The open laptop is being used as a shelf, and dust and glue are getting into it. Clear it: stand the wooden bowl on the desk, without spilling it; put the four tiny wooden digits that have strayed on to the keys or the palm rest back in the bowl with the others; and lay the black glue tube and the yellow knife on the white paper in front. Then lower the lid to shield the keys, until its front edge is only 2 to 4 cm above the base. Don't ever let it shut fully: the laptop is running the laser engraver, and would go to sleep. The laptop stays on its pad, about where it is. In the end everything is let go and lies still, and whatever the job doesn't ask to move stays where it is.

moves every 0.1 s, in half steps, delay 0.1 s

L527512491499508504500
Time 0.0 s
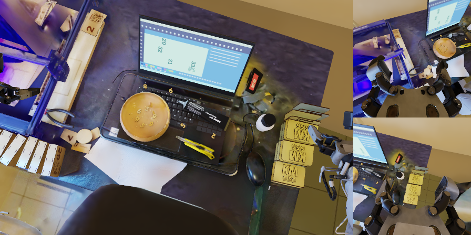C576 R599675291505557582600498495121e593678171 L400671325553556564578499437120e369679218

L553522481498516511500
L569530476496520513491e474468483
L567530477496520513491e464456483
L564536475495522515490
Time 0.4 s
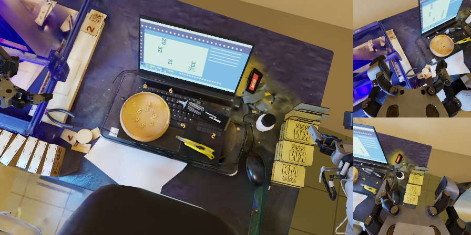C576 R599675291505557582600498495120e593678171 L409675322555559559571503430116e367676217

L566534475496522513495
L568530474496520513493
L569528476496520513495e474464515
L569528476498522513492e472458522
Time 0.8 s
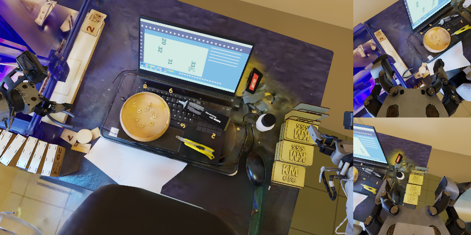C576 R599675291505557582600498495120e593678171 L422681317557566549561507421106e364672218

L566534473497522515494
L568532474496520513492
L569528476496520513495
L566528475496522513493
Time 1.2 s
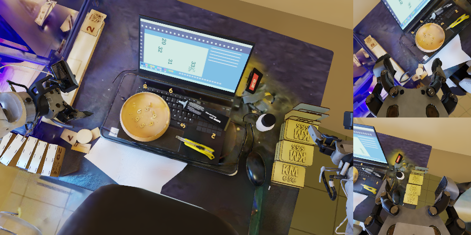C576 R599675291505557582600498495120e593678171 L435687313557572540548510413098e359665224

L566528475498522513495
L567528477498522513492
L567528477496522513494
L565528477497520515492
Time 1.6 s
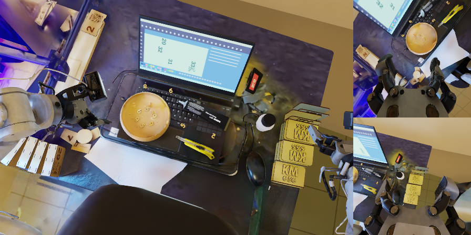C576 R599675291505557582600498495120e593678171 L449693308556577530534512407089e358659236

L563528479499520515495
L563526479498520513493
L567524481498520511495
L571522480498522511492
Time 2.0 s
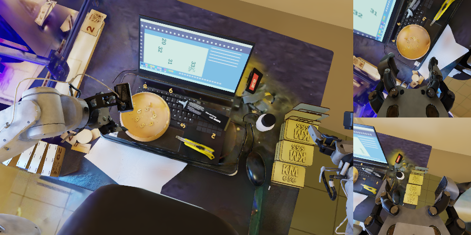C576 R599675291505557582600498495120e593678171 L461699304551584522520513403081e363659250

L571522478498522511494
L571524478498520511492e559520560
L569526478498520511495e557508560
L564526481498520513493
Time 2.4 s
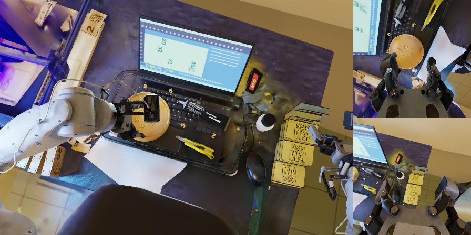C576 R599675291505557582600498495120e593678171 L475704299546588513505512401073e376668261

L567526479496520511495
L567526479496520511492e569504552
L567528479498520513494e568492554
L564528481498520513492
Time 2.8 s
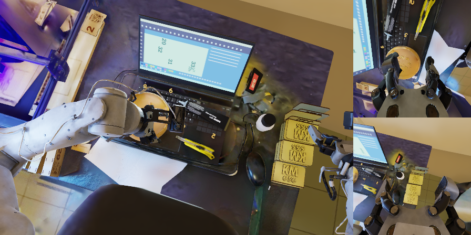C576 R599675291505557582600498495120e593678171 L488710295540592505490510401064e389671270

L565528479498520513495
L563530479498520513492
L563532479498520513495e573478541
L556538483496520513492e567468540
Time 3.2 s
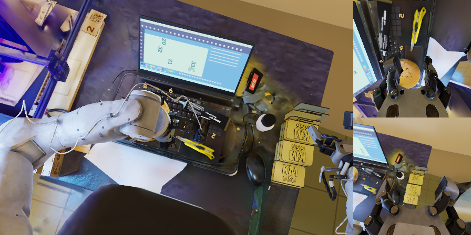C576 R599675291505557582600498495120e593678171 L501716290532595498476507403056e404671277

L545538489498518513494
L531530492500512508500
L525526491499510506495e534476518
L519524494499508506495e531468522
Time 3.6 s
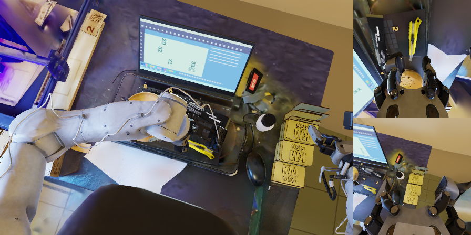C576 R599675291505557582600498495120e593678171 L509722287525596494465503406049e415668282

L516522499502508508500
L514518497501506506500
L511514496499506504500e519474515
L508512498e514464520
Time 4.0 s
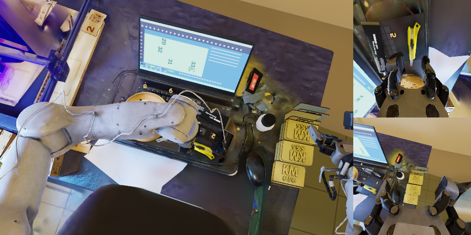C576 R599675291505557582600498495120e593678171 L513726286522597492460501408046e421664285

L505508505
L504508499501504504500
L505510497
L505510497e514472511
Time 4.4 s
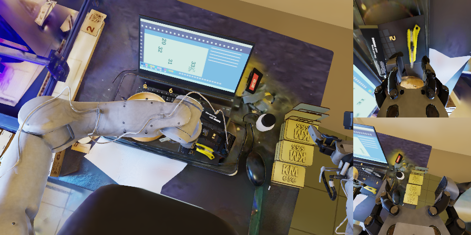C576 R599675291505557582600498495120e593678171 L514728286520598492458501409046e423660287

L504510499500502502500e513466514
L499504506
hold
hold
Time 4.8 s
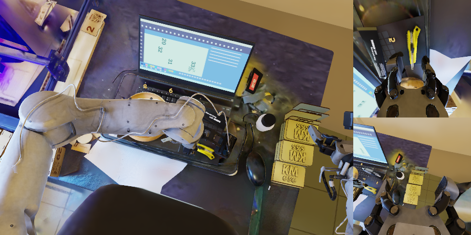C576 R599675291505557582600498495120e593678171 L515729286519598492457500410046e425656288

hold
L502518498500502500500
L505536497
L503542495498502500500
L501538496
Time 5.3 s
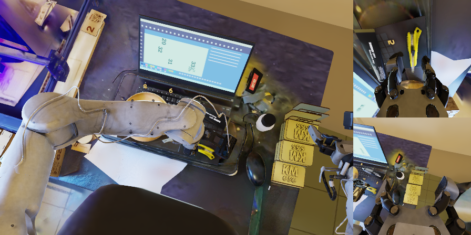C576 R599675291505557582600498495120e593678171 L516733286519598491456501410046e426658288

L500526498
L500516498
L500508498500502500460e505492503
L498504498500502500460e503492504
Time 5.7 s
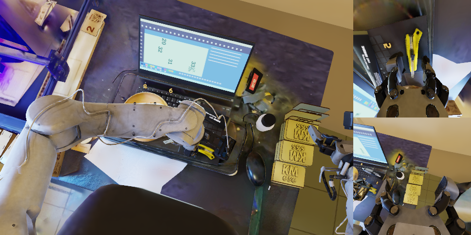C576 R599675291505557582600498495120e593678171 L516738285519598491456500410039e427659287

L498500502502500502467
L498500502502500502476
L498500500500500500476
L498500500500500500476
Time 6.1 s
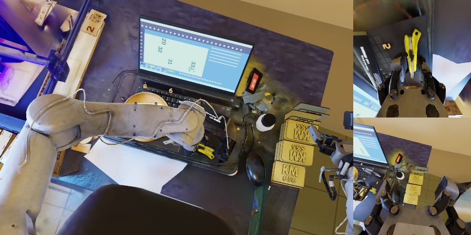C576 R599675291505557582600498495120e593678171 L516738285519598491455500410025e427658288

L498466500
L500430500
L507442505
L505478505
hold
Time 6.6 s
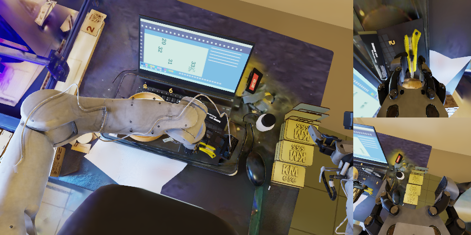C576 R599675291505557582600498495120e593677171 L516729285518598491455500411025e426655289

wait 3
R473510507494496499494 L475502485
R446520515487494498494 L449504471500498500490
R430520518485492495491 L436506464
R431518520485490495494e536456538 L435506460500498500490
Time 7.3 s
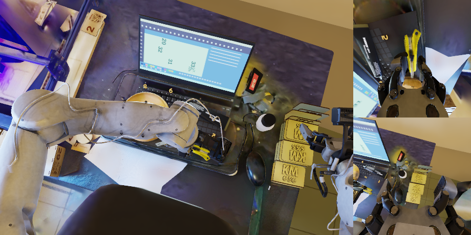C576 R593679292504562579600498497115e595675174 L509730282519598491456500410025e420655289

R431518520485490495491e533458544 L435506460
R434520519485492495494 L435508460498498500490e442488495
R431518520485492497491 L435508462e444484495
R429516522485490497494 L434506464500498502490
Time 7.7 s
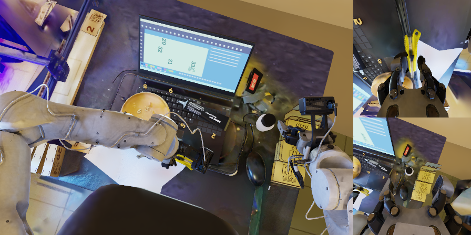C576 R579684296502571571600495502104e600670183 L496731274519598491458500409025e407655287

R429516522485490497491e504486571 L436506464
R429516522485492499494e504480571 L437506459500498500490
R435516521485492497491 L435506460
R431518522487492496494 L435506458498498500490
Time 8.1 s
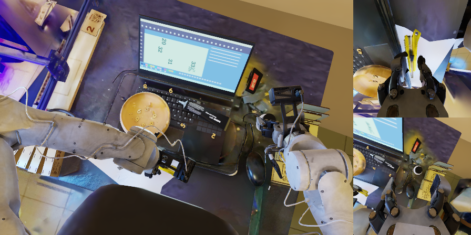C576 R565688299499578562599494509094e600669198 L484732268519598493460501408025e396653285

R429520522487492496491 L437514459
R429520520485490497494e492468573 L439522461498496500490
R433518521485490497491e498450572 L444538464
R439516522485492495494 L451550469
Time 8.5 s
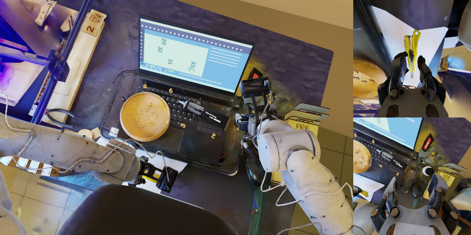C576 R551693303497585553599494515084e596667212 L472736261519598493462501408025e385652279

R435518523485492495491 L460554473
R433518521485492497494 L467554478
R433518519485492497491 L481534487
R434520519485492495494e465458568 L491512494
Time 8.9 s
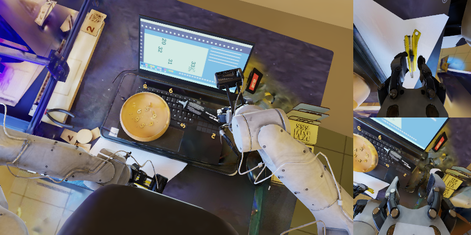C576 R538697307496590543598494521073e592660226 L465745256519598492462500408025e380654275

R435520521485492495491e458462565
R437518523487492494493
R435520521485494497491
R432522518483492497494
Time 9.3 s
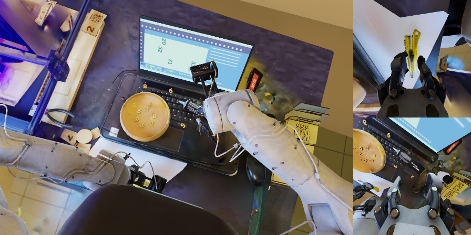C576 R524702311497595532596494527063e583654239 L464746256519598492462500408025e380655275

R434520519485492495491
R435520521485492495494
R434522519485492497491
R434526519485494497494e422472540
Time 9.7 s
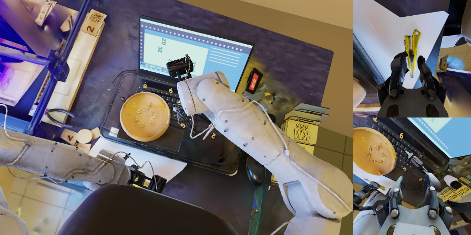C576 R510706314497598521594496533052e569651249 L464746256519598492462500408025e380655275

R438532516483494495491e418472537
R449530520487494494494
R468522514491496498500
R475522509491498498493
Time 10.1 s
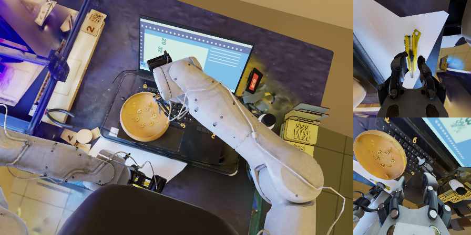C576 R499712317498599511592497538043e554647255 L464746256519598492462500408025e380655275

R477528507491498498494e453484511
R474528501492496500500e453480509
R488518511495496497500
R491510508
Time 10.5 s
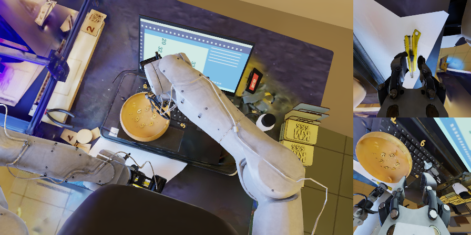C576 R494717318498600505591500541037e545645257 L464746256519598492462500408025e380655275

R491510504498500498500
R492514500e474488503
R492514500496500499500e476484503
R499508506
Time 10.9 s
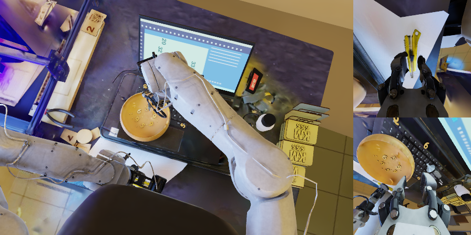C576 R492720319499600502591501541037e540645257 L464746256519598492462500408025e380655275

R497506507500498498500
R493508504498498498500
R492510502
R496508499
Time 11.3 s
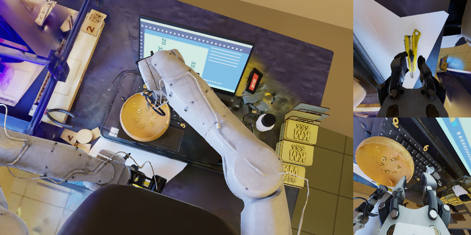C576 R491721320500600501591499542037e536644258 L464746256519598492462500408025e380655275

R500504498e496492501
Re498490500
R503498504
hold
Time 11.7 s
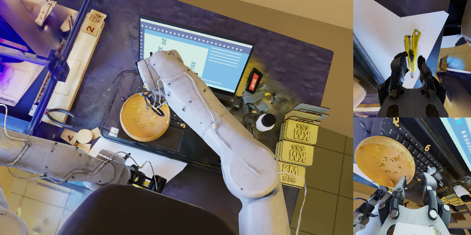C576 R491722319500600500591500542037e535643258 L464746256519598492462500408025e380655275

hold
hold
hold
R502522502 L500500500500500500514
R504546501 L500500500500500500514
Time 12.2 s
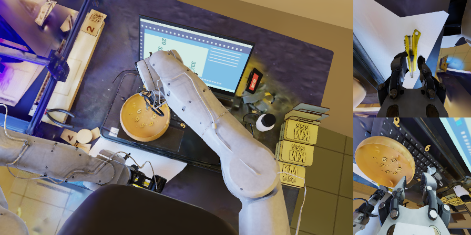C576 R490722320500600501591499542037e535644258 L464746256519598492462500407025e380655275

R505558497 L500500500500500500512
R504554497
R502536498
R501522496
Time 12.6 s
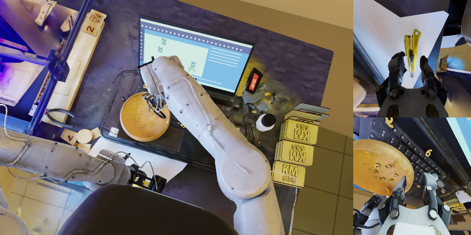C576 R491731320500600501591499542037e532648257 L464746256519598492462500407037e380655275

R500510498498500500462
R500504498498500500462
R500502498500500500476
R502502498500500500494
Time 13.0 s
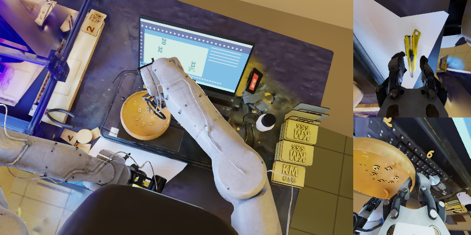C576 R491733320500600501591500542005e531649256 L464746256519598492462500407037e380655275

hold
hold
hold
R500478500 L494474511
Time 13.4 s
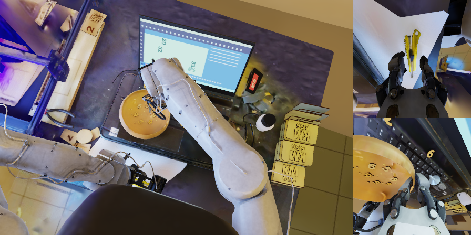C576 R491733320500600501591500542004e532649257 L464746256519598492462500407037e380654275

R500454500 L490446522
R499438504 L493436528
R499438504 L495440527
R500462502 L497464515
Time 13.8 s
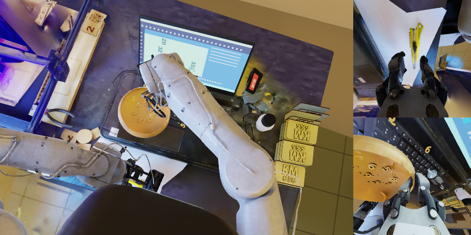C576 R491725320500600500591500542004e534645257 L462737260519598492462499407037e377649274

R500484502e502482502 L501486506
Re498488500
R503496504
R498496502
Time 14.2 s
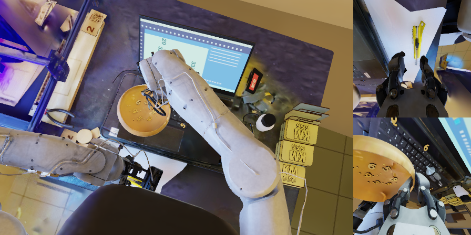C576 R492722320500600500591500542004e535642258 L462734261519598492462500407037e375647274

R496498501
hold
hold
hold
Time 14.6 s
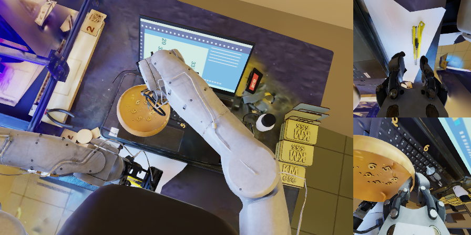C576 R491722320500600500591500542004e536642258 L462734261519598492462500407037e375647274

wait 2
R518500476 L474492511
R536500454502500498497 L447482523
R550498441 L436478537
R548498442501498496497 L441476540
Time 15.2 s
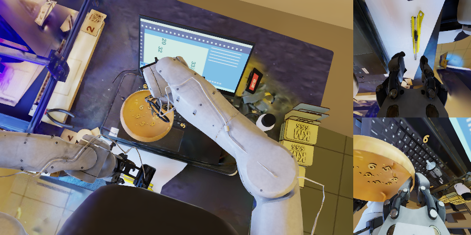C576 R495722314501600501591499542004e545640257 L455732263519598491461499408037e370643269

R548500442e573470486 L449476549504496501500
R545500440e566468485 L454474556506494501500
R550498443501498496497 L463474562508494500500
R548498442 L469476569511492502500
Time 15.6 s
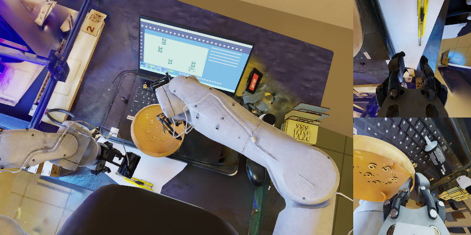C576 R504722302503600502591497542004e560635255 L446727273519598494463501407037e362636262

R545500440502500498497 L478476572509492502500
R546500442502500498497 L480476573509492502500
R546500442501500496497 L482474575511492502500
R546500442 L482474573509492502500
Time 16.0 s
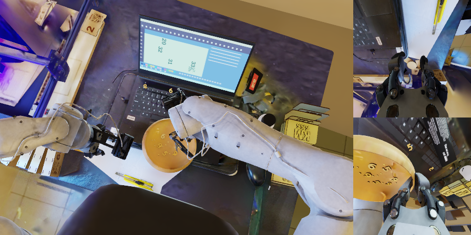C576 R513722290505600503591494542004e572632249 L441722286517598501467506406037e361633260

R545500440 L482476573509492502500
R547500440502500498497e548480466 L482476575509492502500e502506502
R546500442e544480465 L484476573509494502500e503508505
R546498442501498496497 L483478571509492502500
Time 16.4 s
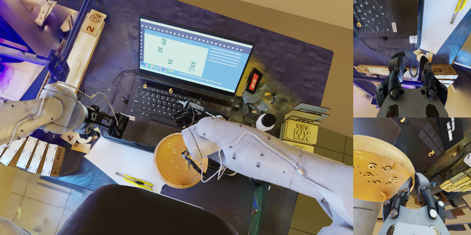C576 R522722279506600504591493542004e582630243 L438716300515599507471511405037e361633260

R548498442 L483478569509492502500
R545500440501500496497 L483474571509494502500
R545500440 L483474571509494502500
R543500438 L484474573509492502500
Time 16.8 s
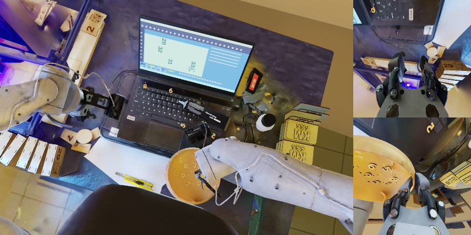C576 R531721267509599504590490542004e590627235 L434712314513598513475516405037e362633262

R546508442502500498497 L483476571508492500500
R544516442 L483474571508492500500
R530540457 L483476571509494502500
R516554476 L485476566509494502500
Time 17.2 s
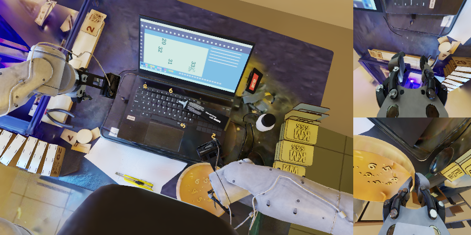C576 R540724257511599506590488542004e597627226 L431707327511597519479521405037e364633265

R507546486 L489484545504496501500
R504538489 L492490530504496501500
R501536496 L493492526
R499536496e497534505 L494492524
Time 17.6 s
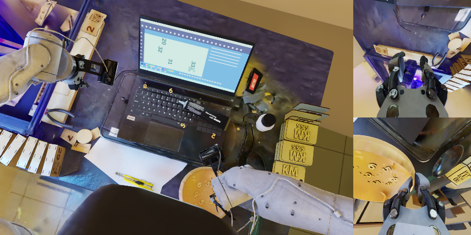C576 R541732255510599506590488542004e598631226 L429704336510597523481524405037e366633268

R499530496e498532502 L494492522502498502500
R499524494 L497496517
R499516496 L498498511
R500512498 L497498505
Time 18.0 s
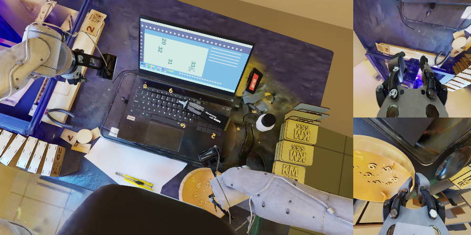C576 R541737254511599506590488542004e598636226 L429703339509597524482525405037e367633269

R500512498
R502514498
R499514496
R499514496
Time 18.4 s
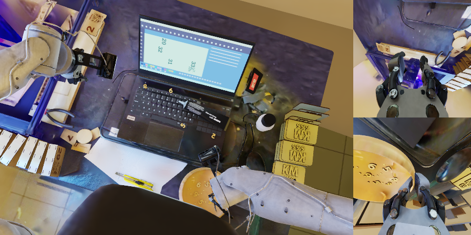C576 R541739255511599506590488542004e597637227 L429702339509597524481525405037e367633269

R499512496
R500508498
R500504498
hold
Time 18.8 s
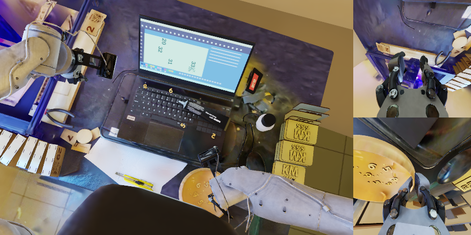C576 R541741254511599505590488542004e597638227 L428702339509597524482525405037e367633269

hold
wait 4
R500500498500500498523
R500500498500500498523
R500498498500500500517
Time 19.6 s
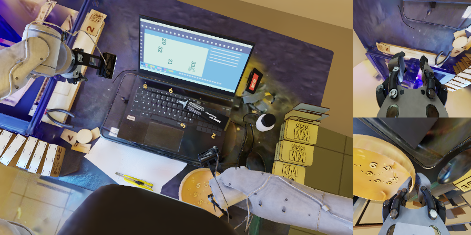C576 R541741254511599505590488542015e597638227 L428702339509597524482525405037e367633269

hold
R499450506500500500506
R495402515500500500505
R487410547504492501507
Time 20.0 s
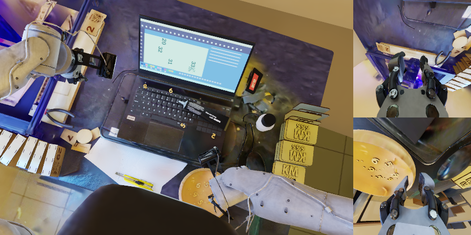C576 R541735254511599503590489542028e597636227 L428702339509597524482525405037e367633269

R482444563502484502505
R479476569500480502506
R478488576500478502500e472500536
R478494574498478500505
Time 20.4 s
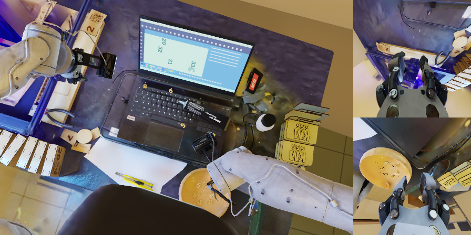C576 R537725265509599505584490553036e594629231 L428702339509597524482525405037e367633269

R476498572496478503500
R477498570496478503506
R479498569498480502500
R475498570498480502505
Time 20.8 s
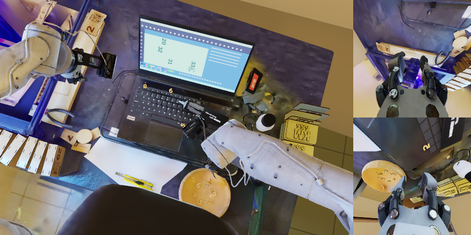C576 R533725280506600504574493567042e587630238 L428702339509597524482525405037e367633269

R475498570498480502500
R476498572498478502505
R478498572496478503500
R478498572496480503506
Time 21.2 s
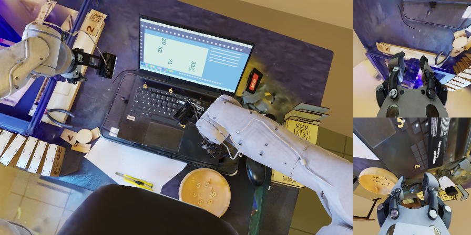C576 R528725294503600503562496579047e579630245 L428702339509597524482525405037e367633269

R477498568498482502500
R484498542500488502500
R486498533500490500500
R487500535498488500500
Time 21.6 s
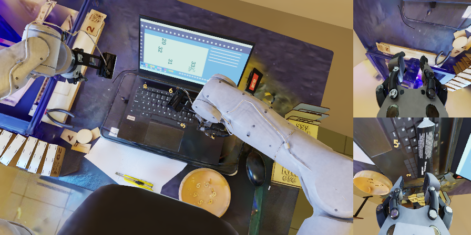C576 R524724305502600502552497586052e571632250 L428702339509597524482525405037e367633269

R487500537498490502500
R490500531498492502500e468496514
R491500524500494500505e472492512
R494496522500494500505
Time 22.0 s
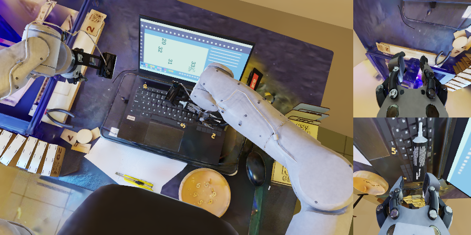C576 R521724311500600500545499589053e566633253 L428702339509597524482525405037e367633269

R498496519
R497498515500498500500
R492500512500496500500
R492500512
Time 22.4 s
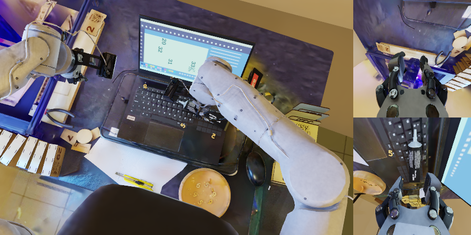C576 R521724315500600500542499591056e562633254 L428702339509597524482525405037e367633269

R494500513500496500500
R497500507
hold
hold
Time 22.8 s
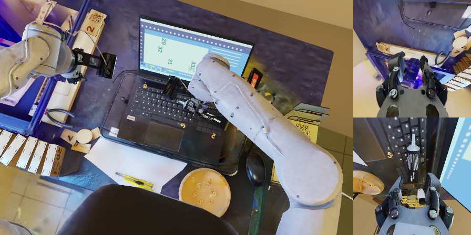C576 R520724317500600500540499592056e560634255 L428702339509597524482525405037e367633269

hold
R496526501
R496554501
R495566497498502500500
R497562496
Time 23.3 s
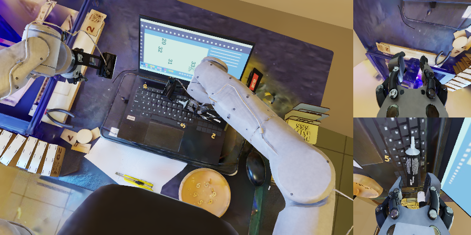C576 R519730317500600501540499591056e558637255 L428702339509597524482525405037e367633269

R498540498
R498522498
R498506500500500500460
R500502500500500500460
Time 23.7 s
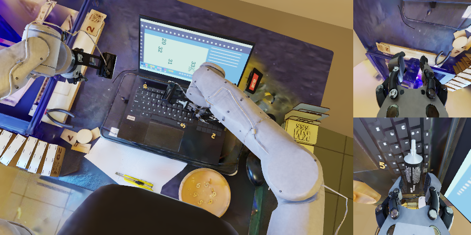C576 R519737317500600500541500591051e556641256 L428702339509597524482525405037e367633269

R500500500500500500460
R500500500500500500468
R500500500500500502468
R500500500500500502468
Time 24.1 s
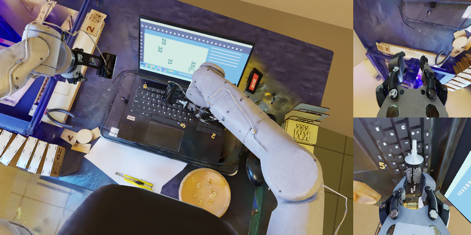C576 R519737317500600500541500591032e556641256 L428702339509597524482525405037e367633269

R500454500
R500410500
R500426510
R502470508
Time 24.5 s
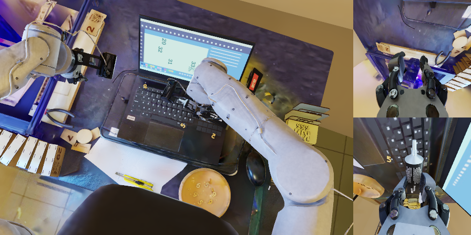C576 R519728316500600500541501591032e558637255 L428702339509597524482525405037e367633269

hold
hold
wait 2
R475500487
R448504474500496500490
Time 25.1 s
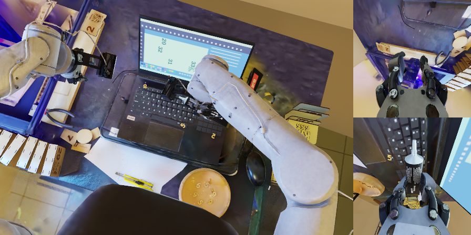C576 R519726316500600500541500591032e559635255 L428702339509597524482525405037e367633269

R429504463500492500490
R429504463500492500490
R434504464500492500490
R434504464500494500490
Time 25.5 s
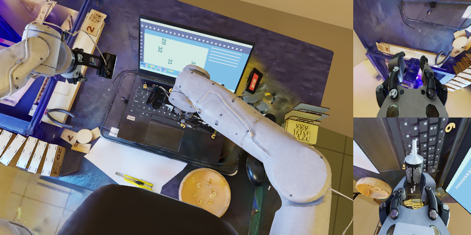C576 R506727310500600500538499592032e555635256 L428702339509597524482525405037e367633269

R431506463500494500490
R429506461498494500490
R431508461498494500490
R431508463500492502490
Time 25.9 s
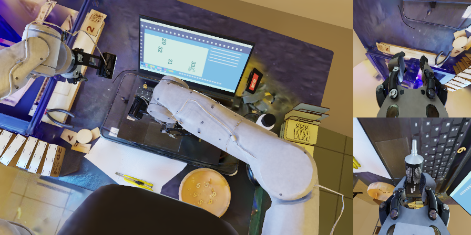C576 R494728303501600501535499594032e549635257 L428702339509597524482525405037e367633269

R431508461500492502490
R431506461498494502490
R431506461498494500490
R431506463500494500490
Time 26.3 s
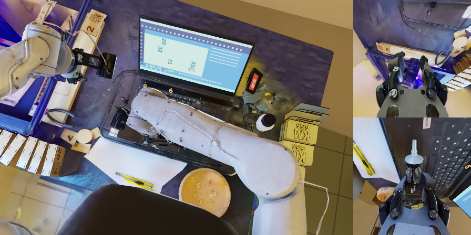C576 R481729296500600501532499595032e542636258 L428702339509597524482525405037e367633269

R431506463500494500490
R433506462498494500490
R431508463498494502490
R431508463500494502490
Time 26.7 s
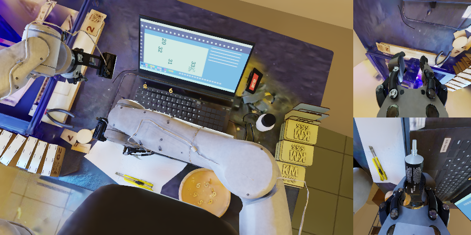C576 R468730289500600500528499596032e533638258 L428702339509597524482525405037e367633269

R431506461500494500490
R431506463498494500490
R436520466498494500490e453536487
R447530470e466564482
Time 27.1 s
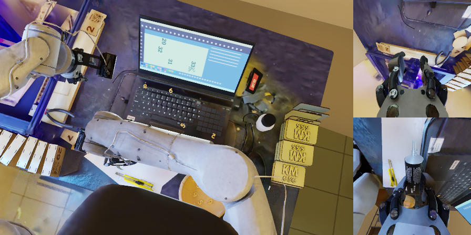C576 R455732282501600501524499597032e523642256 L428702339509597524482525405037e367633269

R462526473
R473528479
R484532489
R489534488
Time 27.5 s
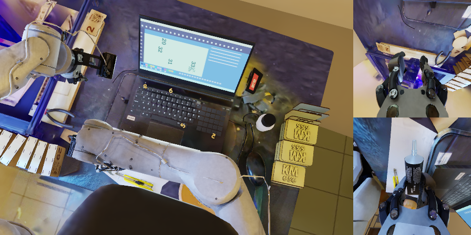C576 R449737280501600501523498597032e519653253 L428702339509597524482525405037e367633269

R491528487e496528489
R492520491
R493516493
R493514493
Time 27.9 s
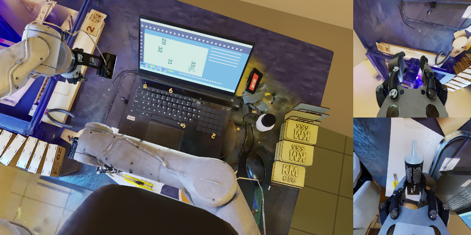C576 R448742278501600501523499597032e518660250 L428702339509597524482525405037e367633269

R495514495e497510495
R495514495e497508496
R497514495e497508496
R497510495e500502498
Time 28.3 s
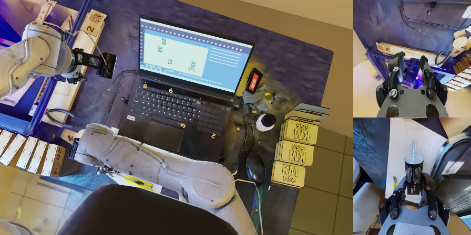C576 R447744278501600500523499597032e517664248 L428702339509597524482525405037e367633269

R498504498
R496502499
R498500498
R497502495e501490506
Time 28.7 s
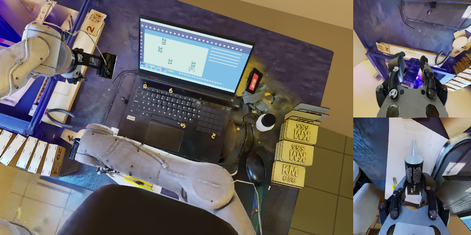C576 R447745278501600501523499597032e517665248 L428702339509597524482525405037e367633269

R497502496e502486508
hold
Re501492504
Re501490506
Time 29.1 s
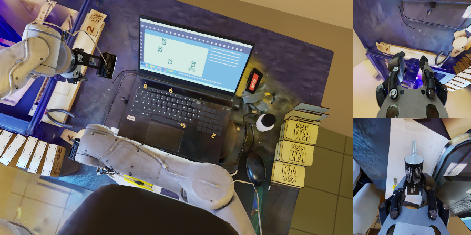C576 R447745278500600500523500597032e517665248 L428702339509597524482525405037e367633269

Re501488506
Re501488506
Re501488506
R500498500500498500514
R500498500500498500514
R500498500500500500512
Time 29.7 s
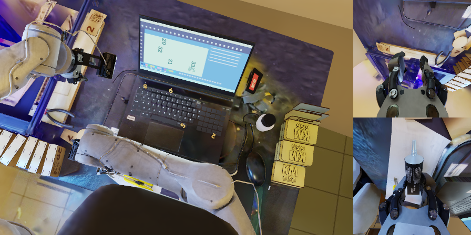C576 R447745278500600500523500597038e517665248 L428702339509597524482525405037e367633269

hold
R509452504e521466522
R518408509500498500500e536442536
R540422529504496499495
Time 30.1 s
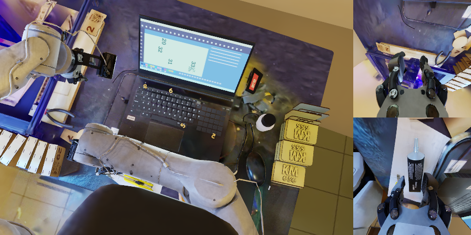C576 R448739277500600498523502597045e519662250 L428702339509597524482525405037e367633269

R554458534504498501495
R566486534502500500495
R565494532e553462518
R565500532e551456519
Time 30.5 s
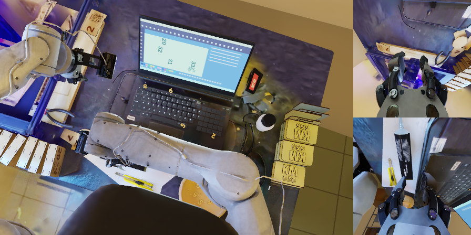C576 R458732282499600500521501598040e529656254 L428702339509597524482525405037e367633269

R571498539
R568500535502500498495
R565500532500498500495
R565500532500500500495e544464506
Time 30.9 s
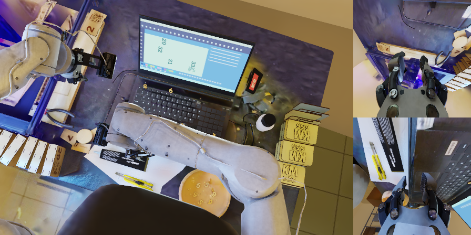C576 R471731289500600500520500598036e539650256 L428702339509597524482525405037e367633269

R565500532e542458506
R571496537
R568498533502498500500
R565500532
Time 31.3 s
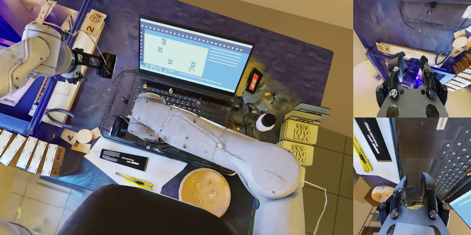C576 R483731295500600500520500598033e547645257 L428702339509597524482525405037e367633269

R563502530
R541502520e516474501
R534504516500502500494e508474500
R536502519502500498494
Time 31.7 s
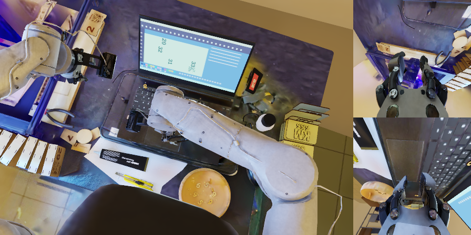C576 R493732299499600500520500598032e553643256 L428702339509597524482525405037e367633269

R538504519
R529504515
R523504512
R518504511
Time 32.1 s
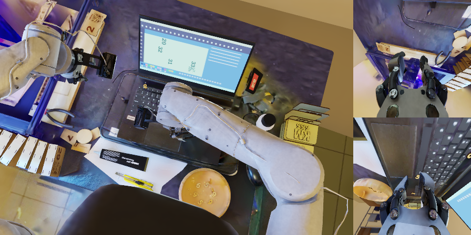C576 R499733302500600500519500598027e556641256 L428702339509597524482525405037e367633269

R516504509
R516504507
R516506507e500490500
R514506507e500490500
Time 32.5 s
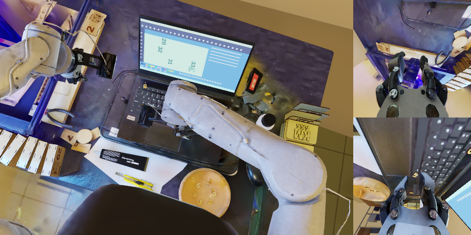C576 R502733303500600500520500598027e557641255 L428702339509597524482525405037e367633269

R514502509
R507500505
R504500501
hold
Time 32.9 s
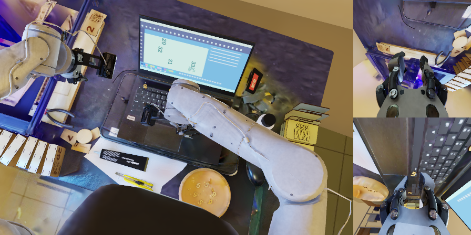C576 R503734304500600500520500598027e557640256 L428702339509597524482525405037e367633269

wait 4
R500504502
R500510500
R502514500
R499516496
R499512496
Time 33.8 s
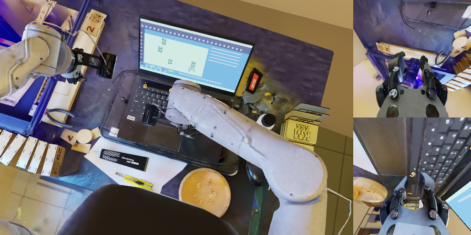C576 R504735305500600501520499598027e557640255 L428702339509597524482525405037e367633269

R497510496
R498510498
R498512498
R498512498
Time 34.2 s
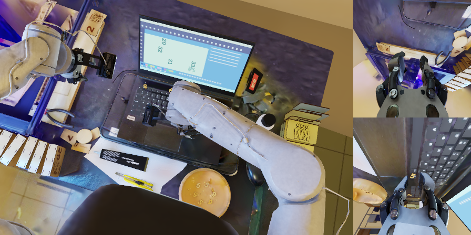C576 R504737305500600501520499598027e556641255 L428702339509597524482525405037e367633269

R497510496
R497510496
R499510496
R500500500
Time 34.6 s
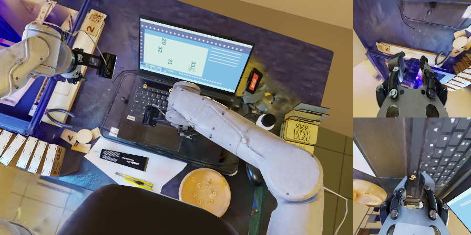C576 R504738305500600501520499598027e556642255 L428702339509597524482525405037e367633269

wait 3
R500502500500500500472
R500502500500500500472
R500502498500500500484
R500502498500500500488
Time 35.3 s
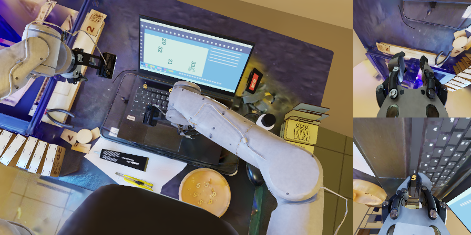C576 R504738305500600501520499598012e556642255 L428702339509597524482525405037e367633269

R500500498500500500488
R500500498500500500488
R500466500
R500432500
R499444506
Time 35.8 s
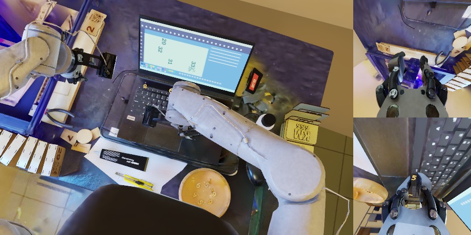C576 R504735304500600500520500598012e557641255 L428702339509597524482525405037e367633269

R499478506
hold
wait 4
R509498474
R518498447
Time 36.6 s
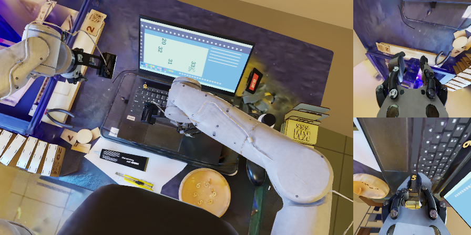C576 R504730304500600501520499598012e559637255 L428702339509597524482525405037e367633269

R522500435
R521500433
R519500431
R519500433
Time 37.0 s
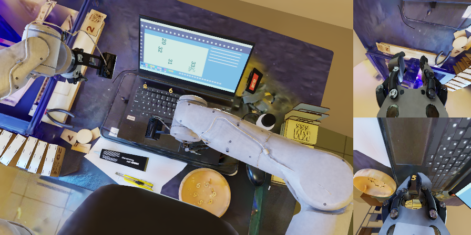C576 R508730291500600501520499598012e568635252 L428702339509597524482525405037e367633269

R519500433
R519500433
R519500433
R519500433
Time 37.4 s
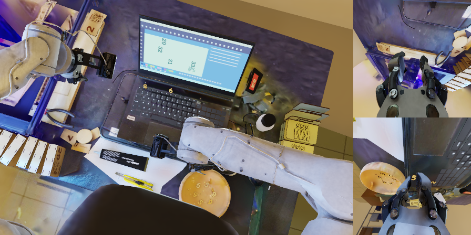C576 R512730278500600501520499598012e576634247 L428702339509597524482525405037e367633269

R519500433
R519500431
R519500431
R519500433
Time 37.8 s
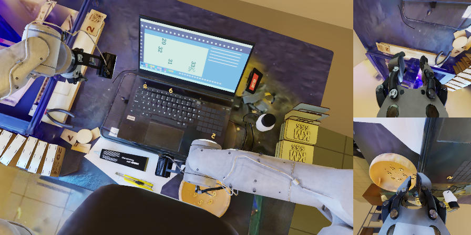C576 R516730264500600501520499598012e583633243 L428702339509597524482525405037e367633269

R519504433
R518508437
R510506457
R507516472
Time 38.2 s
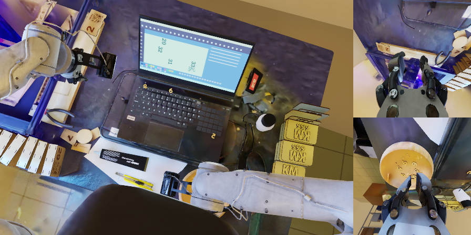C576 R520731252500600501520499598012e588633238 L428702339509597524482525405037e367633269

R506526478498498502490
R507530472
R506524476
R503514485
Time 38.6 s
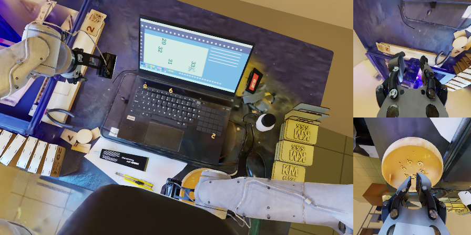C576 R521735248500600501519499598012e589635237 L428702339509597524482525405037e367633269

R500512490
R500514492
R500514490500500500492
R500514492500500500492
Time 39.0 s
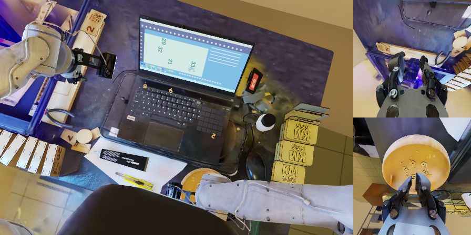C576 R522738246500600500519500598009e589636237 L428702339509597524482525405037e367633269

R500514492500500500492
R500514490
R498510492
R499506496
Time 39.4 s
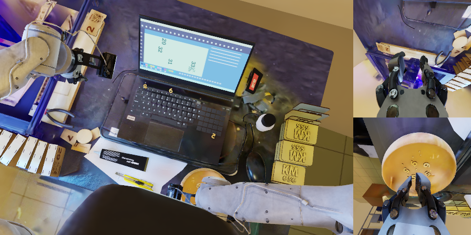C576 R522740245500600501520499598009e589637237 L428702339509597524482525405037e367633269

hold
hold
hold
R498500498498500500518 L523514502498498500500
R500500498498500500518 L547528501494498501500
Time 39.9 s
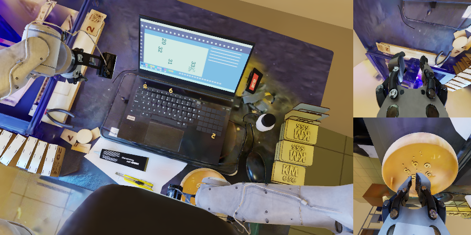C576 R522740244500600500520500598010e589638237 L429703340509597524482525405037e368633270

R498498500500500500514 L561538498490502502500
L559538499491502504500
R501472514 L549534499491500504500
R505446527 L544528497493500504500
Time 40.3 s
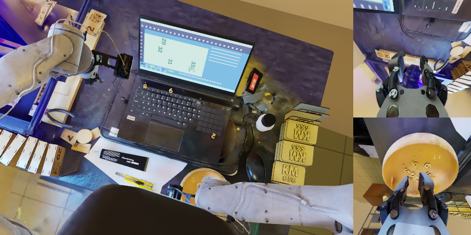C576 R522740244500600500520500598025e589637237 L440709340507598519482520404037e376636277

R506432540 L537526501495500503500
R509458553 L547530499493500504495
R509482567 L553536500491500504495
R513496575 L557538499491500504494e560504533
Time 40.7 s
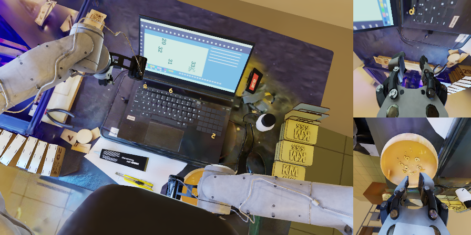C576 R523731252500600499519501598025e590632235 L448714340505599514481515403035e384638283

R510496573 L555538499491500504500e561502531
R510496573e493508507 L551538502493500504500
R510496573e491510508 L551542502493500504500
R510500571 L549548499491500504500
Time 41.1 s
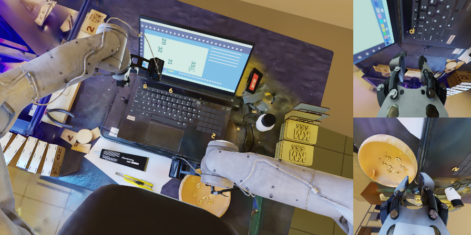C576 R525730267500600500519500598025e589632237 L459722340503600508481509402031e397640288

R510500569 L548550497491500504500
R510500569 L542550498491500504495
R509500567 L538550497491500504495
R504500542 L522532498494500501500
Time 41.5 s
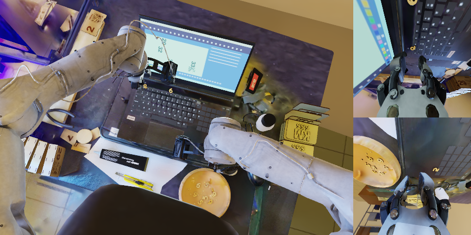C576 R528730280500600500519500598025e586633240 L468731340500600502481502402028e409645291

R503504534 L507514496e517492505
R503508534 Le505486505
R503508538e489518508
R502506528e493518505
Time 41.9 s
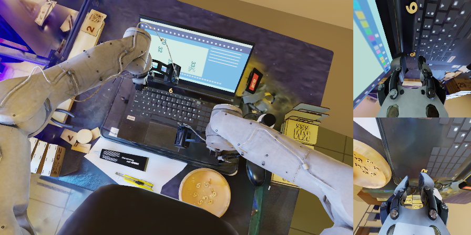C576 R529731288500600500519500598025e583634242 L470734340500600500481500402027e413645292

R500508520
R501508516
R501506514
R500504512
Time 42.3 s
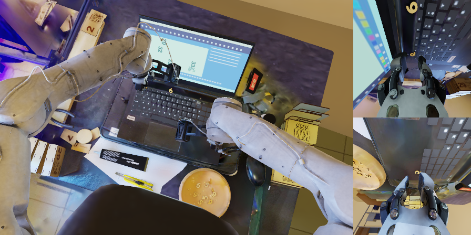C576 R530733292500600500520500598025e581636244 L470734340500600500481500402027e413645292

R500504510 Le507488503
R500504510 Le507486503
R498504511 L498498502
R498504511
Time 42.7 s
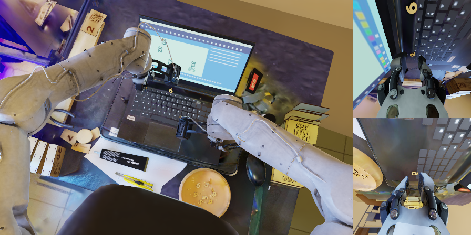C576 R530734295500600500520500598025e580637244 L470734340500600500481500402027e414643292

R499502506
hold
hold
hold
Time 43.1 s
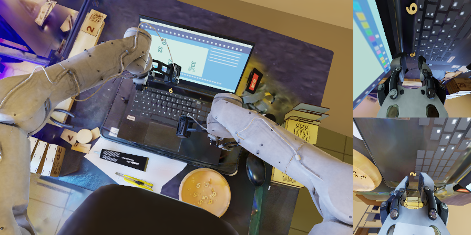C576 R530735296500600500520500598025e580637245 L470734340500600500481500402027e414643292

hold
hold
R498504498 L500504500
R500508498 L502508500
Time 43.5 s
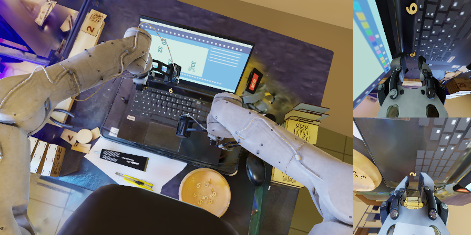C576 R530735296500600500520500598025e580637245 L470734340500600500481500402027e414643292

R502510498 L500510500
R502510498 L498512500
R502512498 L498510500
R504512499 L500508500
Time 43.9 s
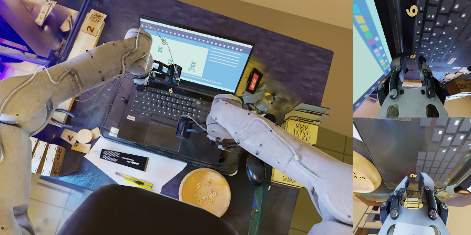C576 R530736295500600500519500598025e580638245 L471735340500600500481500402027e415644292

R502508500 L498508500
L498510500
L496510499e507494503
L498510498e509492502
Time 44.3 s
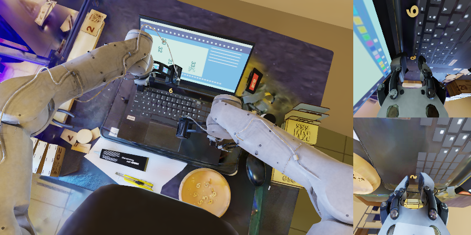C576 R530737295500600500520500598025e579639245 L471737340501600500481500402027e415644292

L496508503
L498508502
L498508500
L496510499
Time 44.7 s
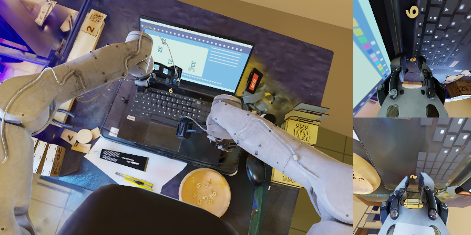C576 R530737295500600500520500598025e579639245 L471738340500600500481500402027e416643292

L500500500
hold
hold
hold
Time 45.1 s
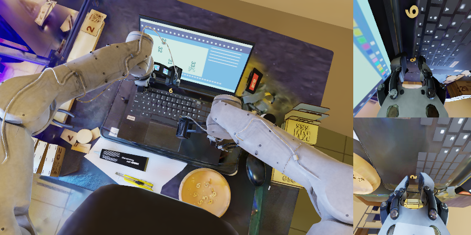C576 R530738295500600500520500598025e579639245 L471738340500600500481500402027e416644292

R500504500
R500508500
R500506500500500500474 L500502500500500500473
R500504500500500500474 L500502500500500500473
R502500500502500500484 L498502500500500500485
R502498500500500500485 L498500500500500500488
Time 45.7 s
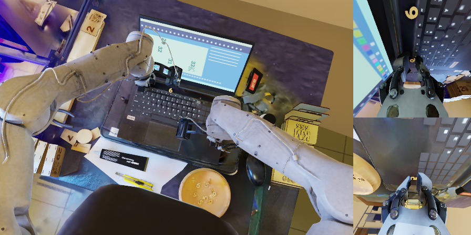C576 R530738295500600500519500598015e579639245 L471738340500600500481500402013e416644292

R502498500500500500485 L498500500500500500488
R502498500500500500485 L498500500500500500488
R502464502 L500466500
R500430502 L498432500
R499444506 L503444505
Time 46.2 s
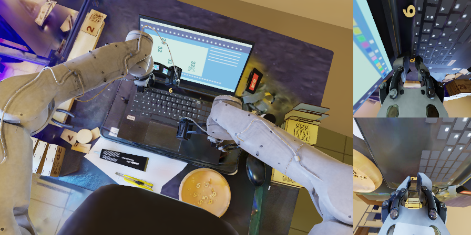C576 R530734294500600499519501598015e580638244 L471735339500600500481499402013e416642292

R499478506 L505476505
hold
hold
hold
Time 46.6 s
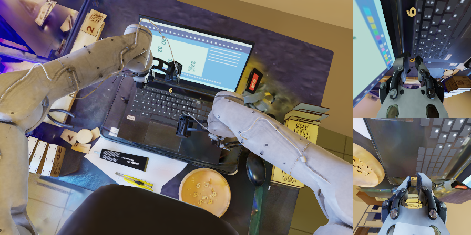C576 R530730295500600500519500598015e581635244 L471730340500600500481500402013e414639293

hold
R497500472
R493500446
R493500432
R493500434
R493500434
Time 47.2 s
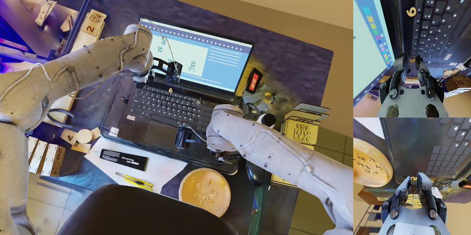C576 R529730285500600500520500598015e585634241 L471730340500600500481500402013e414639293

R493500434
R493500434
R493500432
R493500432
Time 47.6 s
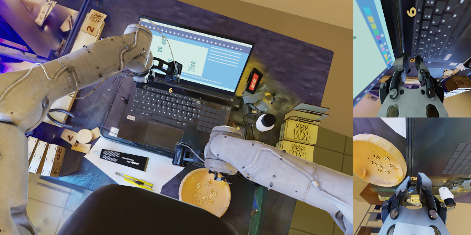C576 R527730272500600500520500598015e589634237 L471730340500600500481500402013e414639293

R493500432
R493504434
R493506434
R496504458
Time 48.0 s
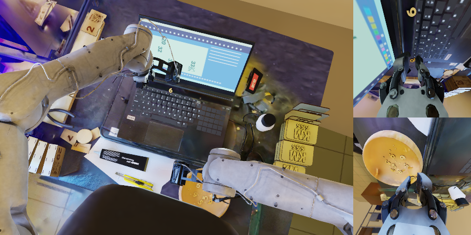C576 R526730259500600501520499598015e592634234 L471730340500600500481500402013e414639293

R495516466
R496526468
R495528462
R495516476
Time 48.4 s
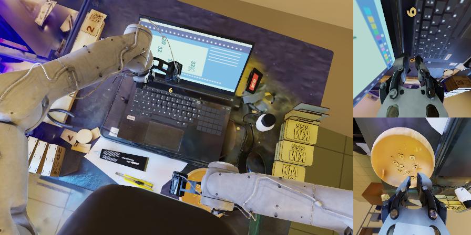C576 R525733252500600501519499598015e593636233 L471730340500600500481500402013e414639293

R497516484
R498518488
R497520486
R496516491
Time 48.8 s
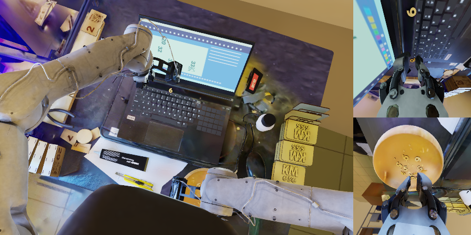C576 R525737249500600500519500598015e593638233 L471730340500600500481500402013e414639293

R496514491
R498514492
R498514492
R498512492
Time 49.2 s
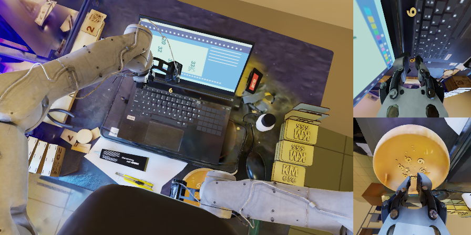C576 R525739248500600500519500598015e592640233 L471730340500600500481500402013e414639293

R497508495
R497504496
hold
hold
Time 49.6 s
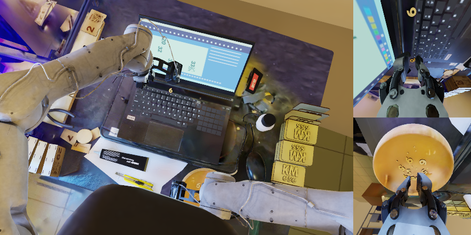C576 R525740247500600500519500598015e592641233 L471730340500600500481500402013e414639293

R498500500500500502514
R498500500500500500511
R500498500500500500509 L513500475
L529500449
R506470501 L540502433
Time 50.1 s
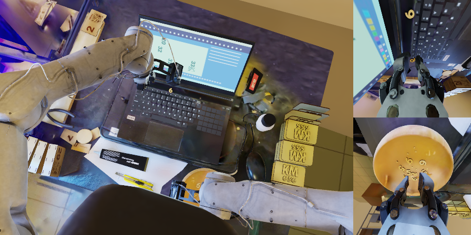C576 R525740247500600500519500598025e593640233 L473730337500600501482501402013e413639293

R513442504 L538502433
R532436518504502499507 L536500434
R547446523508502498507 L536500434
R560456523510504498511 L536500434
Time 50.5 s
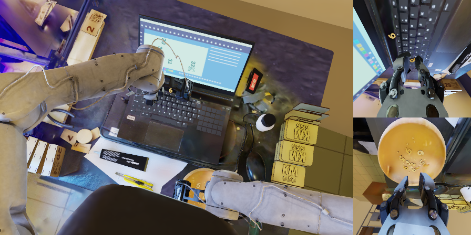C576 R529731248500600500519500598029e596635228 L480730324500600501482501402013e413639293

R562462522508504498508 L540502433
R566464524507504496512 L539502431
R566464526507504496508 L539502431
R564466524508504498512 L539502431
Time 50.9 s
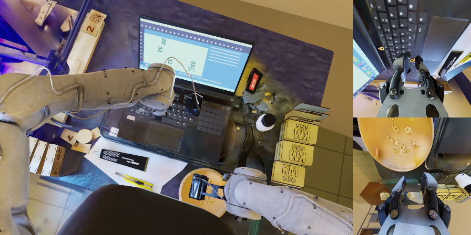C576 R541724252502600505521495598043e603630215 L487730312500600501482501402013e415640293

R564466524510504498508 L539502431
R565466522509504496512 L539502431
R565464522507504496508 L537500431e535492501
R564464524508504498512 L537500431e539488502
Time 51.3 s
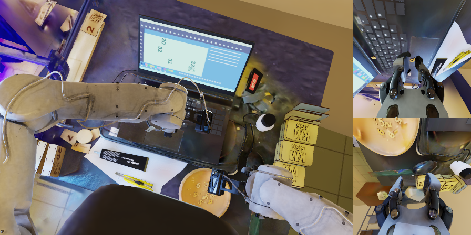C576 R554718256504599510522489597057e608628202 L495730299500600501482501402013e420641293

R566464526508504498509 L536502436
R566464524510504498513 L536502434
R566464526509504496508 L535502432
R564464524507504496512 L535502432
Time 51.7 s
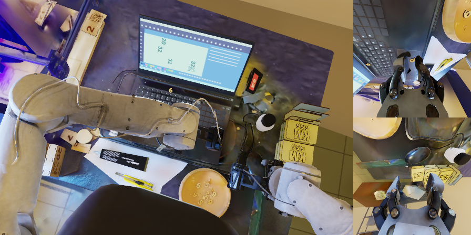C576 R567711260505599514523485596072e609629190 L502729286500600501482501402013e428640293

R564464526510504498508 L537502431e550492494
R566464526510506498512 L537502431e553488491
R566464524508506498508 L534502436
R564462524508504498512 L536502436
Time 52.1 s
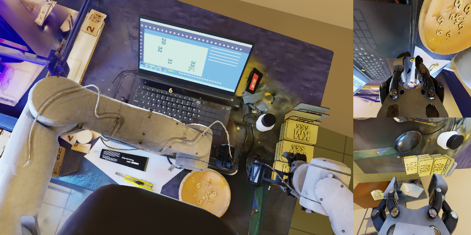C576 R579705264507598519525480595085e610631183 L510729273501600501482501402013e437640291

R566462524510504498508 L535502432
R553470520508504498509 L537504431
R540476515506504499505 L537506438e555496479
R520486510 L522506459e540486486
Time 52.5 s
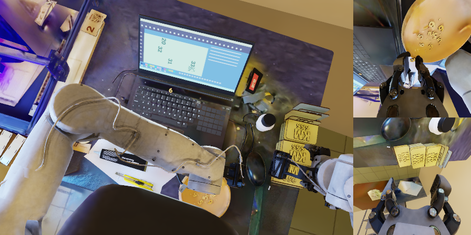C576 R591699268509597523526475593097e609632178 L517730259500600500482500402013e447641288

R507492507 L514518477
R500496502 L513528481
R500496502 L513530475
R500496502 L510526480
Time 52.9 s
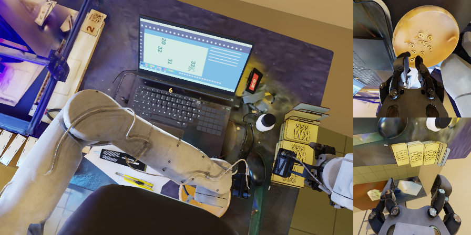C576 R592698268509597524527475593099e609632178 L520733254500600500481500402013e453641285

R500496502 L507524486
L504520491
L503518493e513500493
L503516495e511498494
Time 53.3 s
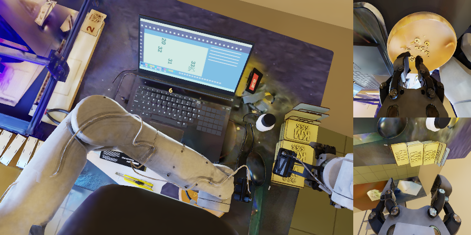C576 R593698269509597524527474593099e609632178 L521737251500600500481500402013e456644283

L504512497
L504512497
L503514493
L501514496
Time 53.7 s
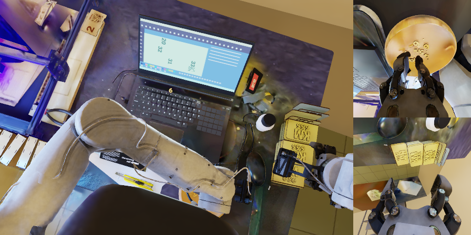C576 R593698269509597524527474593099e609632178 L522739250500600500481500402013e457644283

Re500490500 L502508498
Re500490500 L500504500
hold
hold
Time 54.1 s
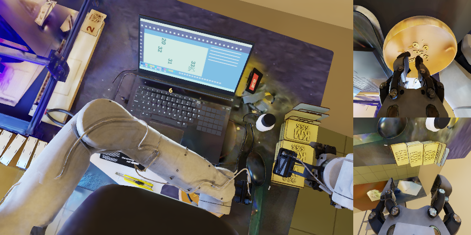C576 R592697269509597524527474593099e609631178 L522740250500600500481500402013e458645282

hold
hold
hold
hold
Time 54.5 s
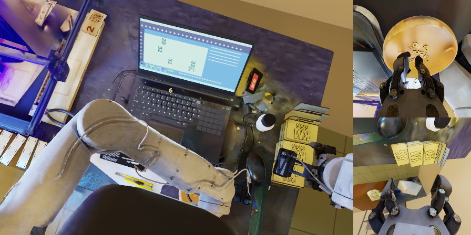C576 R593698269509597524527474593099e609631178 L522740250500600500481500402013e458645282

hold
L500500500500500500514
L502500500500500500514
L500498500500500500512
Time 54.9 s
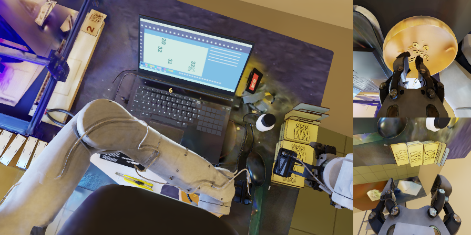C576 R593698269509597524527474593099e609631178 L522740250500600500481500402018e458644282

hold
L492458520
L486420542
L486438564
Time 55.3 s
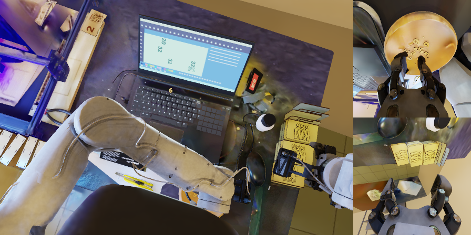C576 R593698269509597524527474593099e609631178 L521736252499600500481500402025e456642284

L483476569
L475496570
L476498572
L476498574
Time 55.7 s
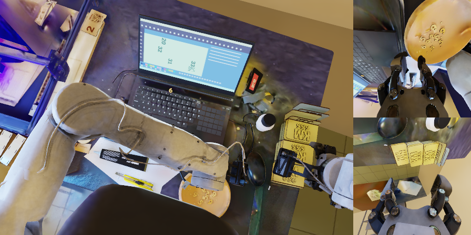C576 R593698269509597524527474593099e609631178 L517730265500600500480500402025e448637288

L476498574
L476500574
L476500574
L474500574
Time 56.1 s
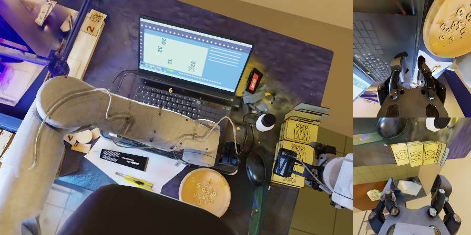C576 R593698269509597524527474593099e609631178 L512730279500600500480500402025e441635291

L474498574
L474498574
L476498576
L476500576
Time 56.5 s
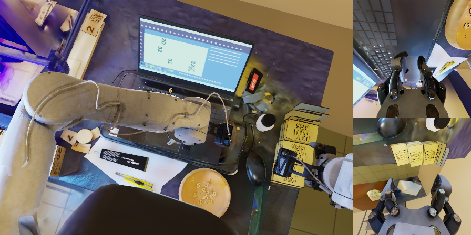C576 R593698269509597524527474593099e609631178 L508730293500600500480500402025e436634292

L476500574
L474498574
L474498574
L474498574
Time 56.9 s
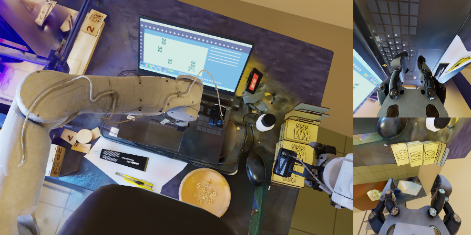C576 R593698269509597524527474593099e609631178 L503730307500600500480500402025e433634293

L474500574
L474502574
L475504568
L484502544e498518498
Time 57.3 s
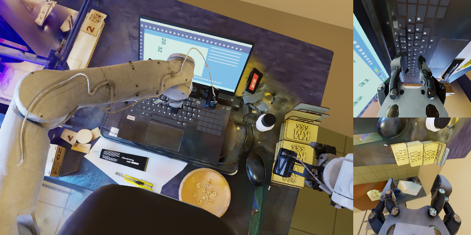C576 R593698269509597524527474593099e609631178 L498730321500600500480500402025e432634293

L488506533e502520498
L494510530
L489510535
L493508526
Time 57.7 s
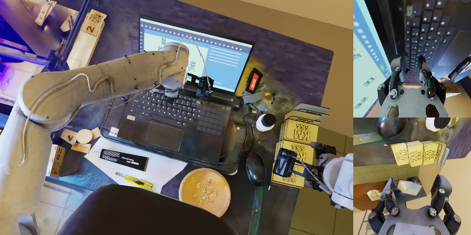C576 R593698269509597524527474593099e609631178 L495732329500600500481500402025e432637292

L495504517
L496506513
L496506511
L496506511
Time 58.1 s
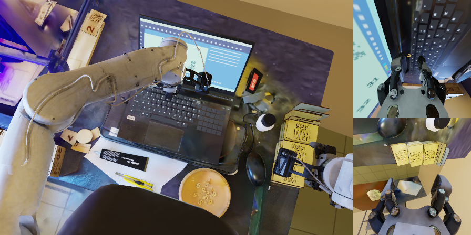C576 R593698269509597524527474593099e609631178 L494733333500600500481501402025e434639292

L496506511
L498506509
L496506509
L498506509
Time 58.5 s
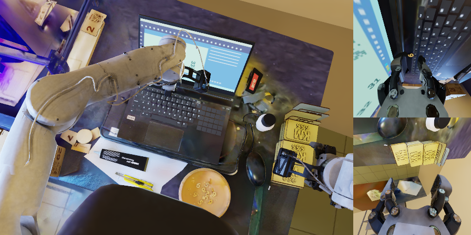C576 R593698269509597524527474593099e609631178 L493734335500600500481501402025e434640292

L497504507
hold
hold
hold
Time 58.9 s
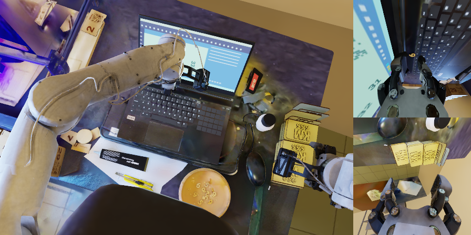C576 R593698269509597524527474593099e609631178 L493734336500600500481501402025e435640292

hold
L500504500
L500510500
L500512500
L500512500
L500510500
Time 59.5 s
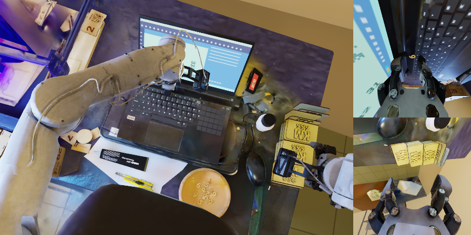C576 R593698269509597524527474593099e609631178 L493736336500600500481501402025e436641291

L498508500
L498506500
L500508500
L500508500
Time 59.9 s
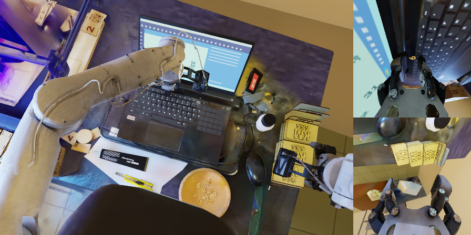C576 R593698269509597524527474593099e609631178 L493738336500600501481501402025e436642291

L500508498
L500508500
L500500500
hold
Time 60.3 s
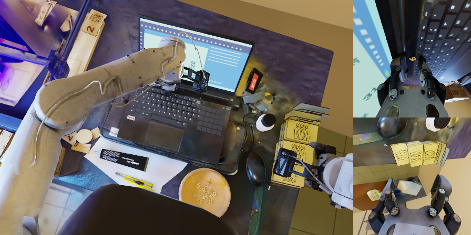C576 R593698269509597524527474593099e609631178 L493738336500600500481500402027e437643291

hold
hold
L500500500500500500473
L500500500500500500473
L498500500500500500484
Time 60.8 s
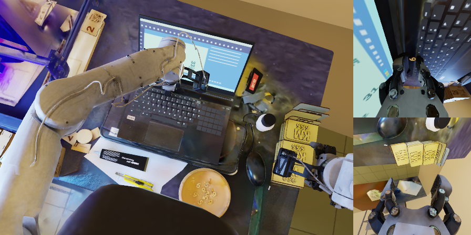C576 R593698269509597524527474593099e609631178 L493738336500600500481500402015e437642291

L500500500500500500486
L500500500500500500486
L500500500500500500486
L500466500
L500430500
L503444505
L505476505
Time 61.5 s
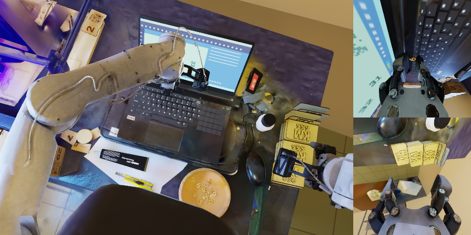C576 R593698269509597524527474593099e609631178 L493731336500600500481500402015e435639292

hold
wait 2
L509498472
L515498444
L523498430
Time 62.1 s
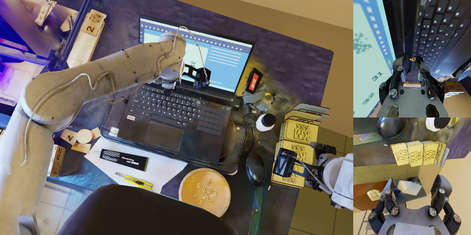C576 R593698269509597524527474593099e609631178 L494730333500600501482501402015e433637292

L523498430
L521498433
L521498431
L521498433
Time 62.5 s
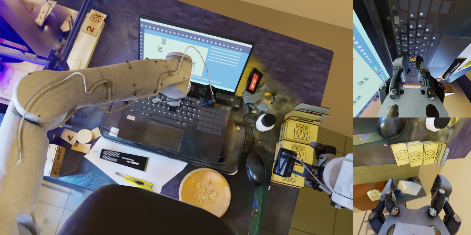C576 R593698269509597524527474593099e609631178 L498730319500600501481501402015e430636293

L521498433e496508499
L521496433e498510500
L522498428
L522500428
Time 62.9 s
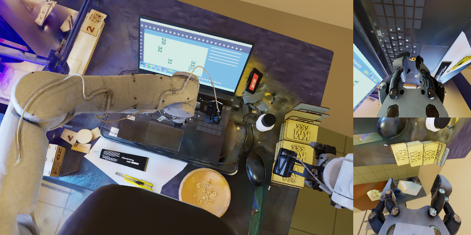C576 R593698269509597524527474593099e609631178 L501730306500600501481501402015e430636293

L522500428
L522500428
L522500428
L522500428
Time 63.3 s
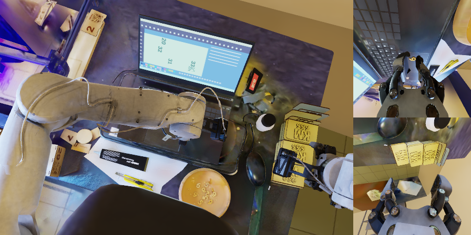C576 R593698269509597524527474593099e609631178 L505730293500600501482501402015e432637292

L522498428
L522498428
L522498428e533492493
L522500428e537490493
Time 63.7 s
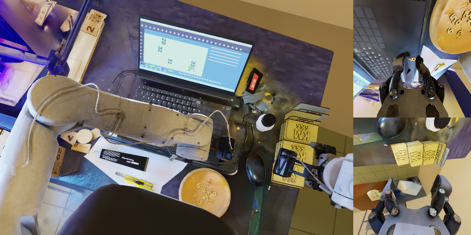C576 R593698269509597524527474593099e609631178 L510730279500600500482500402015e437638291

L519500433
L519500431
L519500429
L521502429
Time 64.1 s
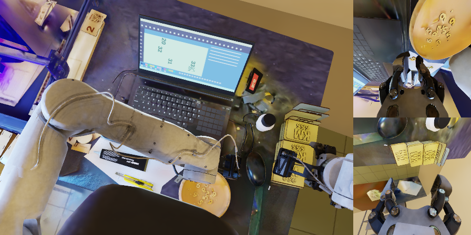C576 R593698269509597524527474593099e609631178 L513730266500600501481501402015e444638290

L521502429
L513500455e530492488
L509512464e526494489
L509524474
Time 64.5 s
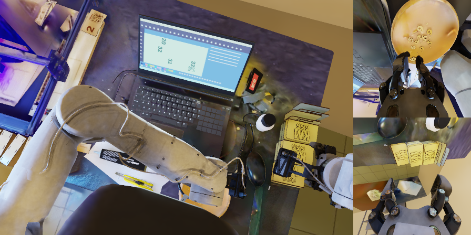C576 R593698269509597524527474593099e609631178 L517730254500600500481500402015e451639287

L510526467
L506516480
L504516487
L504520491
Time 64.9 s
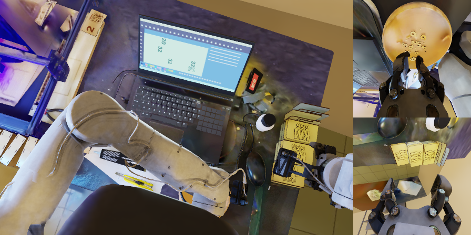C576 R593698269509597524527474593099e609631178 L518734249500600500481500402015e454641285

L504522489
L503518493
L503514493
L503512495
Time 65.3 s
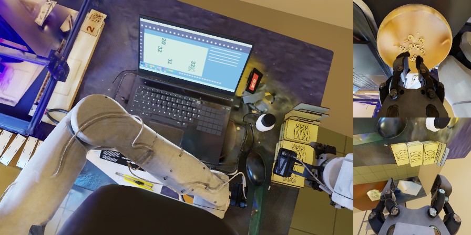C576 R593698269509597524527474593099e609631178 L518738248500600500481500402015e456643284

L503510495
L503510495
L503512493
L501508496
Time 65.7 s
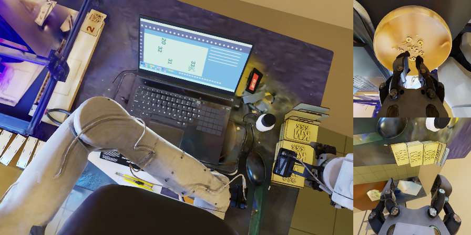C576 R593698269509597524527474593099e609631178 L519739247500600500481500402015e456644283

L500504500
hold
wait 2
L502500502500498500514
L502500500500498500512
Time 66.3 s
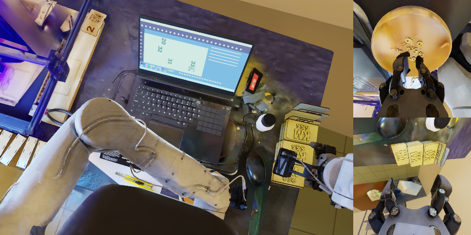C576 R593698269509597524527474593099e609631178 L519740246500600500481500402015e457644283

L502498500500500500510
hold
L498452511500500500506
L494408524502500500506
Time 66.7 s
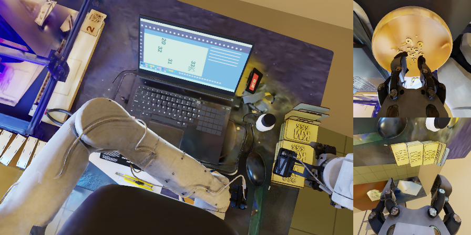C576 R593698269509597524527474593099e609631178 L518739247500600500481500402026e456643283

L496402562507502496510
L489420590511502496507
L482430605511500496509
L484432603511502496506
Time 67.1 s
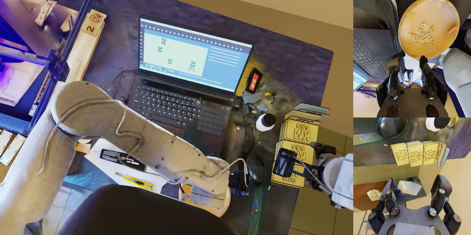C576 R593698269509597524527474593099e609631178 L516722260501600505480505402037e449632288

L484432603511502496509
L484430603511502496507e453434509
L482430605514500497510e456432505
L481432608514500497507
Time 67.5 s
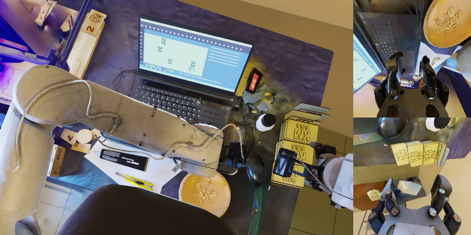C576 R593698269509597524527474593099e609631178 L513709280504599512478513403047e439621291

L480434606512500498509
L481432608512500498506
L484434603511500496509
L485438599511500496506e470458492
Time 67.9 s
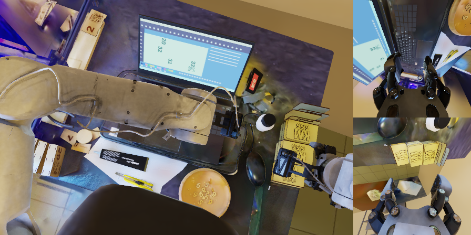C576 R593698269509597524527474593099e609631178 L509697300505598520476521405057e431613291

L486452584509500496507e480464492
L485464576510498498505
L484478574508498498507
L486484574508500498505
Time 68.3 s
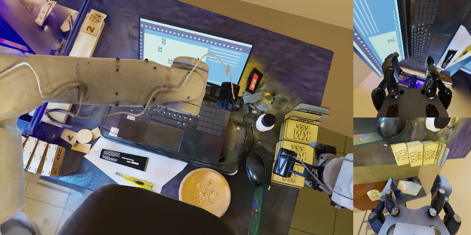C576 R593698269509597524527474593099e609631178 L506688317507596526476527407066e426607290

L485492576508500498506
L484496574508500498500
L484500574506500499506
L484500573505500497500
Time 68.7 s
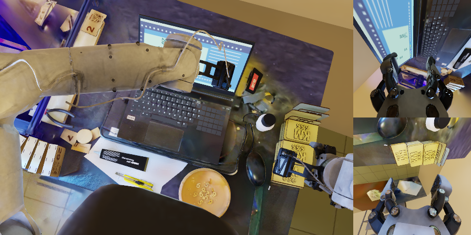C576 R593698269509597524527474593099e609631178 L504687331509594532475533409072e425608291

L486500574505498497506
L488502574506498499500
L493502546
L499502537
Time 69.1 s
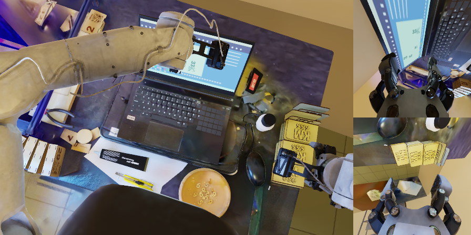C576 R593698269509597524527474593099e609631178 L502686346510593536476537410078e425611291

L506500540
L503500544e517524505
L502500528e509520504
L506502519
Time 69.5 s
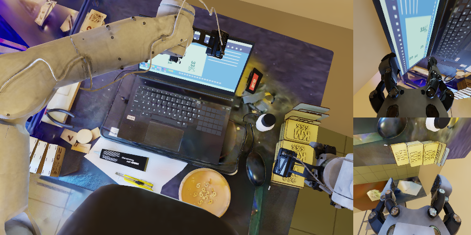C576 R593698269509597524527474593099e609631178 L502687353509593536476537410078e429613292

L508500519
L508498519
L507498515
L507498513
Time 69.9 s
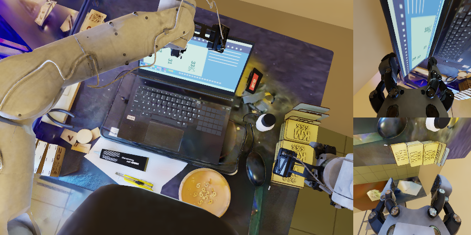C576 R593698269509597524527474593099e609631178 L503687357510593536476537410078e431615292

L504500511
L504498511
L504500511
L504500509
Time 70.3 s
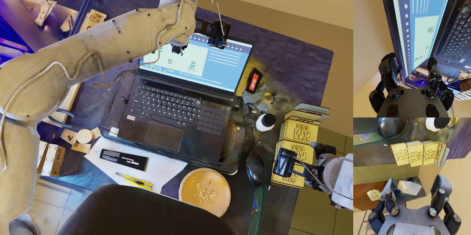C576 R593698269509597524527474593099e609631178 L503687359510593536476537410078e433616292

L503500505
hold
hold
hold
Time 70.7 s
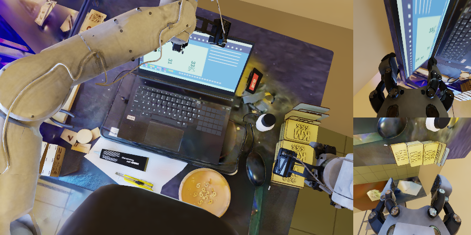C576 R593698269509597524527474593099e609631178 L504687360510593536476537410078e435617291

hold
L504526509
L508554521
L501556506
L494542489
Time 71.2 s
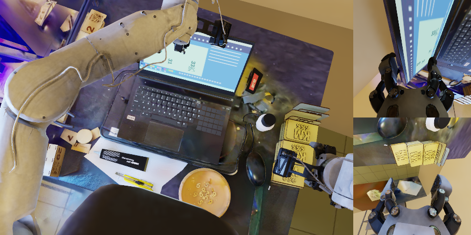C576 R592698269509597524527474593099e609631178 L505693362510593536476537410078e436620291

L489506464
L482492438
L481486422498504500493
L482486420498504500493e438486504
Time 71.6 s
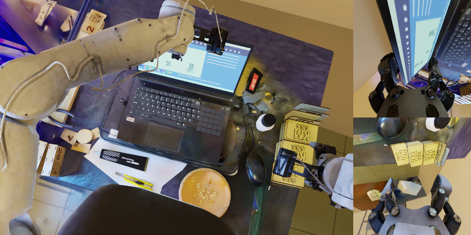C576 R592698269509597524527474593099e609631178 L502692356510592538477539411081e430618292

L482492418496504501490e443494501
L482498418496502501492
L481504416496502501490
L481508414494504501492
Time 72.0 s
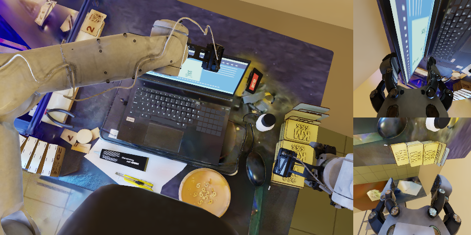C576 R592698269509597524527474593099e609631178 L499688343510591539477540411073e420615292

L479516414494504501490
L479522414495502503492
L479528414491502504493
L478528419489502504500
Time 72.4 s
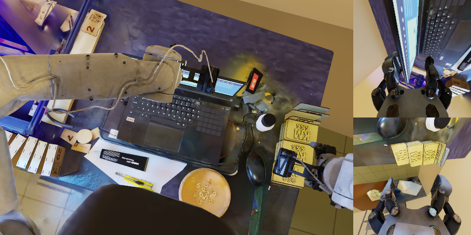C576 R592698269509597524527474593099e609631178 L495690328510592537477538411064e413614291

L477528427491500504500
L475532427489500504500
L476538429487502505500
L477542433489502504500
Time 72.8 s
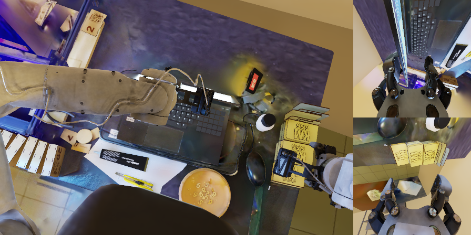C576 R592698269509597524527474593099e609631178 L492695314509595531476532408062e410614291

L479548435489500504500
L479552435489500504500e502506502
L478556441487500505500e505508503
L479558445489502506500
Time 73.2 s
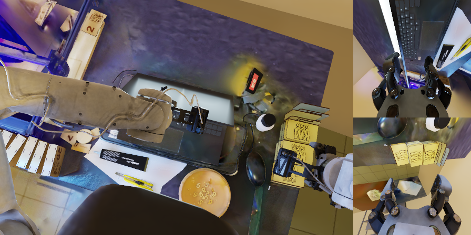C576 R592698269509597524527474593099e609631178 L489704302508597524475525406062e410617292

L482560451489500504500
L484562452489500504500
L487556464491500504500
L488552470491500504500
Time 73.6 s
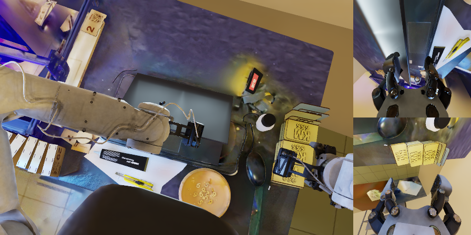C576 R592698269509597524527474593099e609631178 L486715293505598517474518405061e411621292

L491548475493500504500
L492544479493500504500
L493528487
L494524491
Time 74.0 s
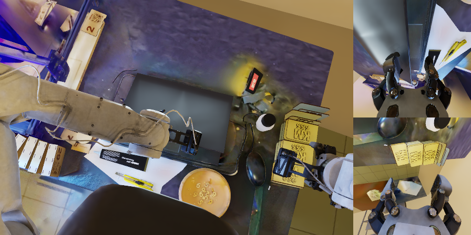C576 R592698269509597524527474593099e609631178 L485723289504599513474513404061e413626293

L495526493496500501500
L495524493
L495520495
L495518495
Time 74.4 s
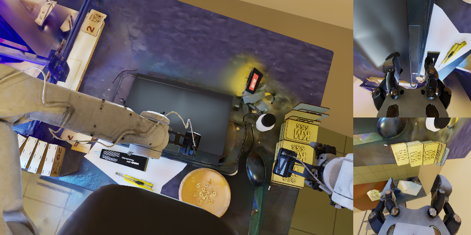C576 R592698269509597524527474593099e609631178 L485727288504599511474511404061e413628293

L495516495498500502500
L495514495
L497510496
L497512496498498502500
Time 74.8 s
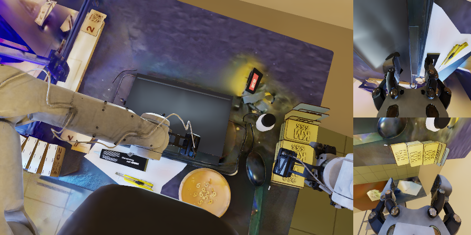C576 R592698269509597524527474593099e609631178 L484730287503599510473511404061e414629293

L497512496
L495512497496500501500
L495508497e494512499
L496504499
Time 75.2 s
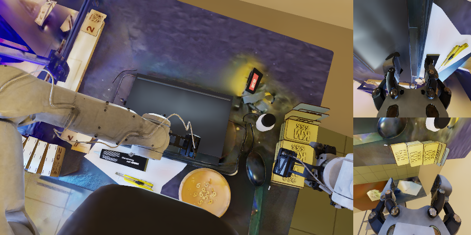C576 R592698269509597524527474593099e609631178 L484731287503600509473509404061e414630293

hold
hold
hold
L489458506500498500509
L482416512500498500509
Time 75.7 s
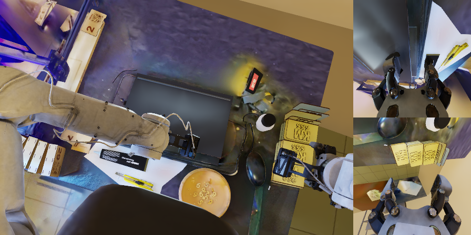C576 R592698269509597524527474593099e609631178 L483731287502600508474508404062e412630293

L463410532504500497515
L441426544504502499510
L437446543502500500512
L448458537502500500507e436484476
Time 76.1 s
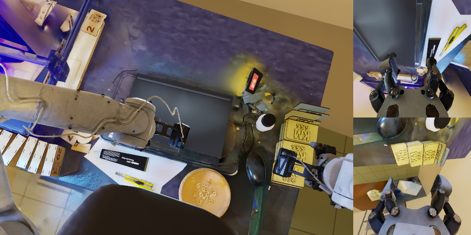C576 R592698269509597524527474593099e609631178 L474716293502600509473509404078e401622290

L451466530500498500510
L455464529500498498507
L455462531502500498510
L454464534502500500507
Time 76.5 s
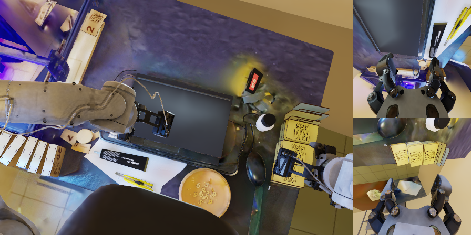C576 R592698269509597524527474593099e609631178 L464709299502600508474508404089e389619285

L455466531500500500509
L457466529500498500506
L474478522
L494492509
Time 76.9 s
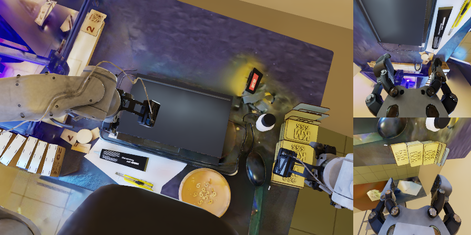C576 R592698269509597524527474593099e609631178 L455703304502600508474508404099e381617280

hold
hold
hold
hold
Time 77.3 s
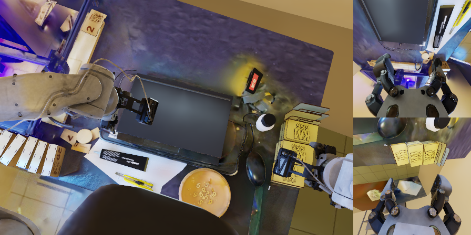C576 R592698269509597524527474593099e609631178 L455702305502600508474508404099e381617280

hold
hold
hold
hold
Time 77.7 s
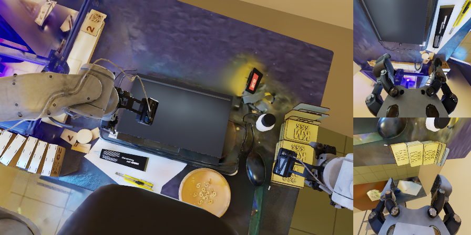C576 R592698269509597524527474593099e609631178 L455702305502600508474509404099e381617280

hold
hold
hold
hold
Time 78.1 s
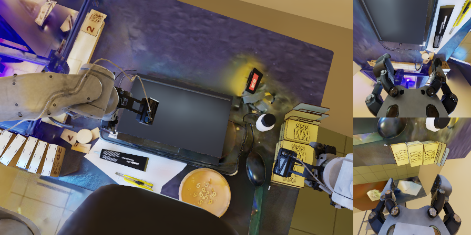C576 R592698269509597524527474593099e609631178 L455702305502600508474509404099e381617280

done
